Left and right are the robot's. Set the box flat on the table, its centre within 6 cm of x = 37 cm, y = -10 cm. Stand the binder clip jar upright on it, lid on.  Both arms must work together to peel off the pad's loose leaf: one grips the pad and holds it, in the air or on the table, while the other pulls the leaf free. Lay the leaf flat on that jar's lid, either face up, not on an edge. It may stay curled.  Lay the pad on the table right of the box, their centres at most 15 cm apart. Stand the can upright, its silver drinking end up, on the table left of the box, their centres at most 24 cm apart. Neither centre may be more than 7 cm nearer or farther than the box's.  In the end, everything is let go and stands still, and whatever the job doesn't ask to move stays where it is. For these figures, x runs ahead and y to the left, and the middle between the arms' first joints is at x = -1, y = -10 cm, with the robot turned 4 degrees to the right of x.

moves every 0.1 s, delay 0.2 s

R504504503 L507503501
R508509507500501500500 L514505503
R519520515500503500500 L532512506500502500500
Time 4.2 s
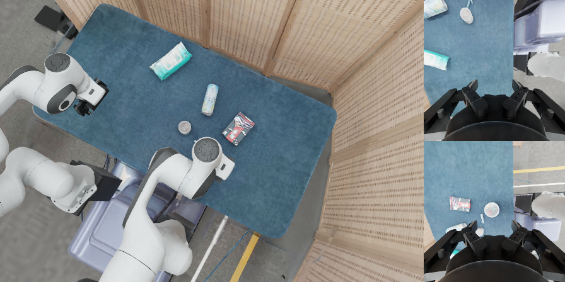C578 R502780282500600501447501415085e442695180 L392782343497600497448495415085e334694244

R529531522499504500500 L548518508500503500500
R541545529498506501500 L566525511499505500500
R549553535497507501500 L578530513498506501500
R555558539496507502500 L586534516498510501500
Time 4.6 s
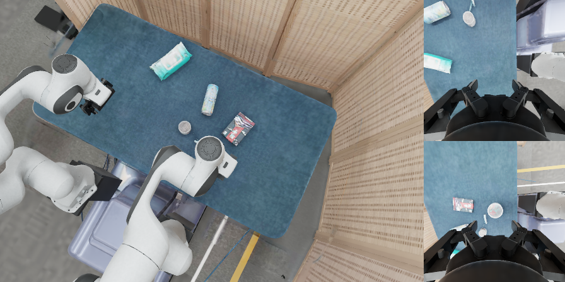C578 R507785287501600504445504416085e446692187 L401785344498600499444498417085e338692250

R557559542496506502500 L589536518498514501500
R558560544496505501500 L590537519498519501500
R559560544496505501500 L590537519498523501500
R559561545496504501500 L589536520498527501500
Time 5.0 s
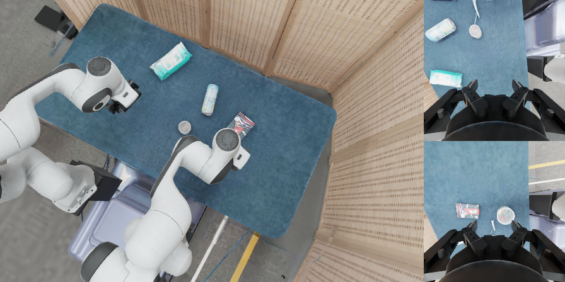C578 R521800297500600503440503420085e458688207 L426794348498600500433499425085e350688266

R559561545497504501500 L587536522499530501500
R559561545497503501500 L587536524499531501500
R558562545 L587536524500532501500
R553558543 L588537524500533500500
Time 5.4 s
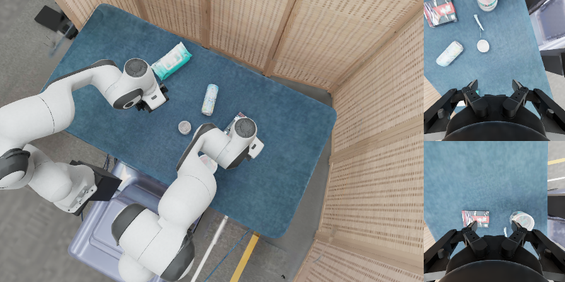C578 R536815309501600501437501423085e473691228 L450803352498600501415499447085e367690284

R549554540 L589537523500535500500
R539543533 L589538523500538500500
R531533526 L590538523501540500500
R520521518 L582540521501538500500
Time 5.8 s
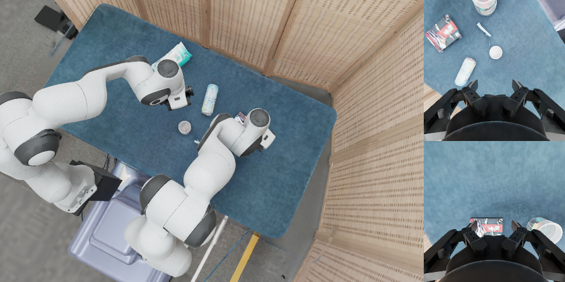C578 R549829319501600499436499423085e485699244 L475812357499600503402500479085e383698299

R512513511 L573542519500534500500
R507508507 L555542516500526501500
R504506504 L539540513500519502500
R503505503 L523532510499512502500
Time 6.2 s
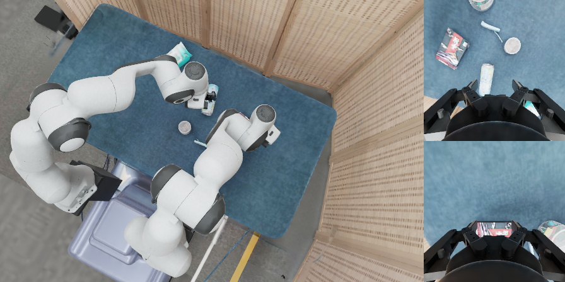C578 R554833323501600499436499423085e490704249 L496822361502600504401501513085e396711309

R502506502 L513524507499507502500
R502506502 L507514505500504501500
R502506501 L504506504500503501500
R502506501 L503502502
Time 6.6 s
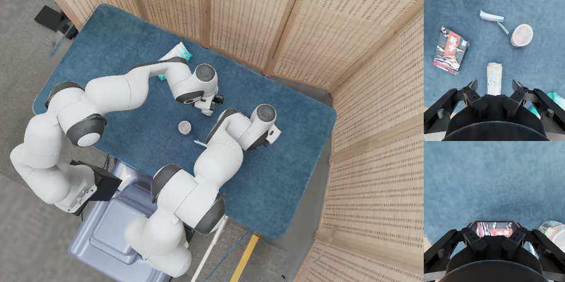C578 R554833323501600499436500423085e490704249 L501831363501600503402501521085e402719314

R502507501 L502501502
R502506501 L501502501
R502506501 L500503500
R502506501 L500503500
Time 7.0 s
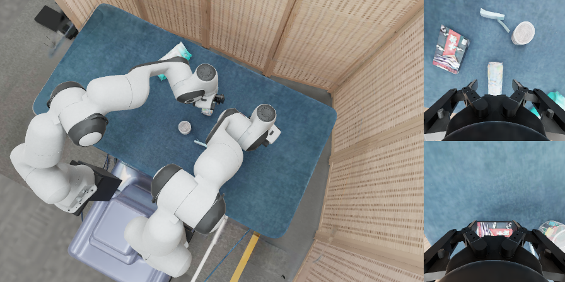C578 R554833323501600499436500423085e490704249 L502831364502600504402501522085e402720314

R502506501 L500503500
R502506501 L500503500
R502506501 L500503500
R502505501 L500502500
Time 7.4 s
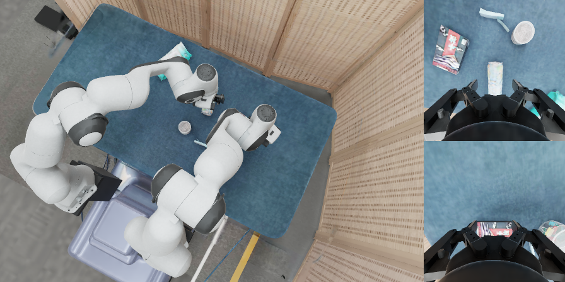C578 R554833323500600499436499423085e490704250 L502831364502600504403501522085e403720314

R501503502 L500502500
hold
hold
hold
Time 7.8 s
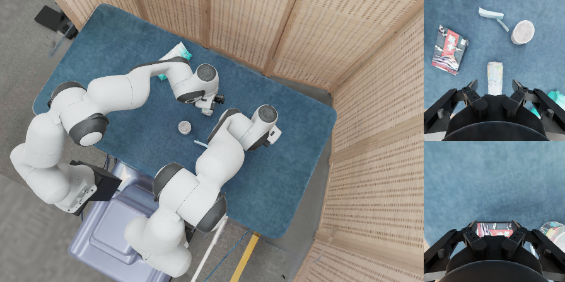C578 R555835323499600499436499423085e491705250 L502832364501600504403500523085e403720314

hold
hold
hold
hold
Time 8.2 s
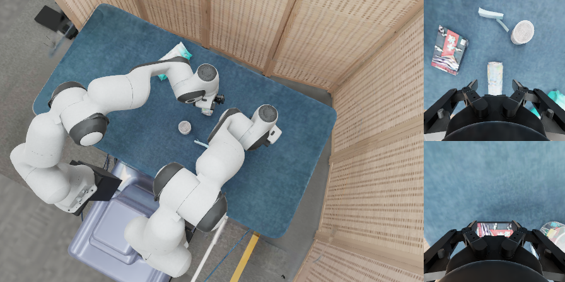C578 R555835323500600499436499423085e491705251 L502832364501600504403500523085e403721315

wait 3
R497504498 L496506503500498501500
R496509497 L492512507501497501500
R494521495 L491522509501496501500
R491533492 L492529510501495501500
R489545492 L496537508502495500500
R488552491 L501541506502495499500
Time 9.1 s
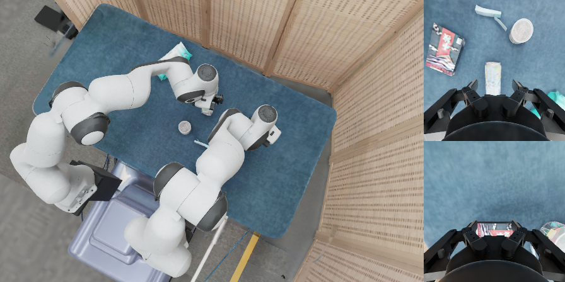C578 R554838323499600499436498423085e492706252 L499836365498600503403498523085e404722316

R491548495 L504541504503496498500
R493541499 L505538503503496498500
R497528507 L506529503503496498500
R500518512 L506521503503496499500
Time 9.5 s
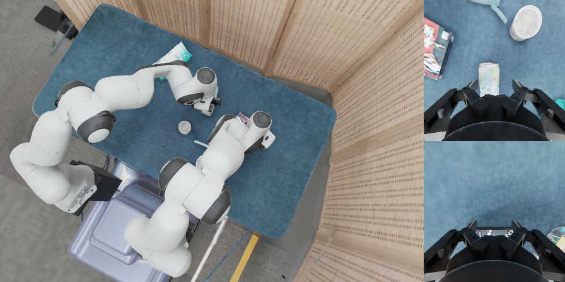C578 R550852320498600498436497423085e494710256 L498848366498600503402497522085e406727318

R503509516 L505511503503497499460
R504505518 L505504502503497498460
R504503516 L504500502503497498460
R503504512 L503499503503497499460
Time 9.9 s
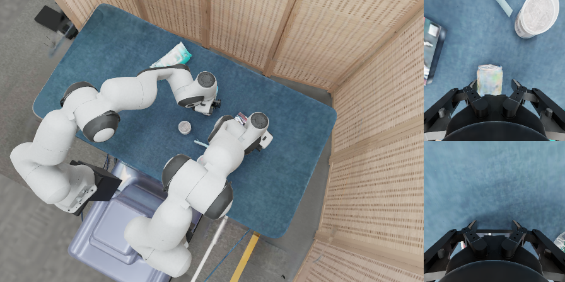C578 R550855323499600499437498422085e496713258 L499853365498600503402498522071e407731319

R502504508 L501500503503497499460
R501504505 L501500503503496499460
R501504503 L501500504503496499460
R500504503 L501500504503496499460
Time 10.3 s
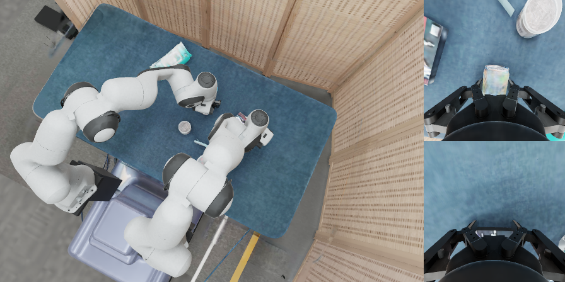C578 R551855326499600500438499422085e496714259 L499853365499600503402498522057e408731319

R500504502 L501500504503497499490
R500503502 L501500504503497499490
R500502502 L498487496501496499490
R500502502 L495474488499495500490
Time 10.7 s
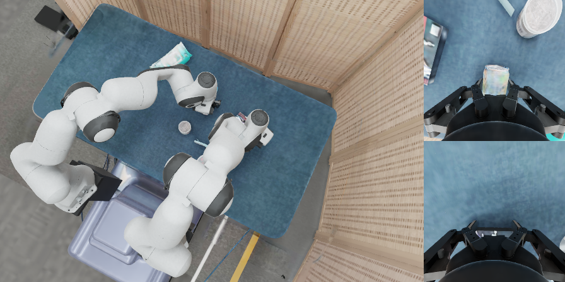C578 R551856326499600499437499422085e496715260 L499853365499600503402498522057e407730319

R500502502 L495455486499496499490
R500502502 L494437484500497499490
R500502502 L495423482501499499490
R500502502 L494418479501500499490
L495430479501500498490
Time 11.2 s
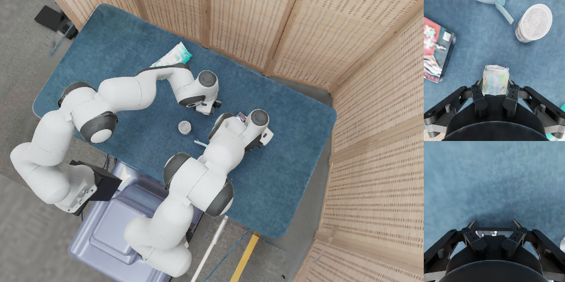C578 R551856326499600499437499422085e496715260 L501843363499600503402498522057e406726317

L496446480500501498490
L493468485
L491484489
L491492493
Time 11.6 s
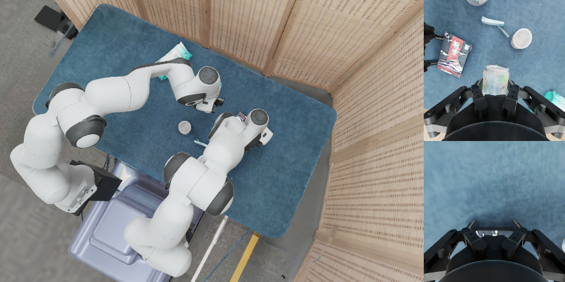C578 R550856327499600499436499423085e496715260 L503826359500600504403499524057e402718312

L491494494
R501499498 L493492495
R501499498 L494491496
L495490496
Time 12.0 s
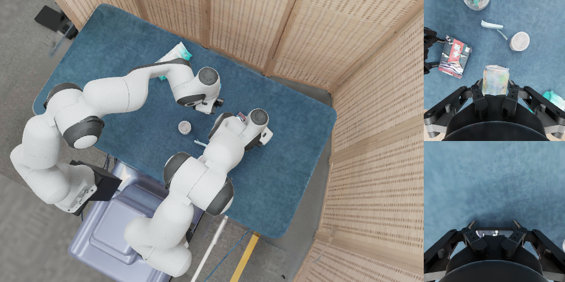C578 R551856327499600499436499423085e496715260 L502826358499600504403499524057e401716312

L495490496
L495490496
L495491497
L495492498
L497495499
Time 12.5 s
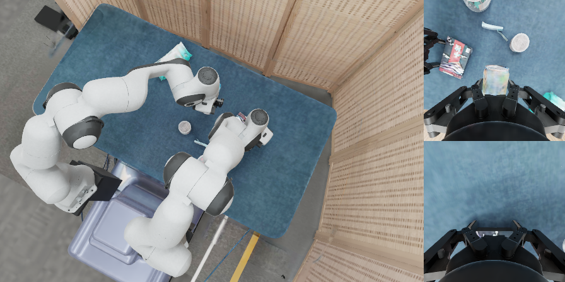C578 R551856326499600499436499423085e496715260 L501825357500600503403499523057e401716311

L498498500
hold
hold
hold
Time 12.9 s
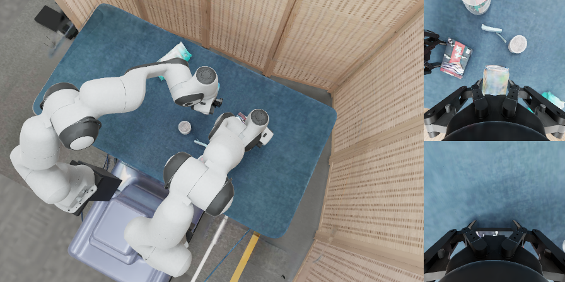C578 R551856326499600499436499423085e496715260 L500824357500600503403499523057e400714311

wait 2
R497500502 L492500500497498500490
R494500505 L483500498494497501490
R485501513500497500500 L465500496486494500490
R478502520500496500500 L450498494479492500490
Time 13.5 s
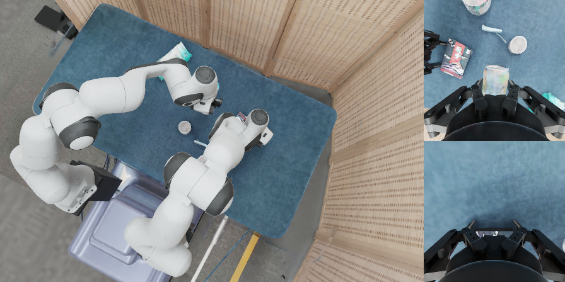C578 R551856327499600499436499423085e496715261 L499824357501600501402501522057e398713311

R470503528500494500500 L433496492471490499490
R464503534500493500500 L421493491466488498490
R461503536500494500500 L416492489463487497490
R461504536500494500500 L415491486462487497490
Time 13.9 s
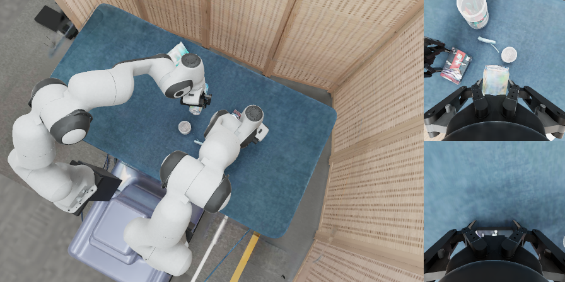C578 R543856333500600499441499419085e493716263 L483824356504597475401507510057e390710315

R461505534500495500500 L418499486459485498490
R462505533500496500500 L422507486457483498490
R461505532500496500500 L422506486457483497490
R461505532500497500500 L421502487458484496490
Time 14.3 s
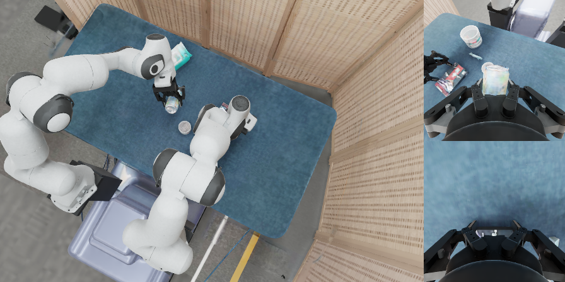C578 R530856342500600499447499415085e488716266 L455824354514579440401509490057e376708321

R460505531500497500500 L421497488458485495490
R459505530500497500500 L422493488458485494490
R458505529 L425489497460485493490
R457506528500498500500 L427488505462485493490
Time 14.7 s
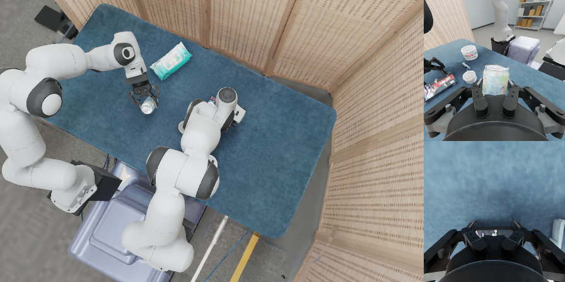C578 R517856350500600500450499413085e483717269 L428824350529549417405504469057e364711329

R457506528500498500500 L434492506465486495490
R456506527 L441497504466488496490
R456506526500498500500 L457507500473493497490
R455506526 L471515496478498498490
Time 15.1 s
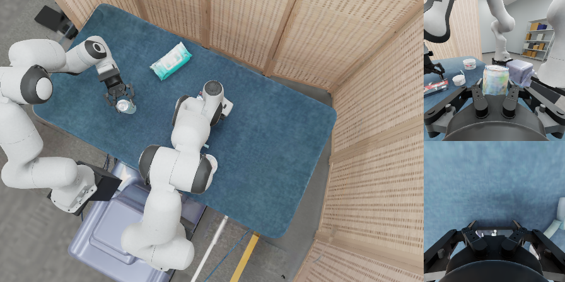C578 R504856357500600500453500412085e478718272 L404822350546518413412495453057e352718337

R454506525 L493523495487503498490
R455506525 L507527495493506499490
R456505523 L509526498496507499490
R458505522 L507525500497507500490
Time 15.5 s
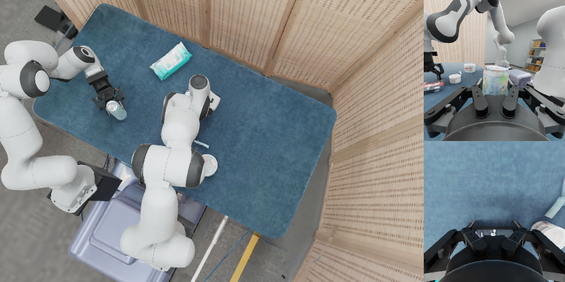C578 R490856363500600500455500411085e473719274 L398827348551504414414490449057e347725342

R466505519500502500500 L503521502498506500490
R473507516 L499518502498505500490
R488503510 L498517502499505501490
R499498506 L498517502499504501490
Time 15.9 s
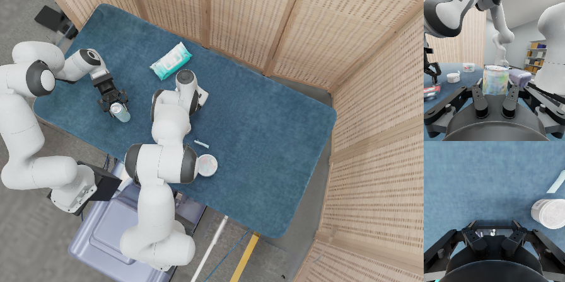C578 R478856368500600500455500411085e468721276 L400830348549503413413490451056e348729344

R508484503500504500500 L498517502499504501528
R512471502500506500500 L498517502499504501528
R511465511500518500492 L498517502499504501528
R507463519500529501492 L498516501498504501521
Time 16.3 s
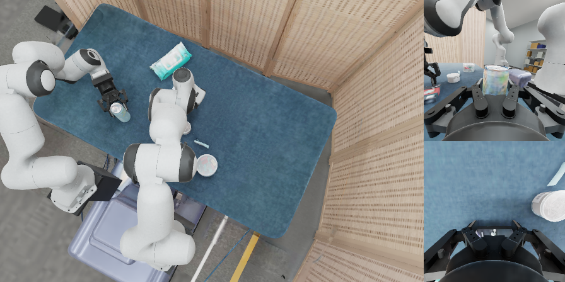C578 R478854369500600499453500412085e467720276 L400830348549503413413491451064e348730345

R501473531500542501491 L499513500498504500511
R496486540500551501495 L500509500498503500500
R492496547500557501490 L493501505497501501500
R492505553501559501495 L487495510496500502500
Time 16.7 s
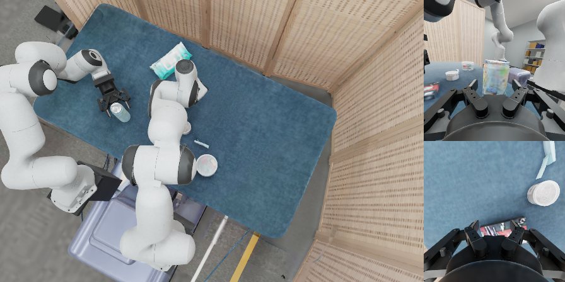C578 R481843375500600499425500434072e466720275 L400834348547503412412490453085e348732346

R493509556501560501491 L480486519496500501500
R496511558500561500500 L476480526496500500500
R497512557500559500493 L479476531497500500500
R497514556501557500500 L483476532498500499500
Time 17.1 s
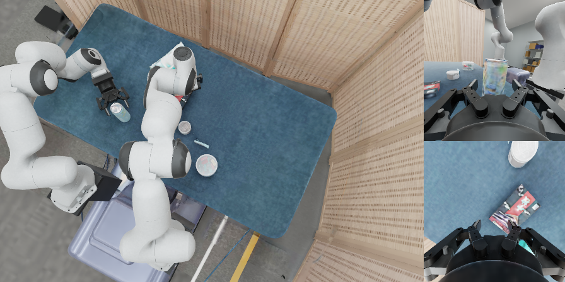C578 R478841387500600499401500489062e462728281 L396832352547502412412491453085e347733347

R497524547501545500500 L490479525
R497534537501534501500 L495482518497501500500
R498538522501521501500 L498488509496501500500
R498537510501512501500 L499492504496501501500
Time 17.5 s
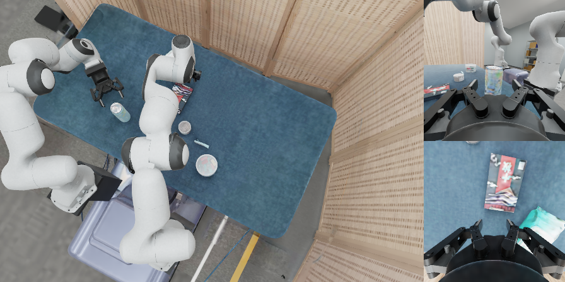C578 R477845399500600499407501538060e460741287 L393826360548503413413494452085e345733347

R497526501501506501500 L500495501496501501500
R497514497502504501500 L500496500496501501500
R497506497503503501500e487495498 L500496500496501501500
R498503496503503501500e486491497 L500495500496501501500
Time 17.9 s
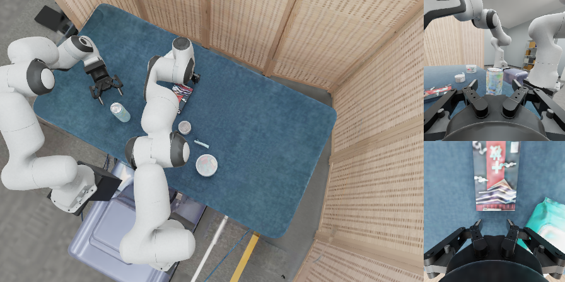C578 R476854399500600497411501545060e459748289 L393825361548503412413494452085e345733347

R499501496 L499495501496501501500
R500501497 L499495501496501502500
R501500497 L499496501496501502500
R502500498 L499496500496501502500
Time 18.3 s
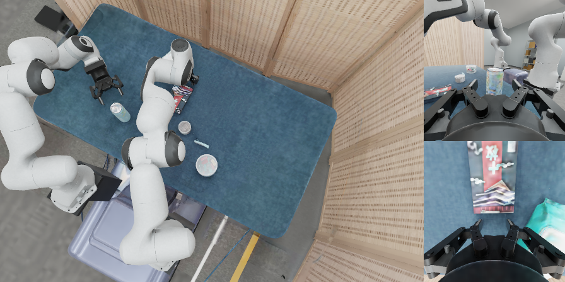C578 R475854399501600498412502547060e456748289 L393825361548503412412495452085e345734347

R502499498 L499496500496501502500
R502499499 L499496500496501502500
R501499499 L499496500496501502500
R501499499 L499496500496501502500
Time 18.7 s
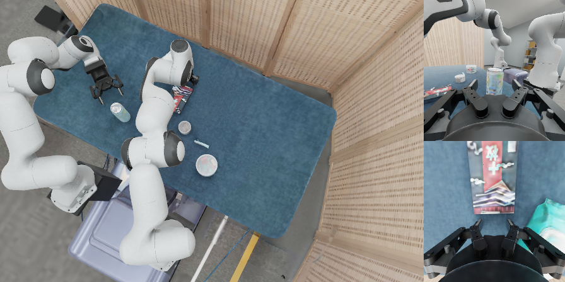C578 R475854398501600498412502547060e456748289 L393825361548503412412495452085e345734347

L499496500496500501500
L499498500
R501500498
R501500498
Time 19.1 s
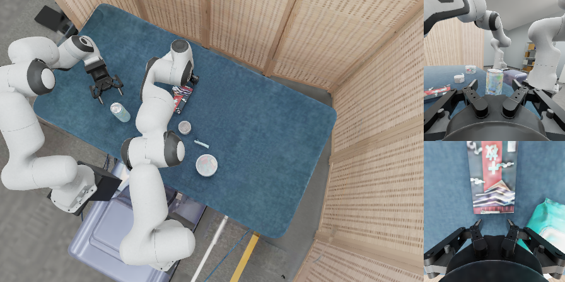C578 R475854399500600499412500547060e456747289 L393824361547501412412492453085e345734347

hold
L500498501
L500498501
hold
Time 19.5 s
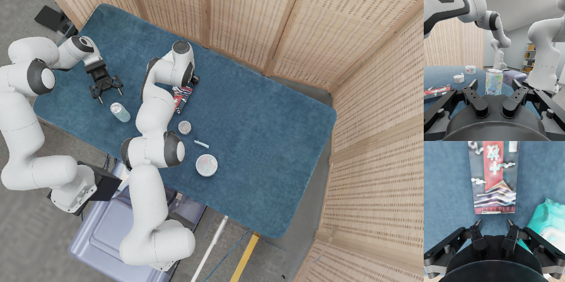C578 R476854398499600500412500547060e456747289 L393824361548500412412492453085e345735347

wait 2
R498500498500499500500
R496500496
R491500488500497500500
R486500481500496500500
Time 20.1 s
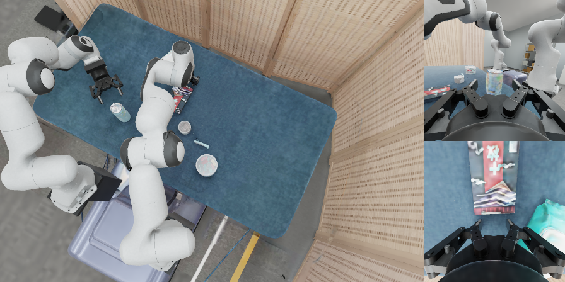C578 R475854398499600500412499547060e455745288 L392824361548500412412492452085e344735347

R480500472500496500500
R476499465499496500500
R473497460499497500500
R473496457499497500500e478462480
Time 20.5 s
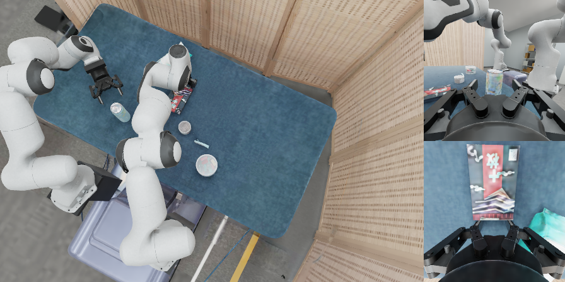C578 R471855393500600501410500543060e452740286 L392824361548500412412492452085e344735347

R474496455499496500500e479463479
R475496454499496500500
R476497454499496501500
R477497454500496501500
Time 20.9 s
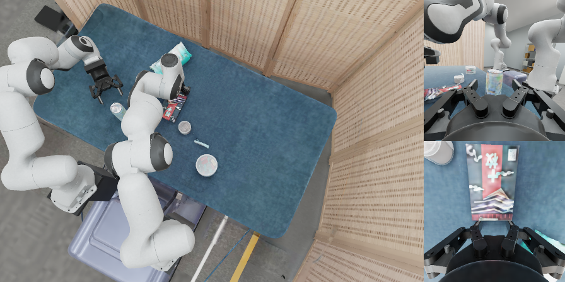C578 R463855382500600500408500540060e447731281 L392824361548500412412492452085e344735347

R479496454500497501500
R480496454500497501500
R480496454
R481496454
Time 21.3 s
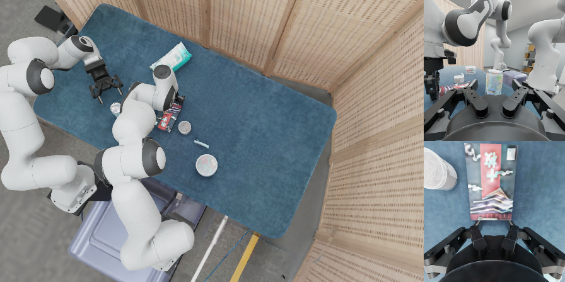C578 R457855369500600500407500537060e443723276 L392824361548500412412492452085e344735347

R483496455
R485495457
R488495465
R490495474500501500500
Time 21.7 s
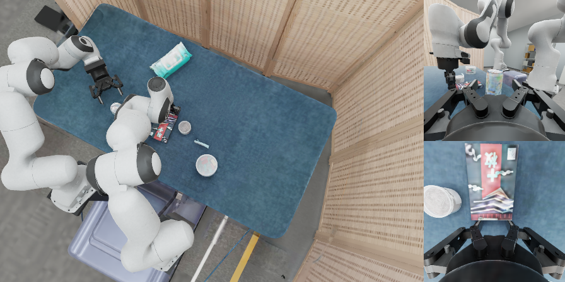C578 R452855356500600500407500536060e441716270 L392824361548500412412492452085e344735347

R494491488
R497488500
R500472510
R502458515
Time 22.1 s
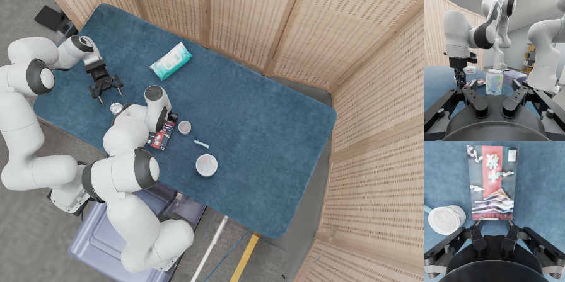C578 R451854349500600500406500535060e441711265 L392824361548500412412492452085e344735347

R502439515
R502425515
R500431513
R500442510
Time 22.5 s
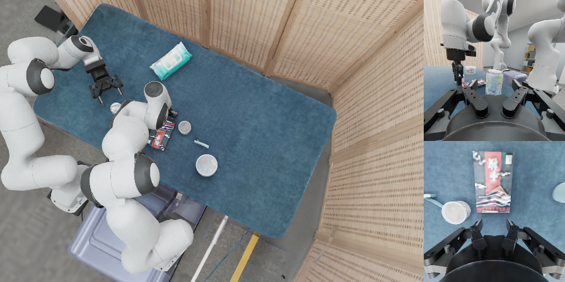C578 R452841353499600501407499535060e443707260 L392824361548500412412492452085e344735347

R500465506
R500484504498501498500e496498496
R501495504498501497500e493503502
R500499504498501497500
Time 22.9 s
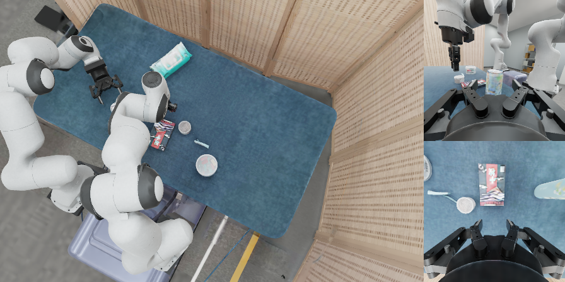C578 R452827354497600502407497536060e446701254 L393824361548500412412492452085e344735347

R499501505498501498500
R500501505498501498500
R501501505498502498500
R501501506498502498500
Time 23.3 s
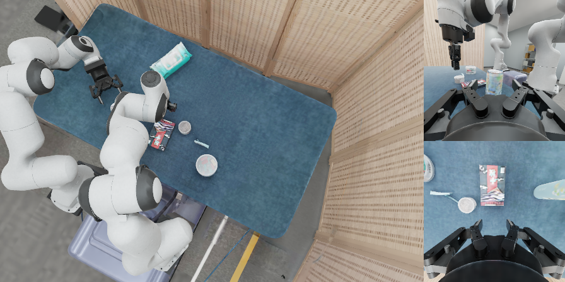C578 R452826354498600502406498535060e445701253 L393824361548500412412492452085e344735347

R500501506
R500501506
R500501506
R500501506
R500501507
R500501507
R501501506
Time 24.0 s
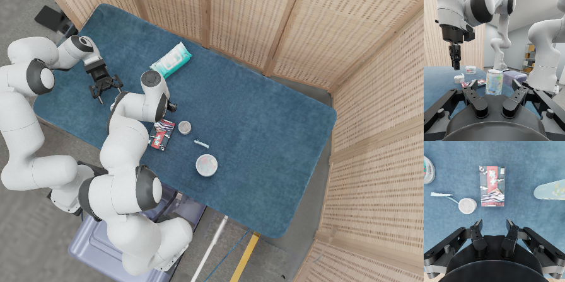C578 R452826354498600500407498537060e445701253 L393824361548500412412492452085e344735347

R502501504
R502500503
R502499502
R502499501
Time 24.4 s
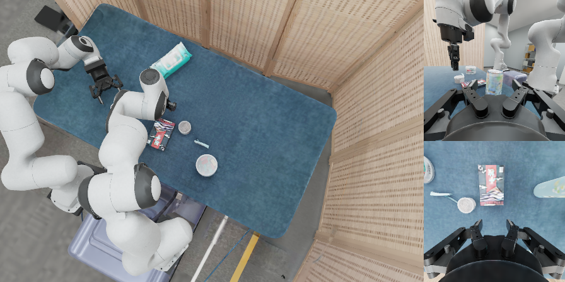C578 R451827355499600500407499537060e444702254 L393824361548500412412492452085e344735347

hold
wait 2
R505500496501497500500 L501495499
R509500491502495500500 L501491498501500501500
R519500480505489502500 L504479497
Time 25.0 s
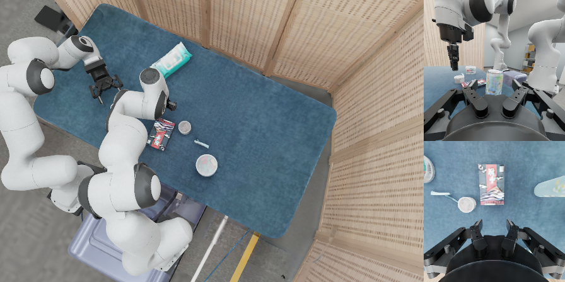C578 R452827355500600500407500537060e444702254 L393824361548500412413492452085e344734347

R528501469507483503500 L506467495503500502500
R537499455510477505500 L508453492504499503500
R543496445512474507500 L509443489505499505500
R544494438514472508500 L509438487506498505500
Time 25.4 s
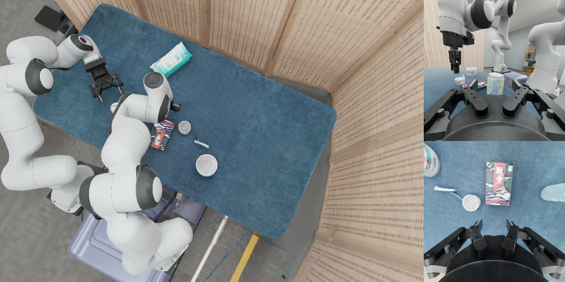C578 R459829351500600503403499525060e447700252 L394818362548500412413491452085e345730345

R542492435515471509500 L509436485507498506500
R539492435516470509500 L512443481507498506500
R537492436516469508500 L515450478508497507500
R537492437517469507500 L522467473510496509495
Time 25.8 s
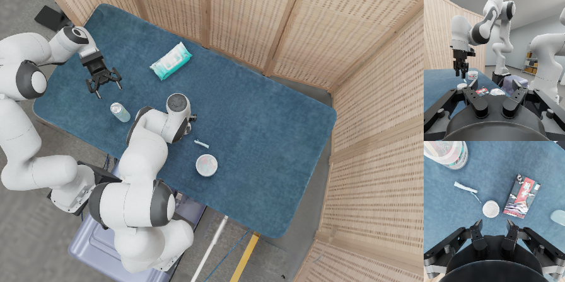C578 R475830336491599512400492498060e457694243 L398801360549506413414490450085e347717336

R538492438517470506500 L528482469512495511495
R540493439517470506500 L536500464514494513494
R540493440517470506500 L542511460516493514500
R538494440517470507500 L545518458518493515500
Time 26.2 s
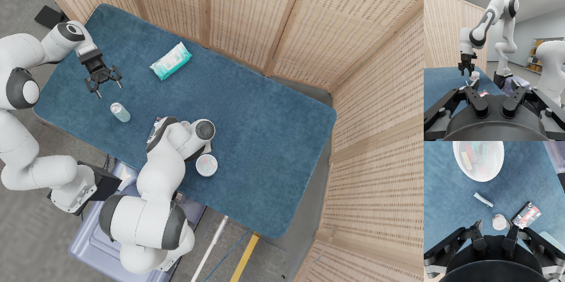C578 R489830319480596520406487468060e465691233 L405792355552516416417487446079e350705324

R537494442517470507500 L544520457519493516500
R536494444517470507500 L542520458519493516495
R536495446517471506500 L540519459519492516495
R536496447517471506500 L538519461520492516494
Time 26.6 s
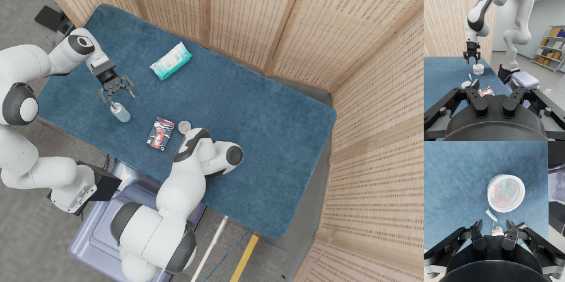C578 R504830302467592524421487440060e471689225 L420798345554535423422484439075e356697311

R537497449516470505500 L537519462520492516500
R534504456514473504500 L537518462520493516500
R530513462511476503500 L537518463520493516500
R519522474507481501500 L536517465521493516495
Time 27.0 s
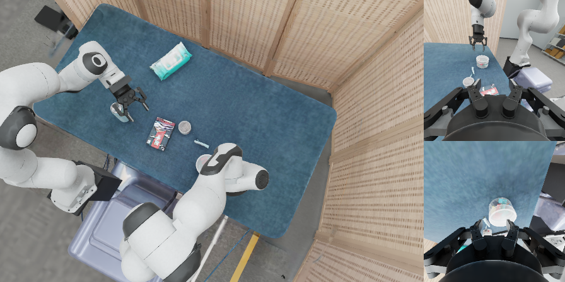C578 R516828286454584528440494420060e476690224 L434804334553553434430483431069e361691296

R510529485505486501500e512516549 L536517466521493516495
R501529495503491500500e510514541 L535517467520493515495
R496526500502494500500 L536516468520494514500
R495517502502496500500 L536516470520494514500
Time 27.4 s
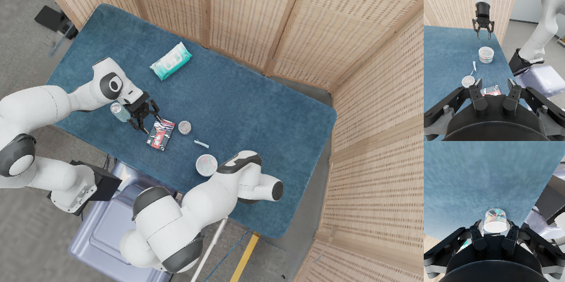C578 R521833279450583525453498412060e478692233 L448810323546571447438483423064e364689284

R497510503503498501500 L537516471520494514500
R499505502503499500500 L538517472519494513500
R499503502504499500500 L538519473519494513500
R498502502504499500500 L538524475518495513500
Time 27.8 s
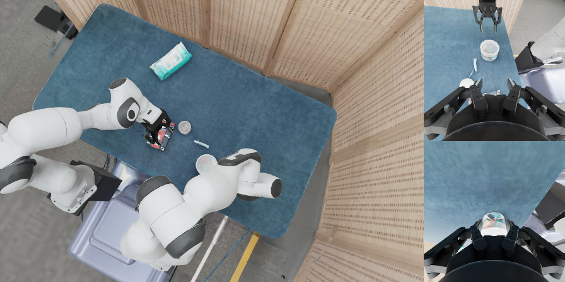C578 R521837279449583523455497411060e479695239 L460816313538585464447488416062e367689278

R498502502504499501500 L540528476516496512500
R498502502504500501500 L541532478513497509500
R498502502504500501500 L543535480511497506500
R498503501503500500500 L539537484507498503500
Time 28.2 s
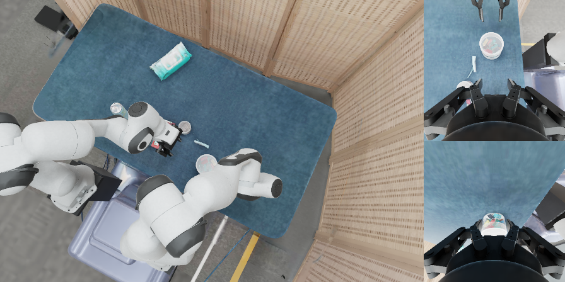C578 R521837279449583523455497411060e479695239 L468823304524595482453495412062e372690281

R497503501503499500500 L534537488504499502500
R497503502503499500500 L526531493
R497503502503499500500 L521524497
R497503501503499500500 L516513500502502498500
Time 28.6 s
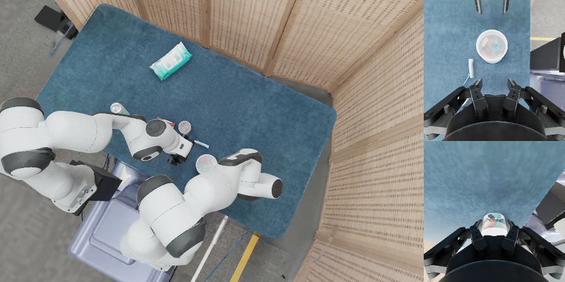C578 R521837279449583523455497411060e479695239 L476834299520597488457497410062e381695291

R497503501503499500500 L513505502503502497500
R497503501503499500500 L511499502503502497500
R497503501503499500500 L510497501503503497500
R497503501503499500500 L509497501503503498500
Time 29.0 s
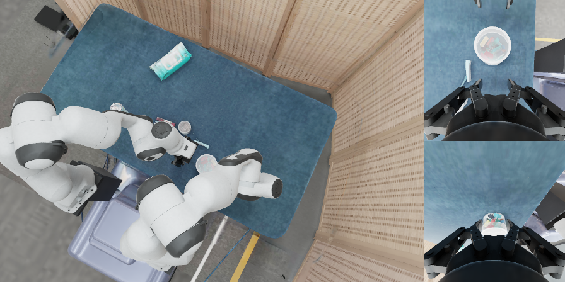C578 R521837279449583523455497411060e479695239 L478838299520597487458497409062e385698295

R498503501 L509497501503503498500
R498502500 L508497501503503498500
R499501499 L508497501503503498500
L508497501503503498500
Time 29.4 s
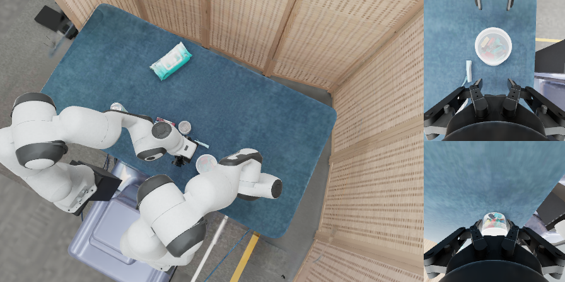C578 R521838279449582524456499410060e479695239 L478838299520597487458497409062e385698295

L508497501503504498500
L508497501503504498500
L507498501503504498500
L507498500503504498500
L507498500503503498500
R498500499 L507498500503503498500
L507498501503503498500
L507498501503504498500
L507498501503504498500
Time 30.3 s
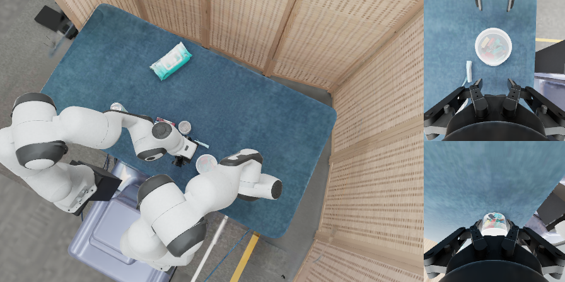C578 R521838279448582524456499410060e479695239 L478837299520597488458497409062e386698295

L507497501503504498500
L507497501503503498500
R499503501 L508501501503503498500
R498506502 L509504500503503498500
R495515503 L511513499502504498500
R494524504 L514521498502504498500
R493533504 L518529497502503497500
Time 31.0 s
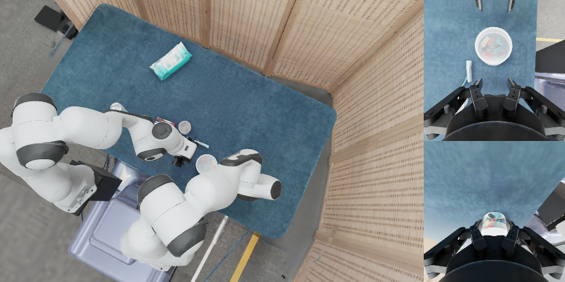C578 R519838280448581526456500410060e480696241 L478839299519597488458497409062e387699296

R492539504 L521534496502503497500
R490537504 L524532494502503498500
R490533505 L526527493502503498500
R491523506 L528518493502503497500
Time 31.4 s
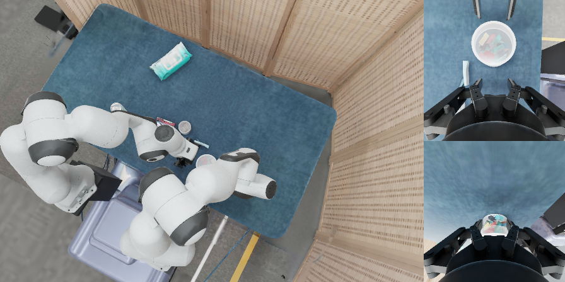C578 R515846282448581527455501411060e480699247 L480847298519597488458497409062e393703298

R492515507 L528510494502504497500
R495509506 L524504496502504497500
R497505505 L520501498503503497500
R499504503 L514500500503503498500
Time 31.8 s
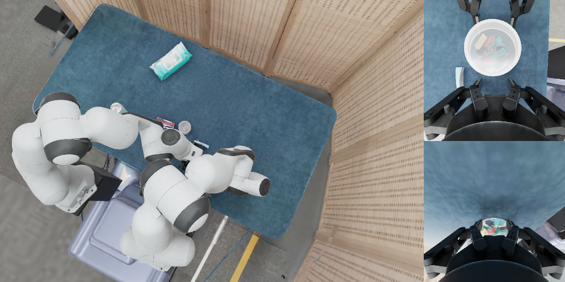C578 R511852284447581526456500410060e480702252 L485852295520597487458496409062e399707299

R500503502 L511499500503503498500
R501503501 L509499500503504498500
R501503501 L508499501503504498500
R501503501 L508499501503504498500
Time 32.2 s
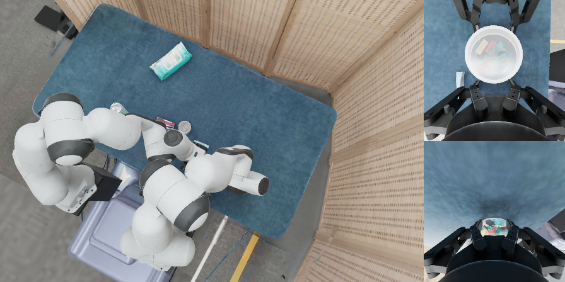C578 R511852284447581526456500410060e480702252 L487852295520597487458497409062e400708299

R501503501 L508499501503503498500
R501503501 L508499501503503498500
R500503501 L507499500502503498500
R500503500 L506500500502502498500
L505500500502502499500
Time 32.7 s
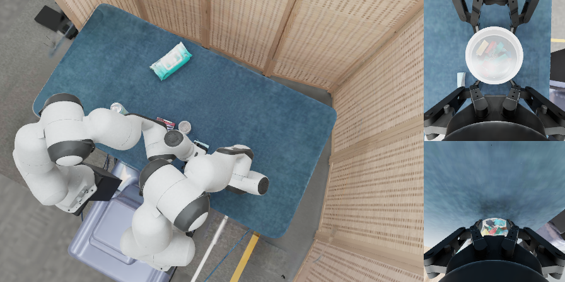C578 R511852285448582525456500410060e480702252 L488852295520597488457498410062e400708299

L505500500502502499500
L506499500502502498500
L506499500501502498500
L506499500501502498500
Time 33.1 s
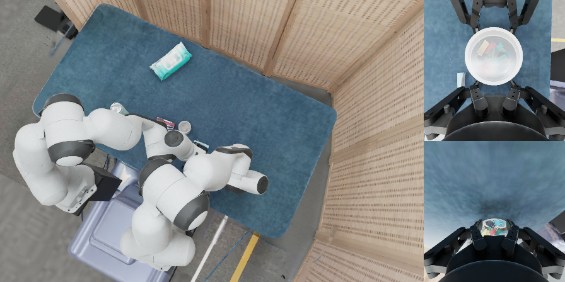C578 R511853285448582525456500410060e480702253 L488852295520597488457498410062e400708299

L505499500
L505499500
L505499500
L505499500
R500499501 L506499500
R499499502 L506500499
R499499502 L505500499
L504500499
L503500499
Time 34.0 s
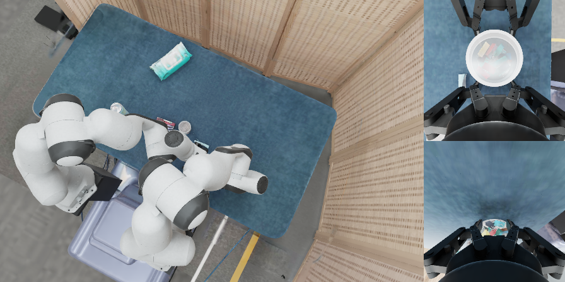C578 R511853285449582525456500410060e479702253 L489852295521597489456499410062e401709299

L503500499
L503500499
L502500499
L502500499
hold
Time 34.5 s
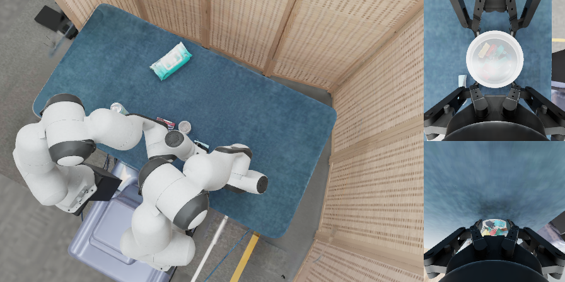C578 R511853285449582525456499410060e479702253 L489852295521597489456499410062e401709299

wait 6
R497497504501501501500 L501501497500501501500
R495494508501502501500 L501503495500501503500
R492495509 L504503494
R490495511 L506502492
R494492506501502500500 L505493492499500501500
R498489501500501499500 L504484492
R498484501 L501481491
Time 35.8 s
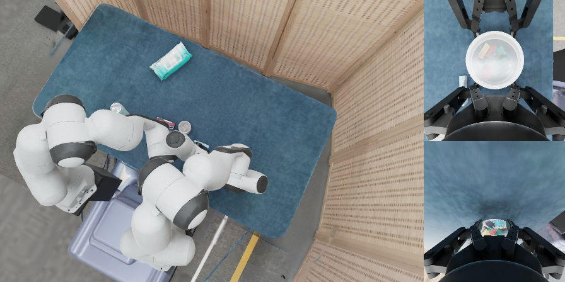C578 R511853285449583524455499411060e479702253 L490852296520597490455500411062e401709298

R496479500 L497480489498501502500
R494478501 L494480490
R492479502 L493481491
R487486505502499502500 L499487493499500501500
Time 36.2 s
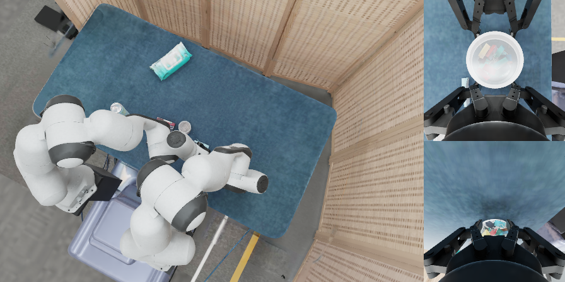C578 R512851284451584524455499411060e478701251 L491850295521597490455500411062e401708298

R482492507502498503500 L504493494499499500500
R482495506502498503500 L503495493
R482495506502498503500 L503495492
R483495505502498503500 L503495492
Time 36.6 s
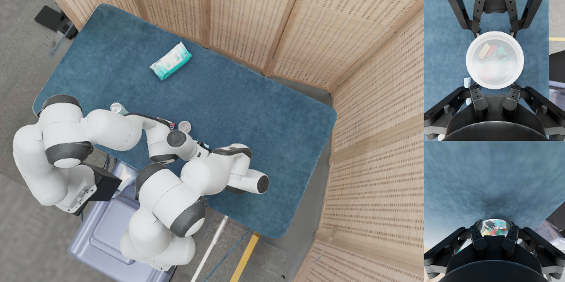C578 R512849285451584524454499411060e478699249 L491848296521597490455500411062e400707297

R483495505502498503500 L503495492
R483495505502498503500 L503495492
R483495505502498503500 L503495492
R483495505502498503500 L503495492
R483495505502498503500 L504495492
R484495506502499503500 L504495493
R484495506502498503500 L505494493
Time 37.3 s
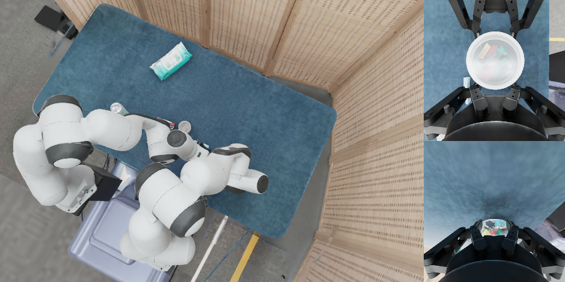C578 R512849285451584524455499411060e478699249 L491848296520597489456500410062e399707297

R484495506502498502500 L505494493
R484495506502498502500 L505494493
R484495506502499503500 L505494493
R485495506502499503500 L505494493
R485495506502499503500 L505494493
R485495506502499503500 L505494493
R485495506502499503500 L505494493
R485492502501499503500 L505489494
R486490498500500503500 L504483494
R484486500 L503479496
R482482502 L501476498
R474479509 L494474504499502499500
R465478514501500503500 L488475509500503498500
R452478523502502504500 L478476516500505498500
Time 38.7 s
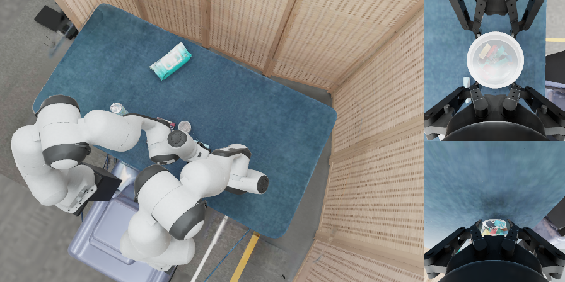C578 R512847284451584524454498411060e477698246 L491845295519597489456499410062e397705297

R442478530502504504500 L471478520500507498500
R434481534502506504500 L463482526500508498500
R429483537503507504500 L458485529500510498500
R425486538503508505500 L454489531500511498500
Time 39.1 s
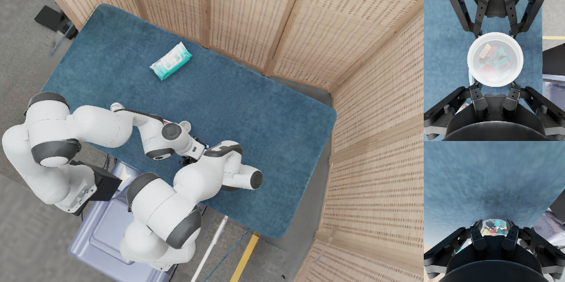C578 R503844290453584525451498413060e473695242 L483841302519597488452498412062e390701298

R424488538503509505500 L452491531500511498500
R425488540503509504500 L452493531500512498500
R427487543503508504500 L453494531500512498500
R430489546502508503500 L453494530500512499500
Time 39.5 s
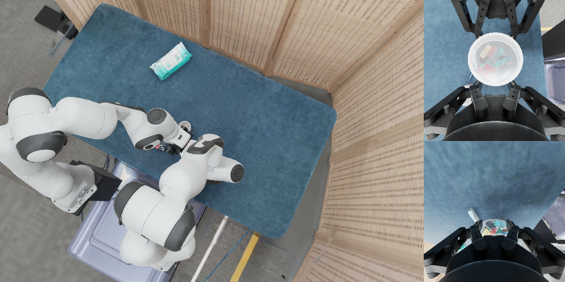C578 R487843301455584531442499419060e468693239 L468840315518597486444498417062e381697300

R433492549502508502500 L453494530500511499500
R433493548502508502500 L454495528500511499500
R434494548502507503500 L455497527500511499500
R439498544502506503500 L456505522498510500500
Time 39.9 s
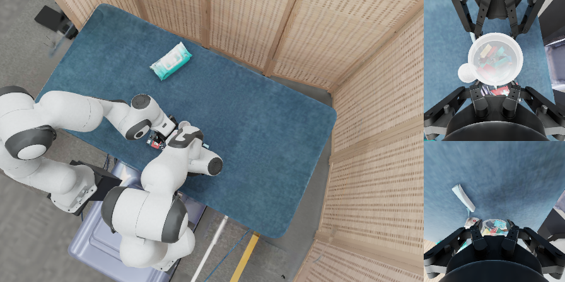C578 R470842311460584536434500425060e462693240 L452839327517597484436499423062e374695300

R444502541502505503500 L457514518496509500500
R453507535502503502500 L467517514497507499500
R461511531 L477519511498506498500
R471514526503499502500 L495517504499504498500
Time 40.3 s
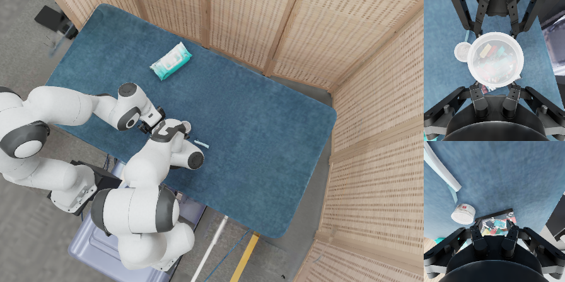C578 R455842319461583539428500430060e456694243 L439841336515597483430499428062e369694301

R477516522503497503500 L509516499500503498500
R483515519503497503500 L515513498501503497500
R485514519503497503500 L518511499501502497500
R485511519504497503500e499511519 L516509499501501497500
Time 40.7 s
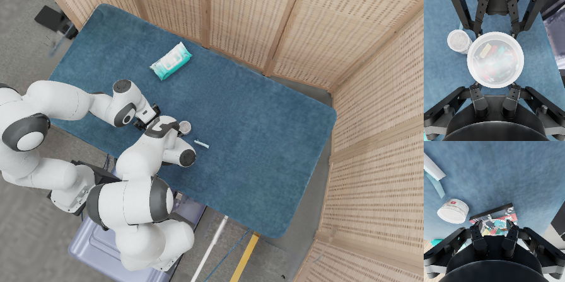C578 R452847322462584540427499432060e453696248 L435845339516597483428499430062e369695305

R485508519504496503500e500510516 L515508499
R484505518504496504500 L514506498
R484504517504496503500 L514505497
R494501509503497503500 L508502499
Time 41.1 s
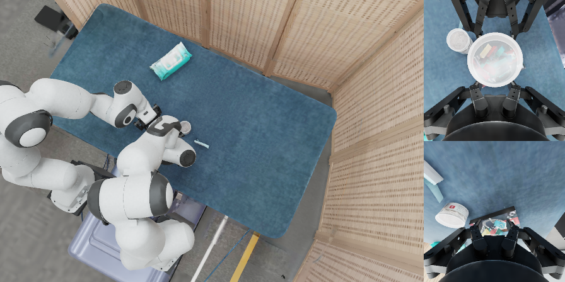C578 R452849322463584540426500433060e453698250 L436846340517597484428501431062e369696307

R505498501503499503500 L502500503
R509498496503498503500 L496497503500499499500
R513497489503498502500 L489495503501499499500
R516493485501499501500 L483490507
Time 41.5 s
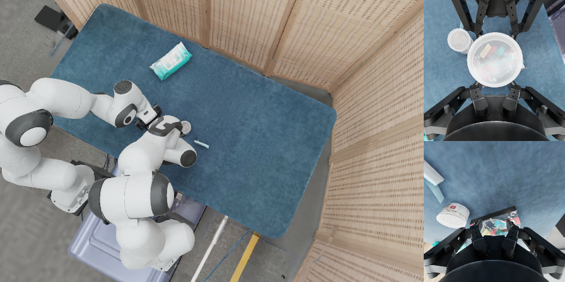C578 R453849323462583541425499433060e453698250 L437846340517597484428502431062e369696307

R519487481500500500500 L477486513501502499500
R519472482 L475474518
R518459484501499500500 L475464519499503502500
R513447487502498500500 L477455515499502503500
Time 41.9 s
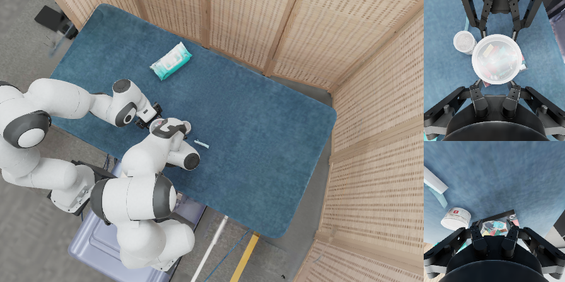C578 R456848319462583541425498433060e456696246 L437843342520597485429503430062e368695304

R508440489502498500500 L479450511499502503500
R504448490502498500500 L478459504500502503500
R501457490 L475470498500501503500
R502474490 L476485497
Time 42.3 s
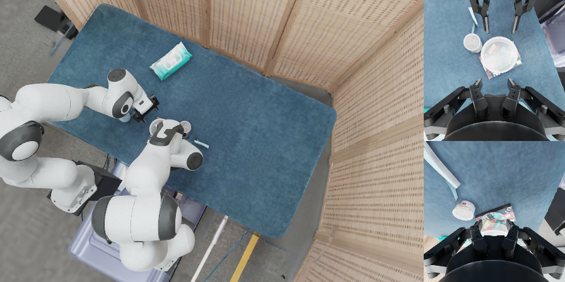C578 R457834318460582540427498432060e460691234 L435830347518597483428501430062e366691295

R504487490 L477495497
R505496491 L479501497
R506500493 L480503498
R507501495 L481503498
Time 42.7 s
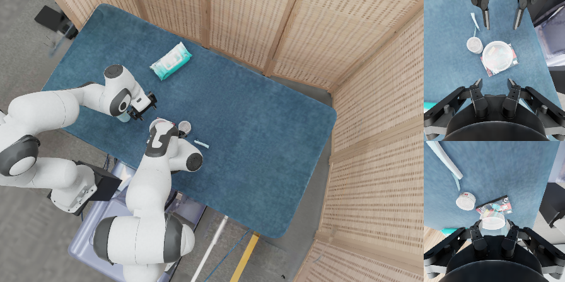C578 R456827317459581542427498432060e462688225 L434826346517597484428501430062e366689287

R507500496 L482503499
R507500496 L482503499
R507500496 L482503499
R507500496 L482503499
R507500496 L482502499
R507500496 L484502500
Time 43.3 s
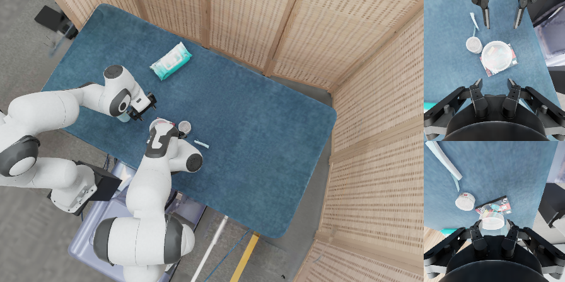C578 R456827317459581542427498432060e462688224 L433826346517597483428501430062e366689287

R506500497 L489500500
R504499498 L493499499
R503499498 L495499499
R503499499 L495499499
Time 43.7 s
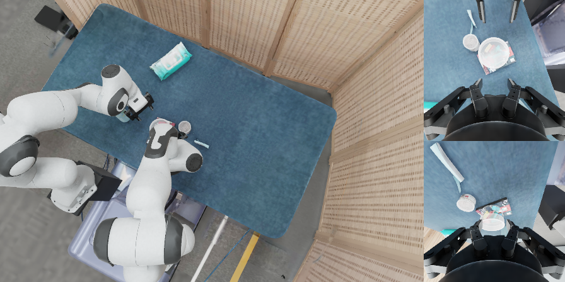C578 R457827316460582541427499431060e462688224 L430827346517597483428500431062e366689286

R502499499 L495499499
R502499499 L495499499
R502499499 L495499499
R502499500 L495500499
R503500500 L495500500
R502500500 L496500500
L498500500
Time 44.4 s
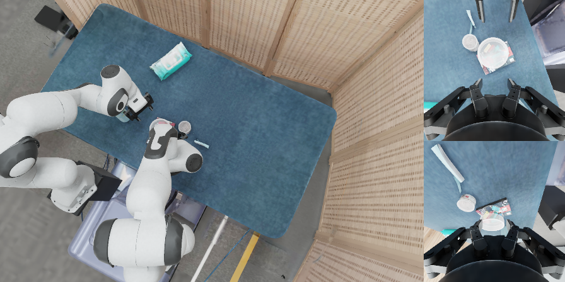C578 R457827316460582541427499431060e463688223 L430826346516597483428500431062e366689286

hold
hold
R506500500500498498500
R510501500498497497500
R520502500495495493500
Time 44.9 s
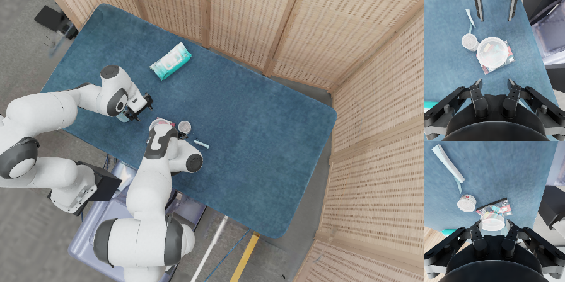C578 R458827316461582541428499431060e463688223 L429826346516597483428500431062e366689285

R529503501493493490500
R539504503490491486493
R546504505488490484493
R551505506487489483493
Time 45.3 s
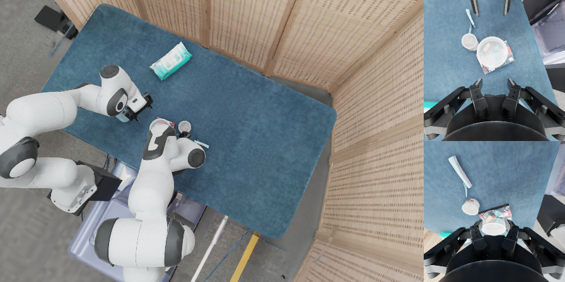C578 R465828314466589532434501425058e463688223 L429826346516597483428500431062e366689285

R554508507486489482500
R554511506485489482500
R554514505484489482500
R549520505484490484500
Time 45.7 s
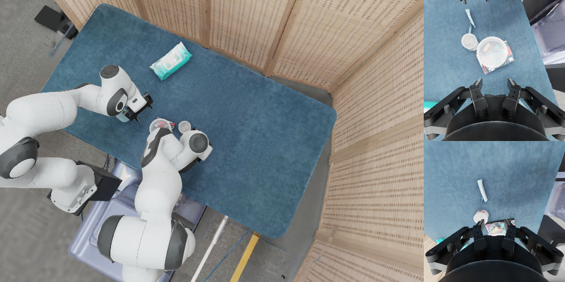C578 R479827315482597518444505417050e465688224 L429826346516597483428500431062e366689285

R545525505485491486500
R535531504488493490500
R527535504490495493500
R518533503492497496500
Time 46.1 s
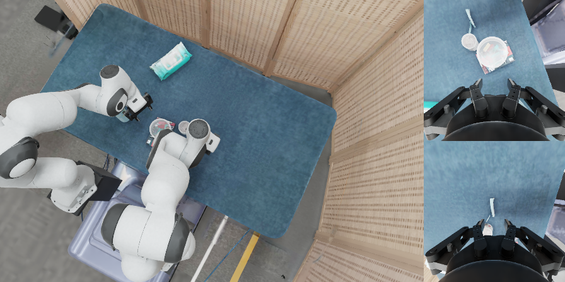C578 R491830316496600506454504412050e466690231 L429826346516597483428500431062e366689285

R513529504495498497500
R511521505497499498500
R509515505
R507510506
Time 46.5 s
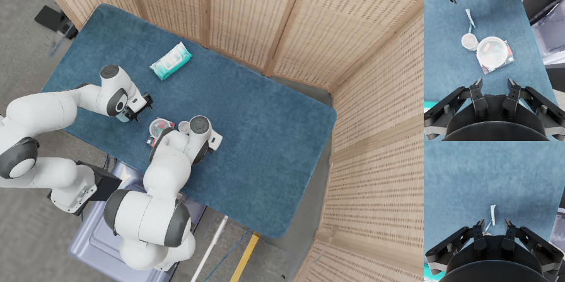C578 R494837315499600501455500411050e465692238 L429826346516597483428500431062e366689285

R506508506
R506508505
R505508505
R505508504
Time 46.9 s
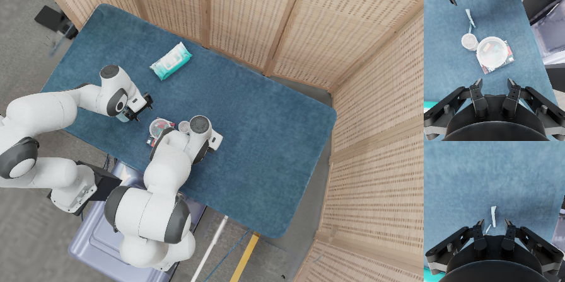C578 R495838315499600501455501411050e465693240 L429826346516597483428500431062e366689285

R505508504
R505508504
R505508504
R505508504
R505508504
R504506503
R503504502
R502502501
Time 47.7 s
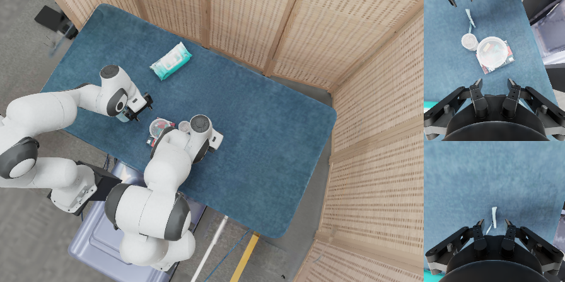C578 R495839316500600500455500411050e465693242 L429826346516597483428500431062e366689285

hold
hold
hold
R501501501
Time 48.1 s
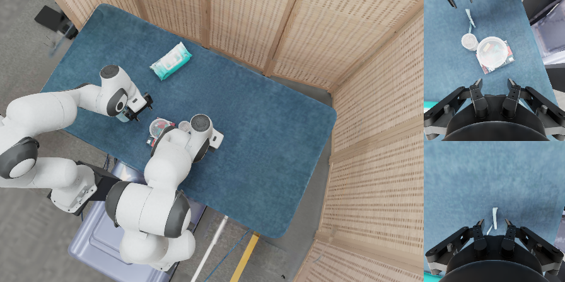C578 R496840316500600499455499411050e465694243 L429826346516597483428500431062e366689285

R501504501
R501509500500500500493
R501514500500500500493
R500520500500500500492
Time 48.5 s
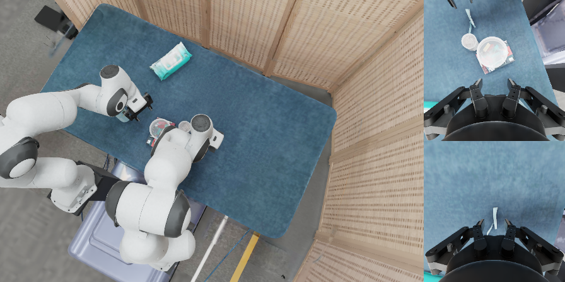C578 R496840316500600500455500411048e465694244 L429826346516597483428500431062e366689285

R499523500
R499526501499500500494
R500527501
R501525502
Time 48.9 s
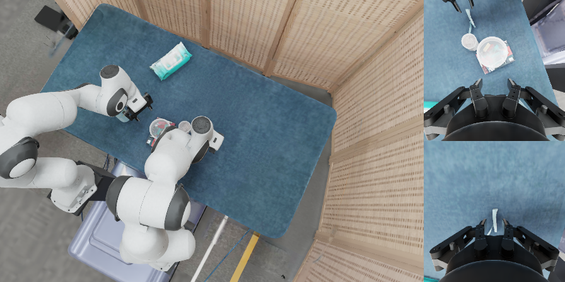C578 R496846316499600500455500411040e465697248 L429826346516597483428500431062e366689285

R501523502
R501517502
R500512503
R500507503
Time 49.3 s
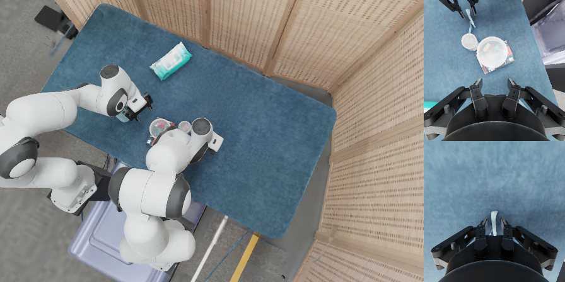C578 R496853315500600499455499411036e465700254 L429826346516597483428500431062e366689285

R500503503
R500501503
R500500502
R499500502
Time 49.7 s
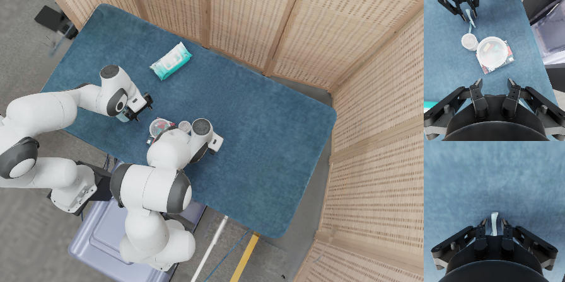C578 R496855316500600499455499411036e465701256 L429826346516597483428500431062e366689285

R499500502
R499500502
R499500502
R499500502
R499500502
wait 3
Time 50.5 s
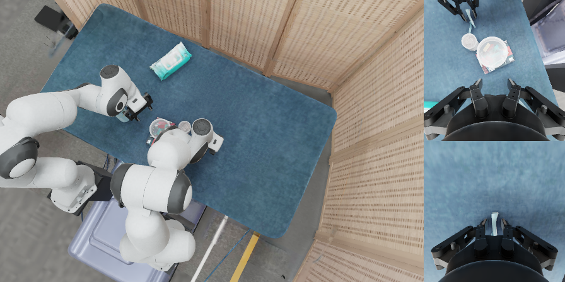C578 R496855316500600499455499411036e465701256 L429826346516597483428500431062e366689285

hold
hold
R502500498
R502500498
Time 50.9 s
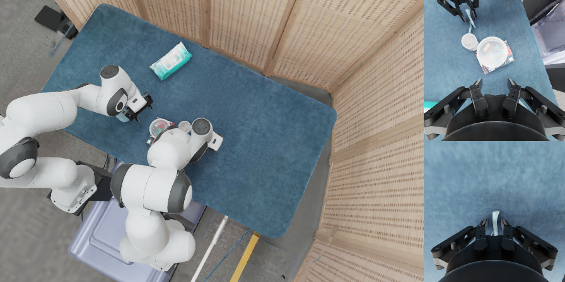C578 R495855317499600499455499411036e465701256 L429826346516597483428500431062e366689285

R502500498500501499464
R503500498500501499464
R502500497500501500468
R501501497500501500477
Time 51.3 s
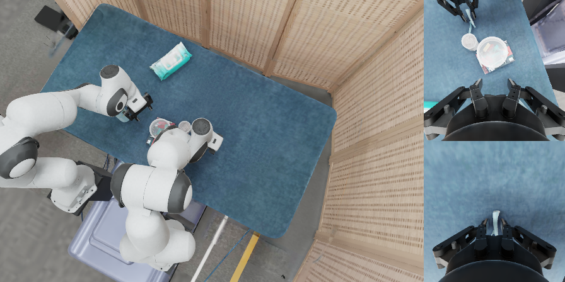C578 R496855317500600500455500411023e465701256 L429826346516597483428500431062e366689285

R501501497500500500486
R501501497499500500490
R501501497499500499490
R501501497499500499490
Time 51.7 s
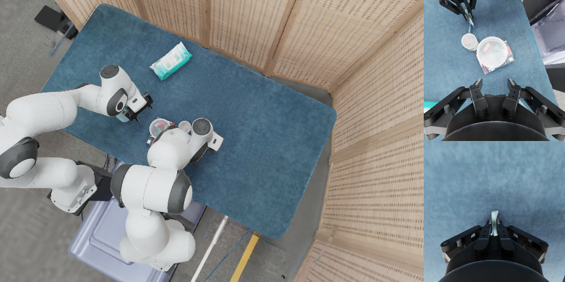C578 R496855317499600500455500411010e465701256 L429826346516597483428500431062e366689285

R498495490498500500490
R495489483497500500490
R494481483497501500490
R494472483497501501490
R492466487498507501490
R490463489498512501490
R489463501501524501490
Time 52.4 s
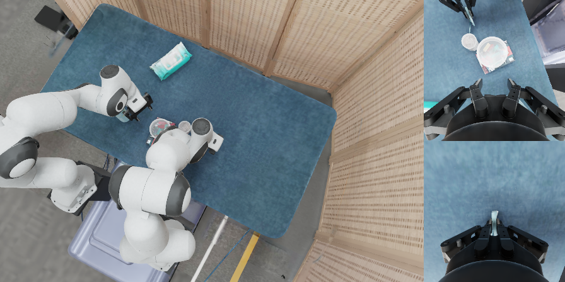C578 R496851316500600499454499411010e464699253 L429826346516597483428500431062e366689285

R489465512503533501490
R488482506500540501490 L505497502500498501500
R488498497496544501490 L510495504500495503500
R487505494495547501490 L523490510499487508500
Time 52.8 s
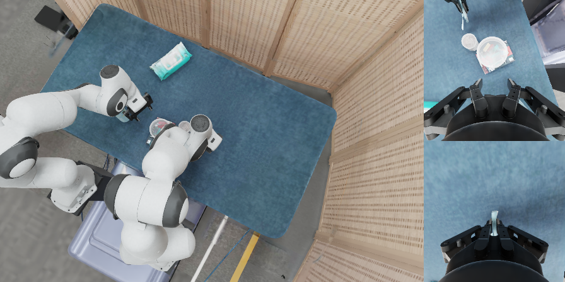C578 R495843320500600502432502427010e463696248 L429826346516597483428500431062e366689285

R487506496496548500490 L536485515499480512500
R487504500496548500490 L550483518499474516495
R491502500497535500490e495501503 L544488514498478512495
R491501501497535500490e496501502 L550491514498475513500
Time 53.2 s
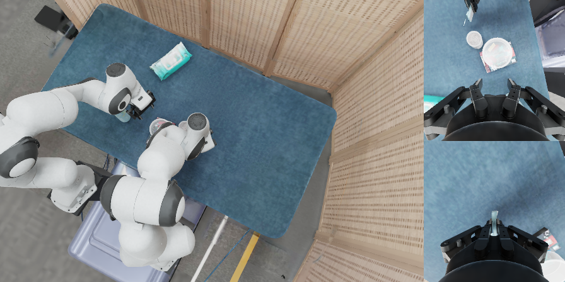C578 R492844320500600500406500465010e460697249 L435822348508599486439494421060e366690288

R493507493497534500490 L553498511497470515500
R493513486496535500490 L559503509497465519500
R489516482496526500490 L563512503497463520494
R484517480496517500490 L563521498497462521494
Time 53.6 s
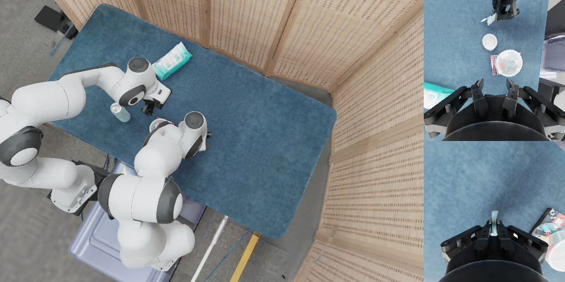C578 R490845320499600499400499498010e459697250 L447817350497599486462486408057e369693298

R487516475497510500490 L562529495498462521492
R492514470499507500490 L560532494498461522500
R496514468499505500490 L560533494499461523500
R497514467499503500490 L559532495499461524500
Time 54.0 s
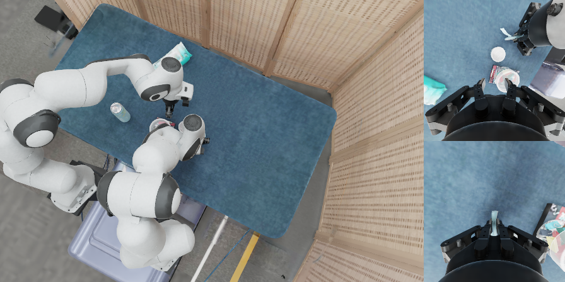C578 R487851315499600497401499511010e458699252 L464820346484596479501479402047e380703311

R497513471 L559530492500462524500
R497512474 L558529488501462524500
R497509480 L556526478501462524500
R497509480 L555523470500462524500
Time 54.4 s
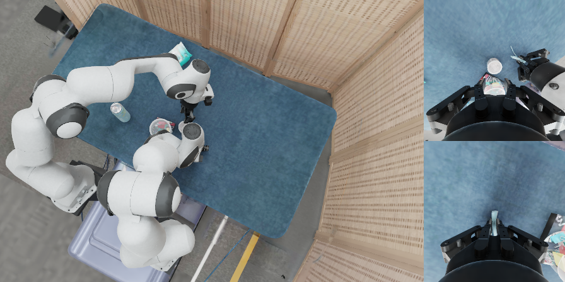C578 R487854308499600497401500513010e458699253 L478825341472591469540481410047e395717318

R497507480499500500490 L548525468500465522500
R497506479 L542528469501469520500
R497504483499500500490 L530533477501476516500
R497503487 L521536484502482512500
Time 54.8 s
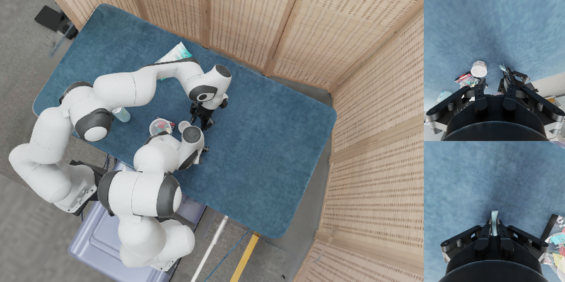C578 R487855308500600499401500513010e458699253 L492829330466584457569491429047e408731319

R498502491499500500490 L512534492502488509500
R498500495500500500490 L506530497502491506500
R498500495 L503521500502494505500
R498500495 L503515502503495504500
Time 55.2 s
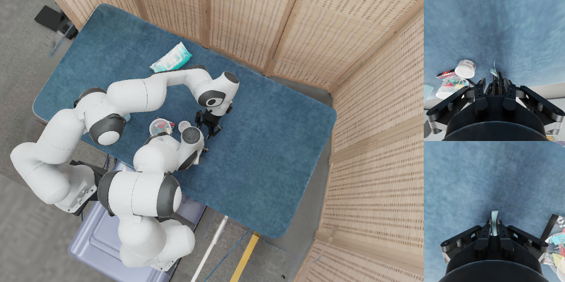C578 R487855308500600500401500513010e458699253 L496836325465580452578496437047e413739318

R498500495 L504511502503496503500
R498500495 L503510501503496503500
R498500495 L503511501503497503500
R498500495 L502511500503497503500
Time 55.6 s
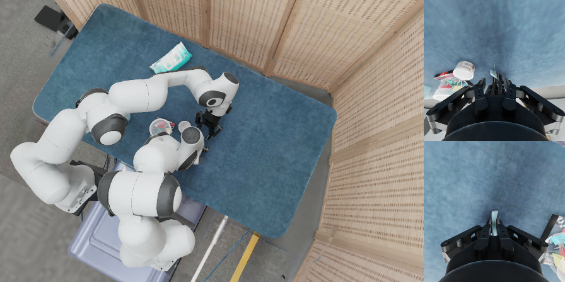C578 R487855308500600500401500513010e458699253 L496837325466580451579496438047e414741318

R498500495 L502511500503497503500
R498500495 L502511500503497503500
R498500495 L502511500503497503500
R498500495 L502511500503497503500
R498500495 L502511501503497503500
R498500495 L503509501502498502500
R498500495 L503506502
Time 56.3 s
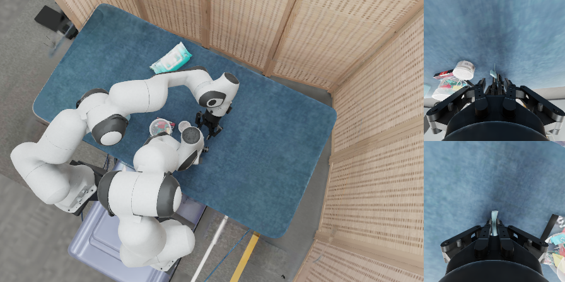C578 R487855308500600500401500513010e458699253 L496839325465580452580499440047e414741318

R498500495 L502504502
R498500495 L501502503
R498500495 L501501503
R498500495 L501501502
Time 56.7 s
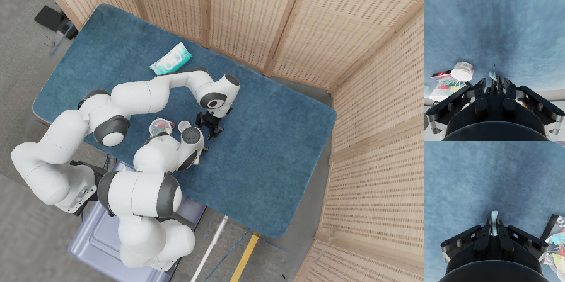C578 R487855308500600500401500513010e458699253 L496840325465580452580499440047e415743318

R498500495 L500501502
R498500495 L500502501
R498500495 L500502501
R498500495 L500502501
R498500495 L500501501
R498500495 L500501502
R498500495 L500501502
R498500495 L500501502
R498500495
R498500495 L500504501501500500494
R498500495 L499506500501500500494
R498500495 L498513498501500500493
R498500495 L498518497
R498500495 L497525496501500500494
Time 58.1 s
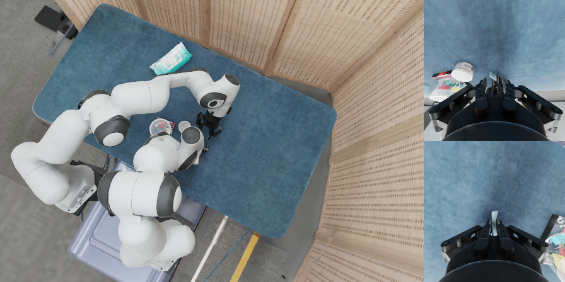C578 R487855308500600500401500513010e458699253 L496841325465580452580500441040e415743318

R498500495 L495530494
R498500495 L494530494
R498500495 L494529494
R498500495 L495521496
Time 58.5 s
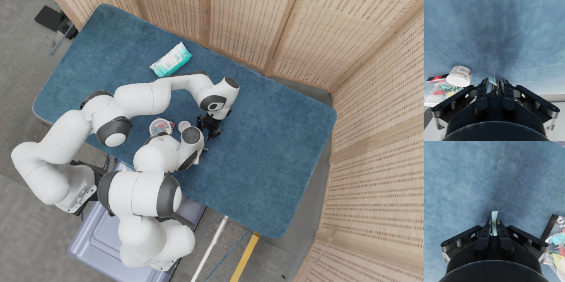C578 R487855308500600500401500513010e458699253 L495848323464580452581500441034e416746318

R498500495 L496515498
R498500495 L497508499
R498500495 L498504500
R498500495 L498502501
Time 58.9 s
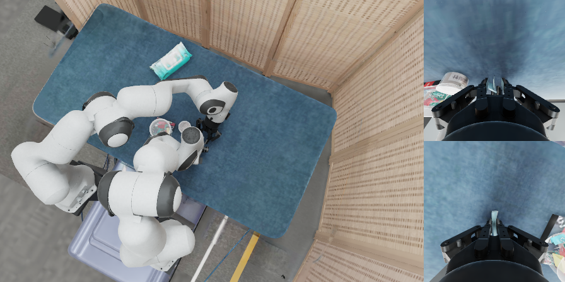C578 R487855308500600500401500513010e458699253 L495853322464580451581501441034e417748318

R498500495 L498502501
R498500495 L498502501
R498500495 L498502501
R498500495 L498502501
R498500495 L498502501
R498500495 L498502501
R498500495 L498502501
R498500495 L498502501
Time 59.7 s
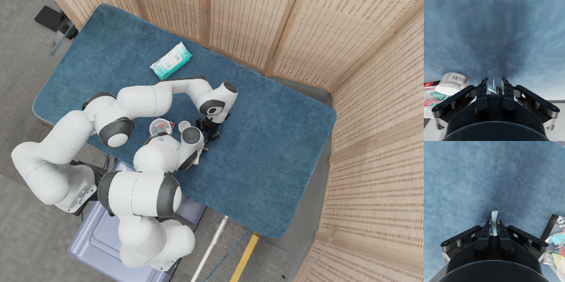C578 R487855308500600500401500513010e458699253 L495853322464580452581501441034e416747318

R498500495 L498502501
R498500495 L498502501
R498500495 L498502501
R498500495 L498502501
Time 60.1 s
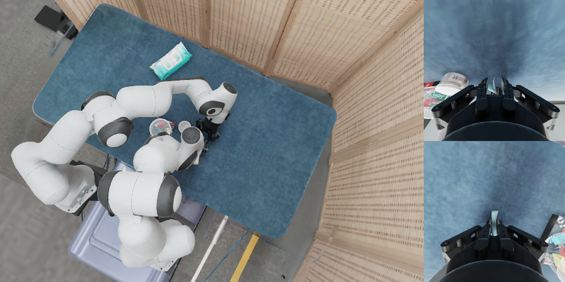C578 R487855308500600500401500513010e458699253 L495853322465581453581501441034e416746318

R498500495 L498502501
R498500494 L502497505500500499466
R498500494 L507491509501499497466
R498500494 L506491510501499498470
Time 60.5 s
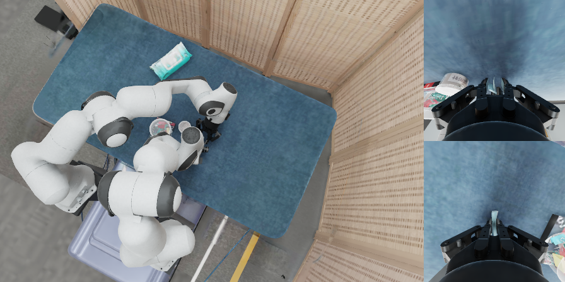C578 R487855308500600500401500513010e458699253 L495853322465581453580500440030e416746318

R498500494 L504492508500499498479
R498500494 L505492504500500499490
R498500495 L505492501
R498500495 L504490498
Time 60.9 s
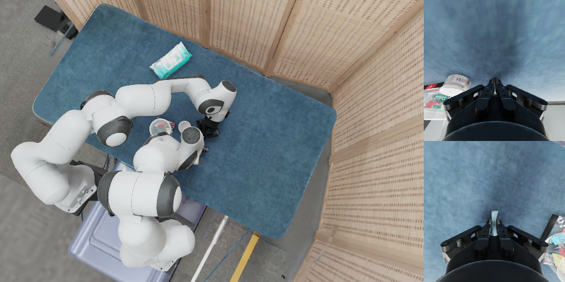C578 R487855308500600500401500513010e458699253 L495853324466582453581500441001e416746318

R498500495 L502488496
R498500495 L502488496
R498500495 L502488496
R498500495 L504489500
R498500495 L506490503498501500499
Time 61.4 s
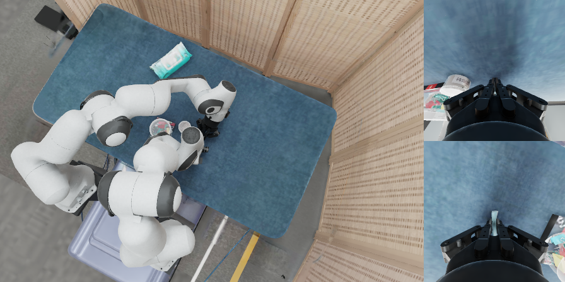C578 R487855308500600500401500513010e458699253 L495853324467582454581500441001e416745318

R498500495 L509488507
R498500495 L511487511
R498500495 L513485513
R498500495 L515484514
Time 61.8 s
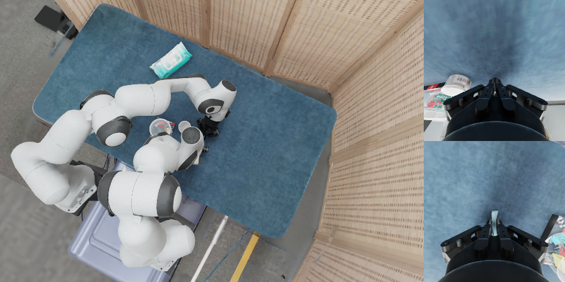C578 R487855308500600500401500513010e458699253 L496852326467582454580499441001e416746318

R498500495 L511475508498499500499
R498500495 L508465501
R498500495 L510457499
R498500495 L512448498497500502499
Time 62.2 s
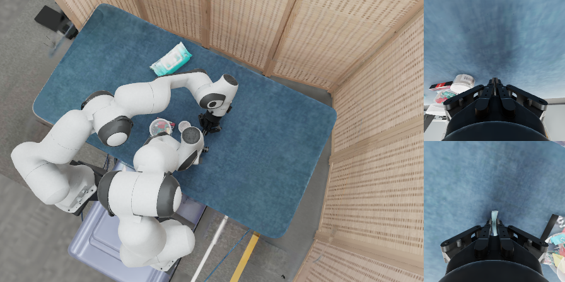C578 R487855308500600500401500513010e458699253 L498847330468583454581498441001e416746318

R498500495 L509458497497500503499
R498500495 L504473496498500504499
R498500495 L502486494498499504499
R498500495 L501493494498499503499
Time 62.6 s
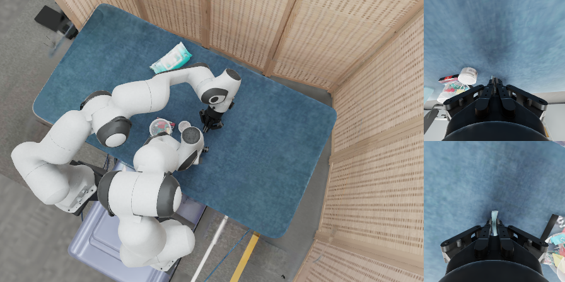C578 R487855308500600500401500513010e458699253 L499837331467582454580499440001e416745318

R498500495 L502494495498498503499
R498500495 L503494495498498503499
R498500495 L503494495498498503499
R498500495 L504494495498498502499
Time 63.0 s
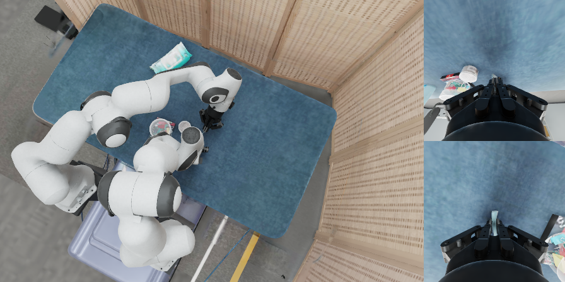C578 R487855308500600500401500513010e458699253 L498837331466582454580499439001e416745317

R498500495 L505494495498498502499
R498500495 L505493495498498502499
R498500495 L505493495498498502499
R498500495 L505493495498498502499
R498500495 L505493495498498502499
R498500495 L505493495498498502499
R498500495 L506494496
R498500495 L507495499
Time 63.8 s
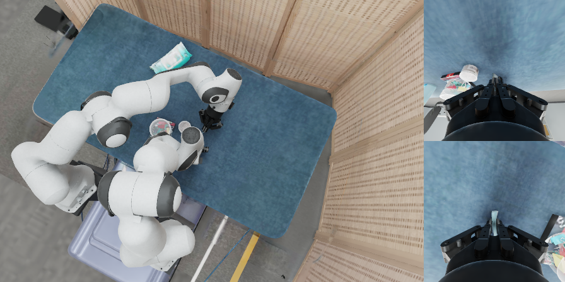C578 R487855308500600500401500513010e458699253 L498836330464581453579500439001e416746317

R498500495 L506496501
R498500495 L504496502
R498500495 L503496502
R498500495 L503496502
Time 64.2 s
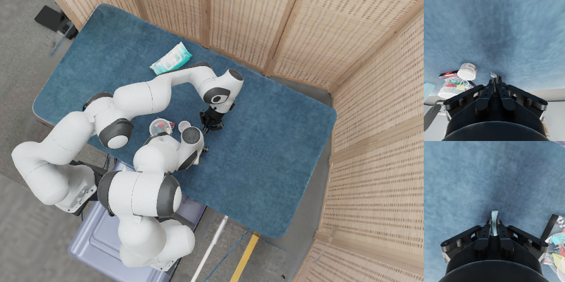C578 R487855308500600500401500513010e458699253 L499836329464580452580500440001e417747317

R498500495 L503496502
R498500495 L503496502
R498500495 L503496502
R498500495 L503496502
R498500495 L502496501
R498500495 L502497501
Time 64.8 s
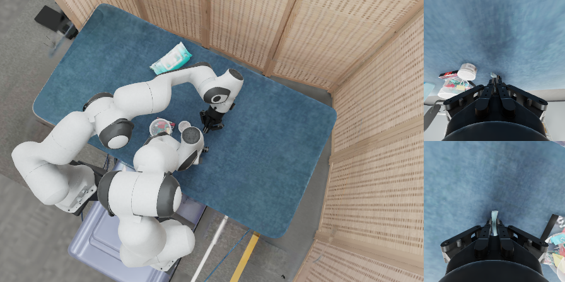C578 R487855308500600500401500513010e458699253 L499836329464580452580500440001e417747317

R498500495 L502497501
R498500495 L502497501
R498500495 L502497501
R498500495 L502497501
R498500495 L502498501
R498500495 L501498500
R498500495
R498500495
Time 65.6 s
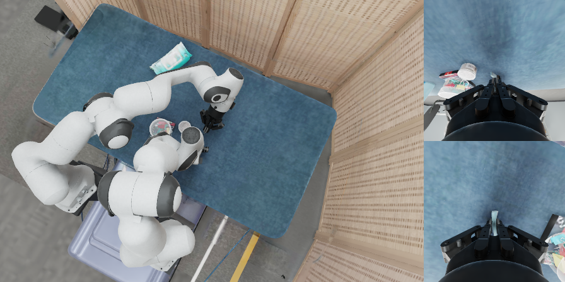C578 R487855308500600500401500513010e458699253 L499835329465580452580500440001e417747317

R498500495
R497498490498500500490 L497498504499502497499
R496496485497500500490 L494497509497504494499
R493490486497498500490 L486493519493509487499
R490484487497497501490 L478489528489513480499
R478480490498492501490 L467484534485517473499
R467477494498488502490 L458479535482520469499
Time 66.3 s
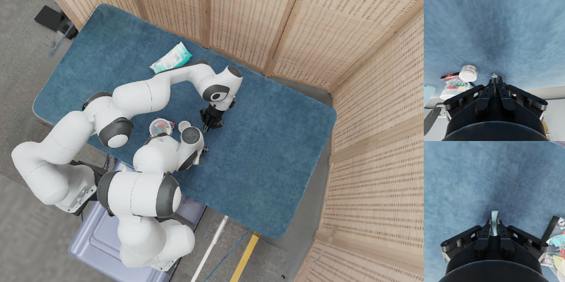C578 R487854308501600499401501510010e457698252 L498835333468581450577491436001e414745320

R452483505499479501490 L451477527481523466499
R442490515500473501490 L449477517481524465499
R452499512500478501490 L448478504482525464499
R469507507500484501490 L449479495483525464499
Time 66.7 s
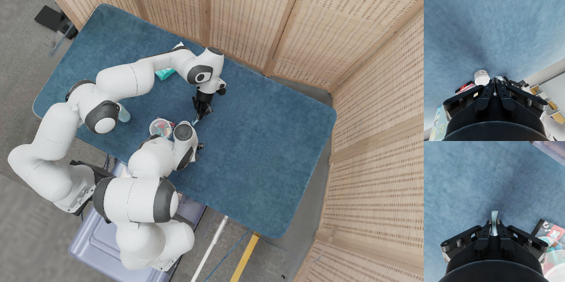C578 R477850311502600499400502492010e455697249 L488830346483577439556457429001e402737328

R487513501500491500490 L450480490483525463499
R499518498499496500490 L450480490483525463499
R503517498 L449481487483524463499
R503514499 L448481484483524463499
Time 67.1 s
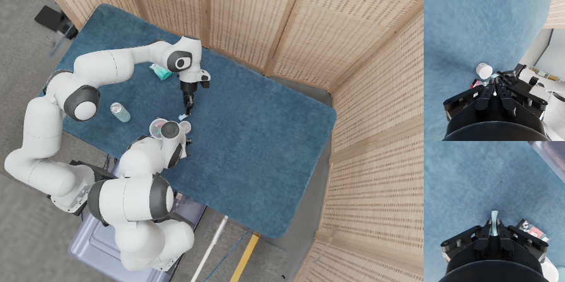C578 R468853313500600500402501479010e453697250 L475824347493568427519429432001e388730334

R502508500 L446480475482524464499
R501506500 L446479469482524464499
R501506500500500499524 L451486465485522467499
R501506500500500499524 L456493465487519470499
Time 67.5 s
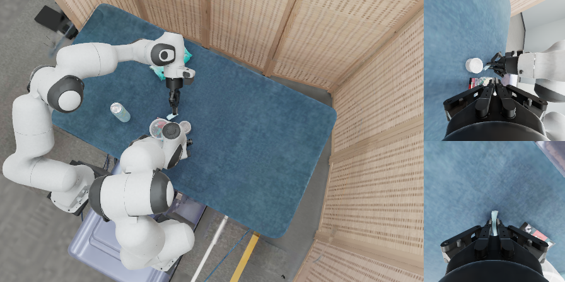C578 R469855313500600500402500478010e453699252 L461819344497554416478418448001e377727338

R501506500500500499523 L466503469491515477499
R500500500500500500515 L500500500500500500499
R500500500500500500506 L500500500500500500499
L504498502
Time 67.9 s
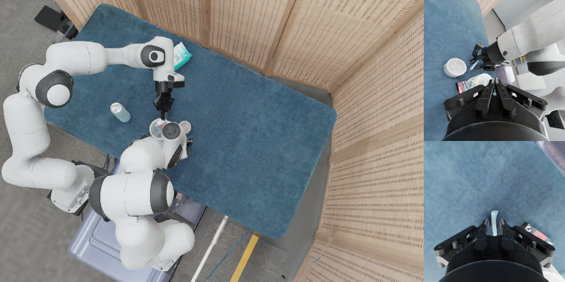C578 R469855313500600500402500478035e453699252 L452819338496545411455419461001e371726340

L500499498
L498500497
L498500497
L498500498
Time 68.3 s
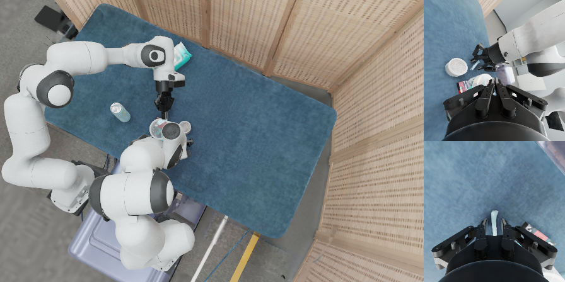C578 R469855313500600500402500478035e453699252 L453818339497545411457419460001e371726340

L498500498
L498500498
L498500498
R500492500 L496501496500502497499
R500486500 L494501494499503496499
R500469499500500500509 L490503489499505493499
R499453496499500500509 L487505486498506492499
R499439491499501501513 L485507485498506491499
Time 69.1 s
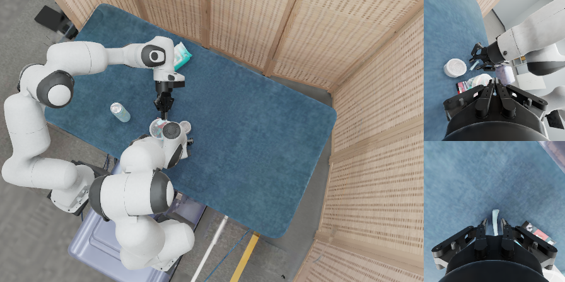C578 R470853314501600501403501478038e454697249 L453818338496545411454420462001e371726340

R498431485499502502507 L484509485498506492499
R497440480500502503500 L486509490499504494499
R496452477500502503500 L489509493501502496499
R494471478500502503500 L493507497502501497499
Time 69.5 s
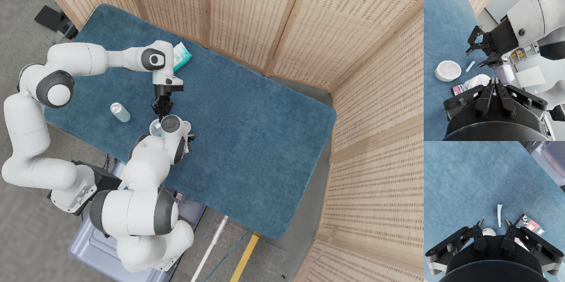C578 R472836316502600500403502477051e459692237 L450820334494542409447422468001e371726340

R493486481 L495506499502500497499
R494496483 L496505500503500498499
R496500485 L496505500503500498499
R497501487 L496505500503500498499
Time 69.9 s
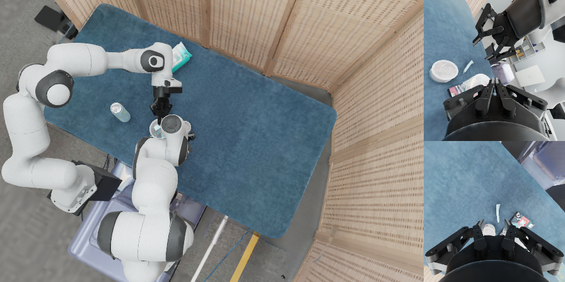C578 R471829314500600502403500478051e464689226 L449821333494541409446422469001e371726340

R497501488 L496505500503500498499
R498500489 L496505500503500498499
R498500489 L496505500503500498499
R498500489 L495503499
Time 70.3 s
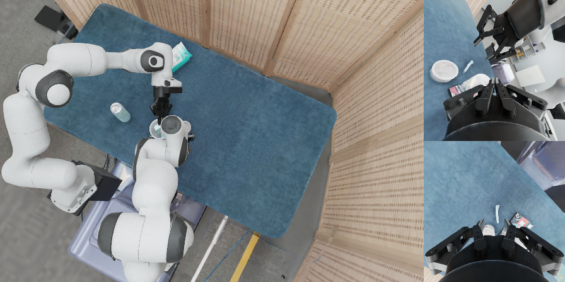C578 R471829313500600501403500478051e464689226 L449821333494541409445422468001e370726340

R498500489 L496501499
R498500489 L497499499
R497500490 L498498500
R497499493 L499498500
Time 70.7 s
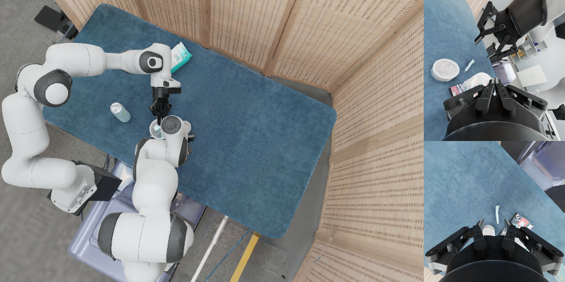C578 R472829312500600501402500478051e465689225 L448823333495542409445424467001e369726340

R497498496 L499498500
R497498498 L499498500
R498499499 L499498500
R498499500
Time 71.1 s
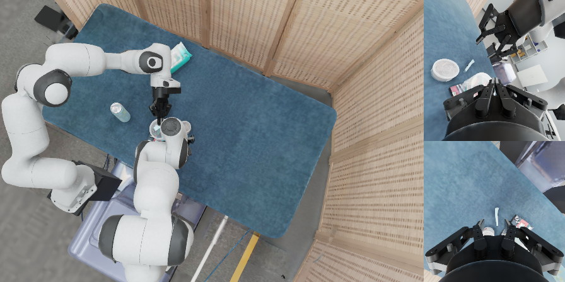C578 R471829310500600500402500479051e465688224 L448822333495542410444424467001e369725340

hold
hold
hold
hold
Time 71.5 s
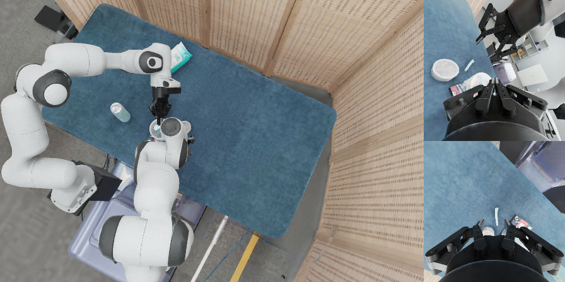C578 R471829310500600500402500479051e465688224 L448822333495544410444424466001e369725340

hold
hold
hold
hold
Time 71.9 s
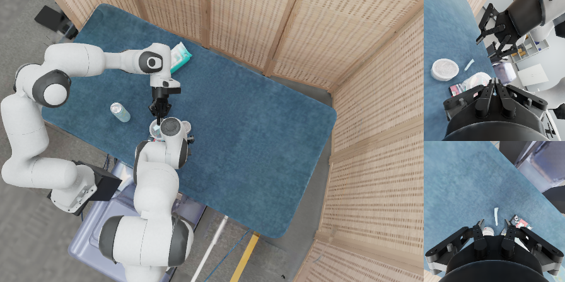C578 R471829310500600500402500479051e465688224 L448822333495544410444424466001e369724339

hold
L502505502
L503509505
L505513507
L508516510500499500499
L508518509
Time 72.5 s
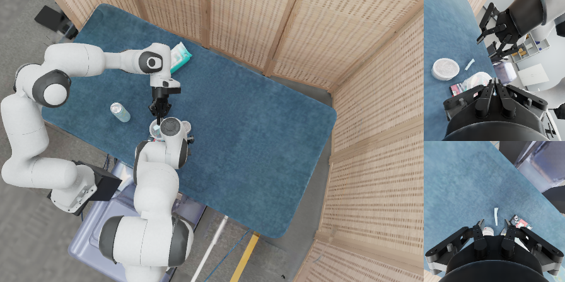C578 R471829310500600500402500479051e466688224 L448823334495545411444424466001e369725340

L508519508
L508517506
L507514505
L507510504
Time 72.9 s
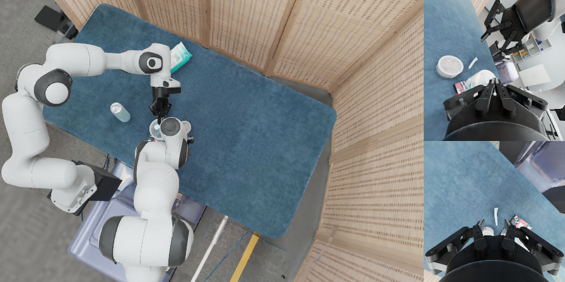C578 R471829310500600500402500479051e466688224 L448827335496545411445425465001e369727341

L507508504
L506506504500500501517
L506505504500500501517
L506505504500500501514
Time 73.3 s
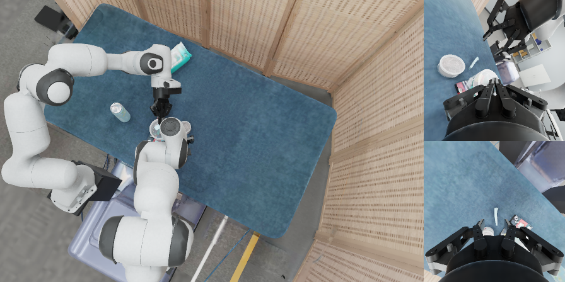C578 R471829310500600500402500479051e466688224 L449828335496545411445425465004e370728342

L505505504
L505505504
L505505503
L503502503499501502500
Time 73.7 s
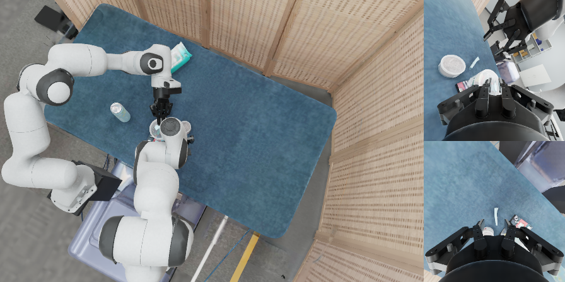C578 R471829310500600500402500479051e466688224 L449828335496545411445425464018e370728342

L500498502497502503500
L499494507497501503500
L499491513497500504500
L500487518498500504500
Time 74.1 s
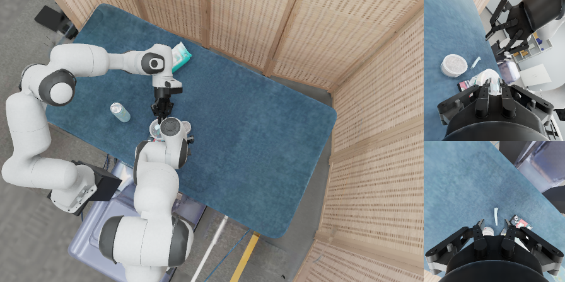C578 R471829310500600500402500479051e466688224 L449829336495545411445424465018e371729342

L500485520498500504500
L502467519499499502508
L503451518499499500508
L502445515499499500509
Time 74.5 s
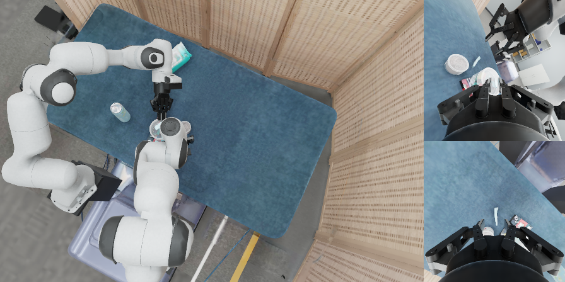C578 R471829310500600500402500479051e466688224 L449825342495545411445424465021e371729342

L501443512
L498455505498500502500
L496468500497500502500
L497480496496500503500
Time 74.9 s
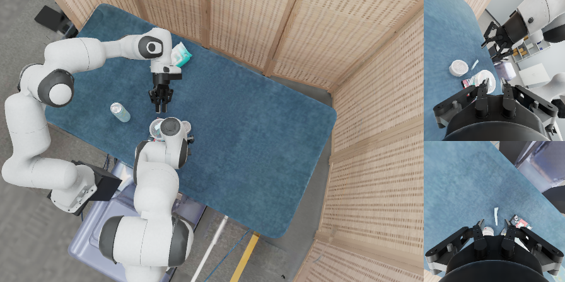C578 R471829310500600500402500479051e466688224 L450812347495546411443426464030e371726340

L498488495496499502500
L499491495496498502500
L500491496496498502500
L500491496496498502500
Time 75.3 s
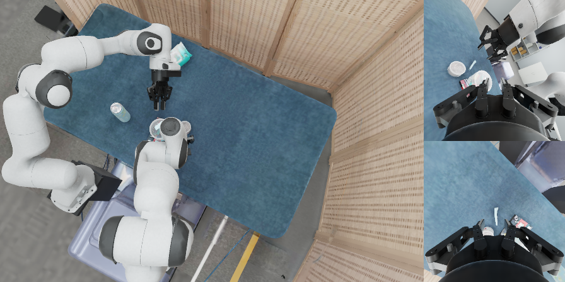C578 R471829310500600500402500479051e466688224 L449809347494546411443426465030e371725339

L500491496496498502500
L500491496496498502500
L500491496496498502500
L500493497497498502500
L500495498
L500497499
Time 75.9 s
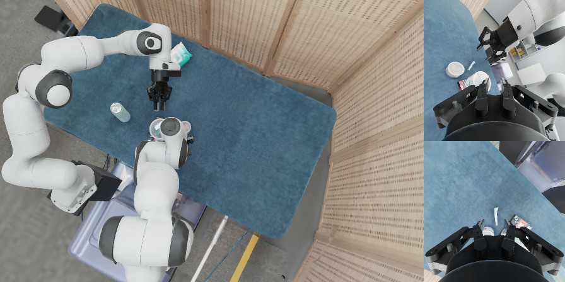C578 R471829310500600500402500479051e466688224 L449808346494544410444424466030e371725339

L500498499
L500498499
hold
hold
hold
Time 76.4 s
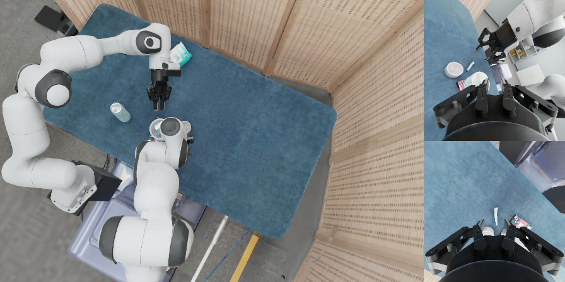C578 R471829310500600500402500479051e466688224 L449807346495543410445424467030e370725339

hold
hold
hold
hold
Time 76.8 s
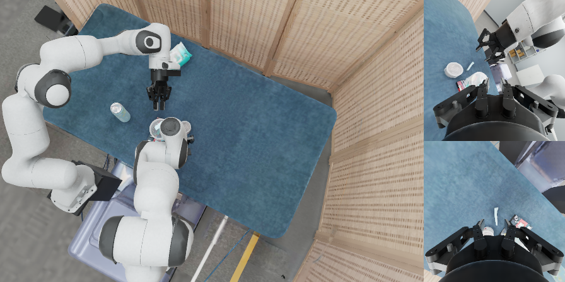C578 R471829310500600500402500479051e466688224 L449807346495543410445423467030e370725339

hold
hold
hold
hold
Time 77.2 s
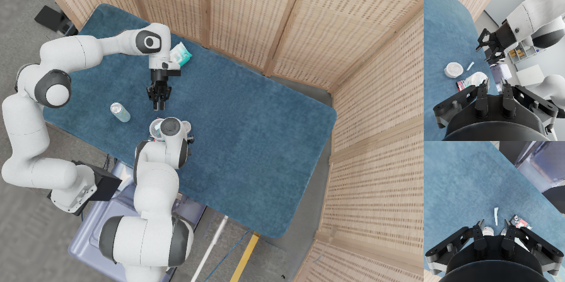C578 R471829310500600500402500479051e466688224 L449807346495543410445423467030e370725339

hold
hold
hold
hold
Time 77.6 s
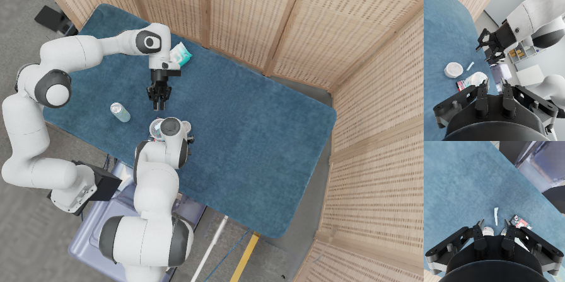C578 R471829310500600500402500479051e466688224 L449807346495543410445423467030e370725339

hold
hold
hold
hold
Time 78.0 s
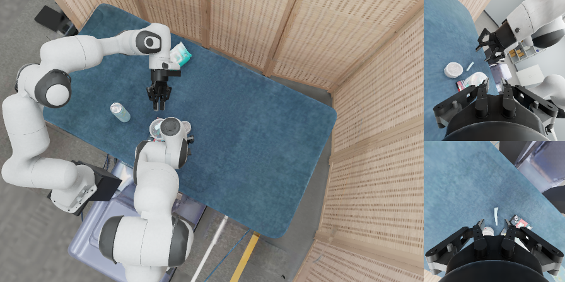C578 R471829310500600500402500479051e466688224 L449807346495543410445423467030e370725339

done
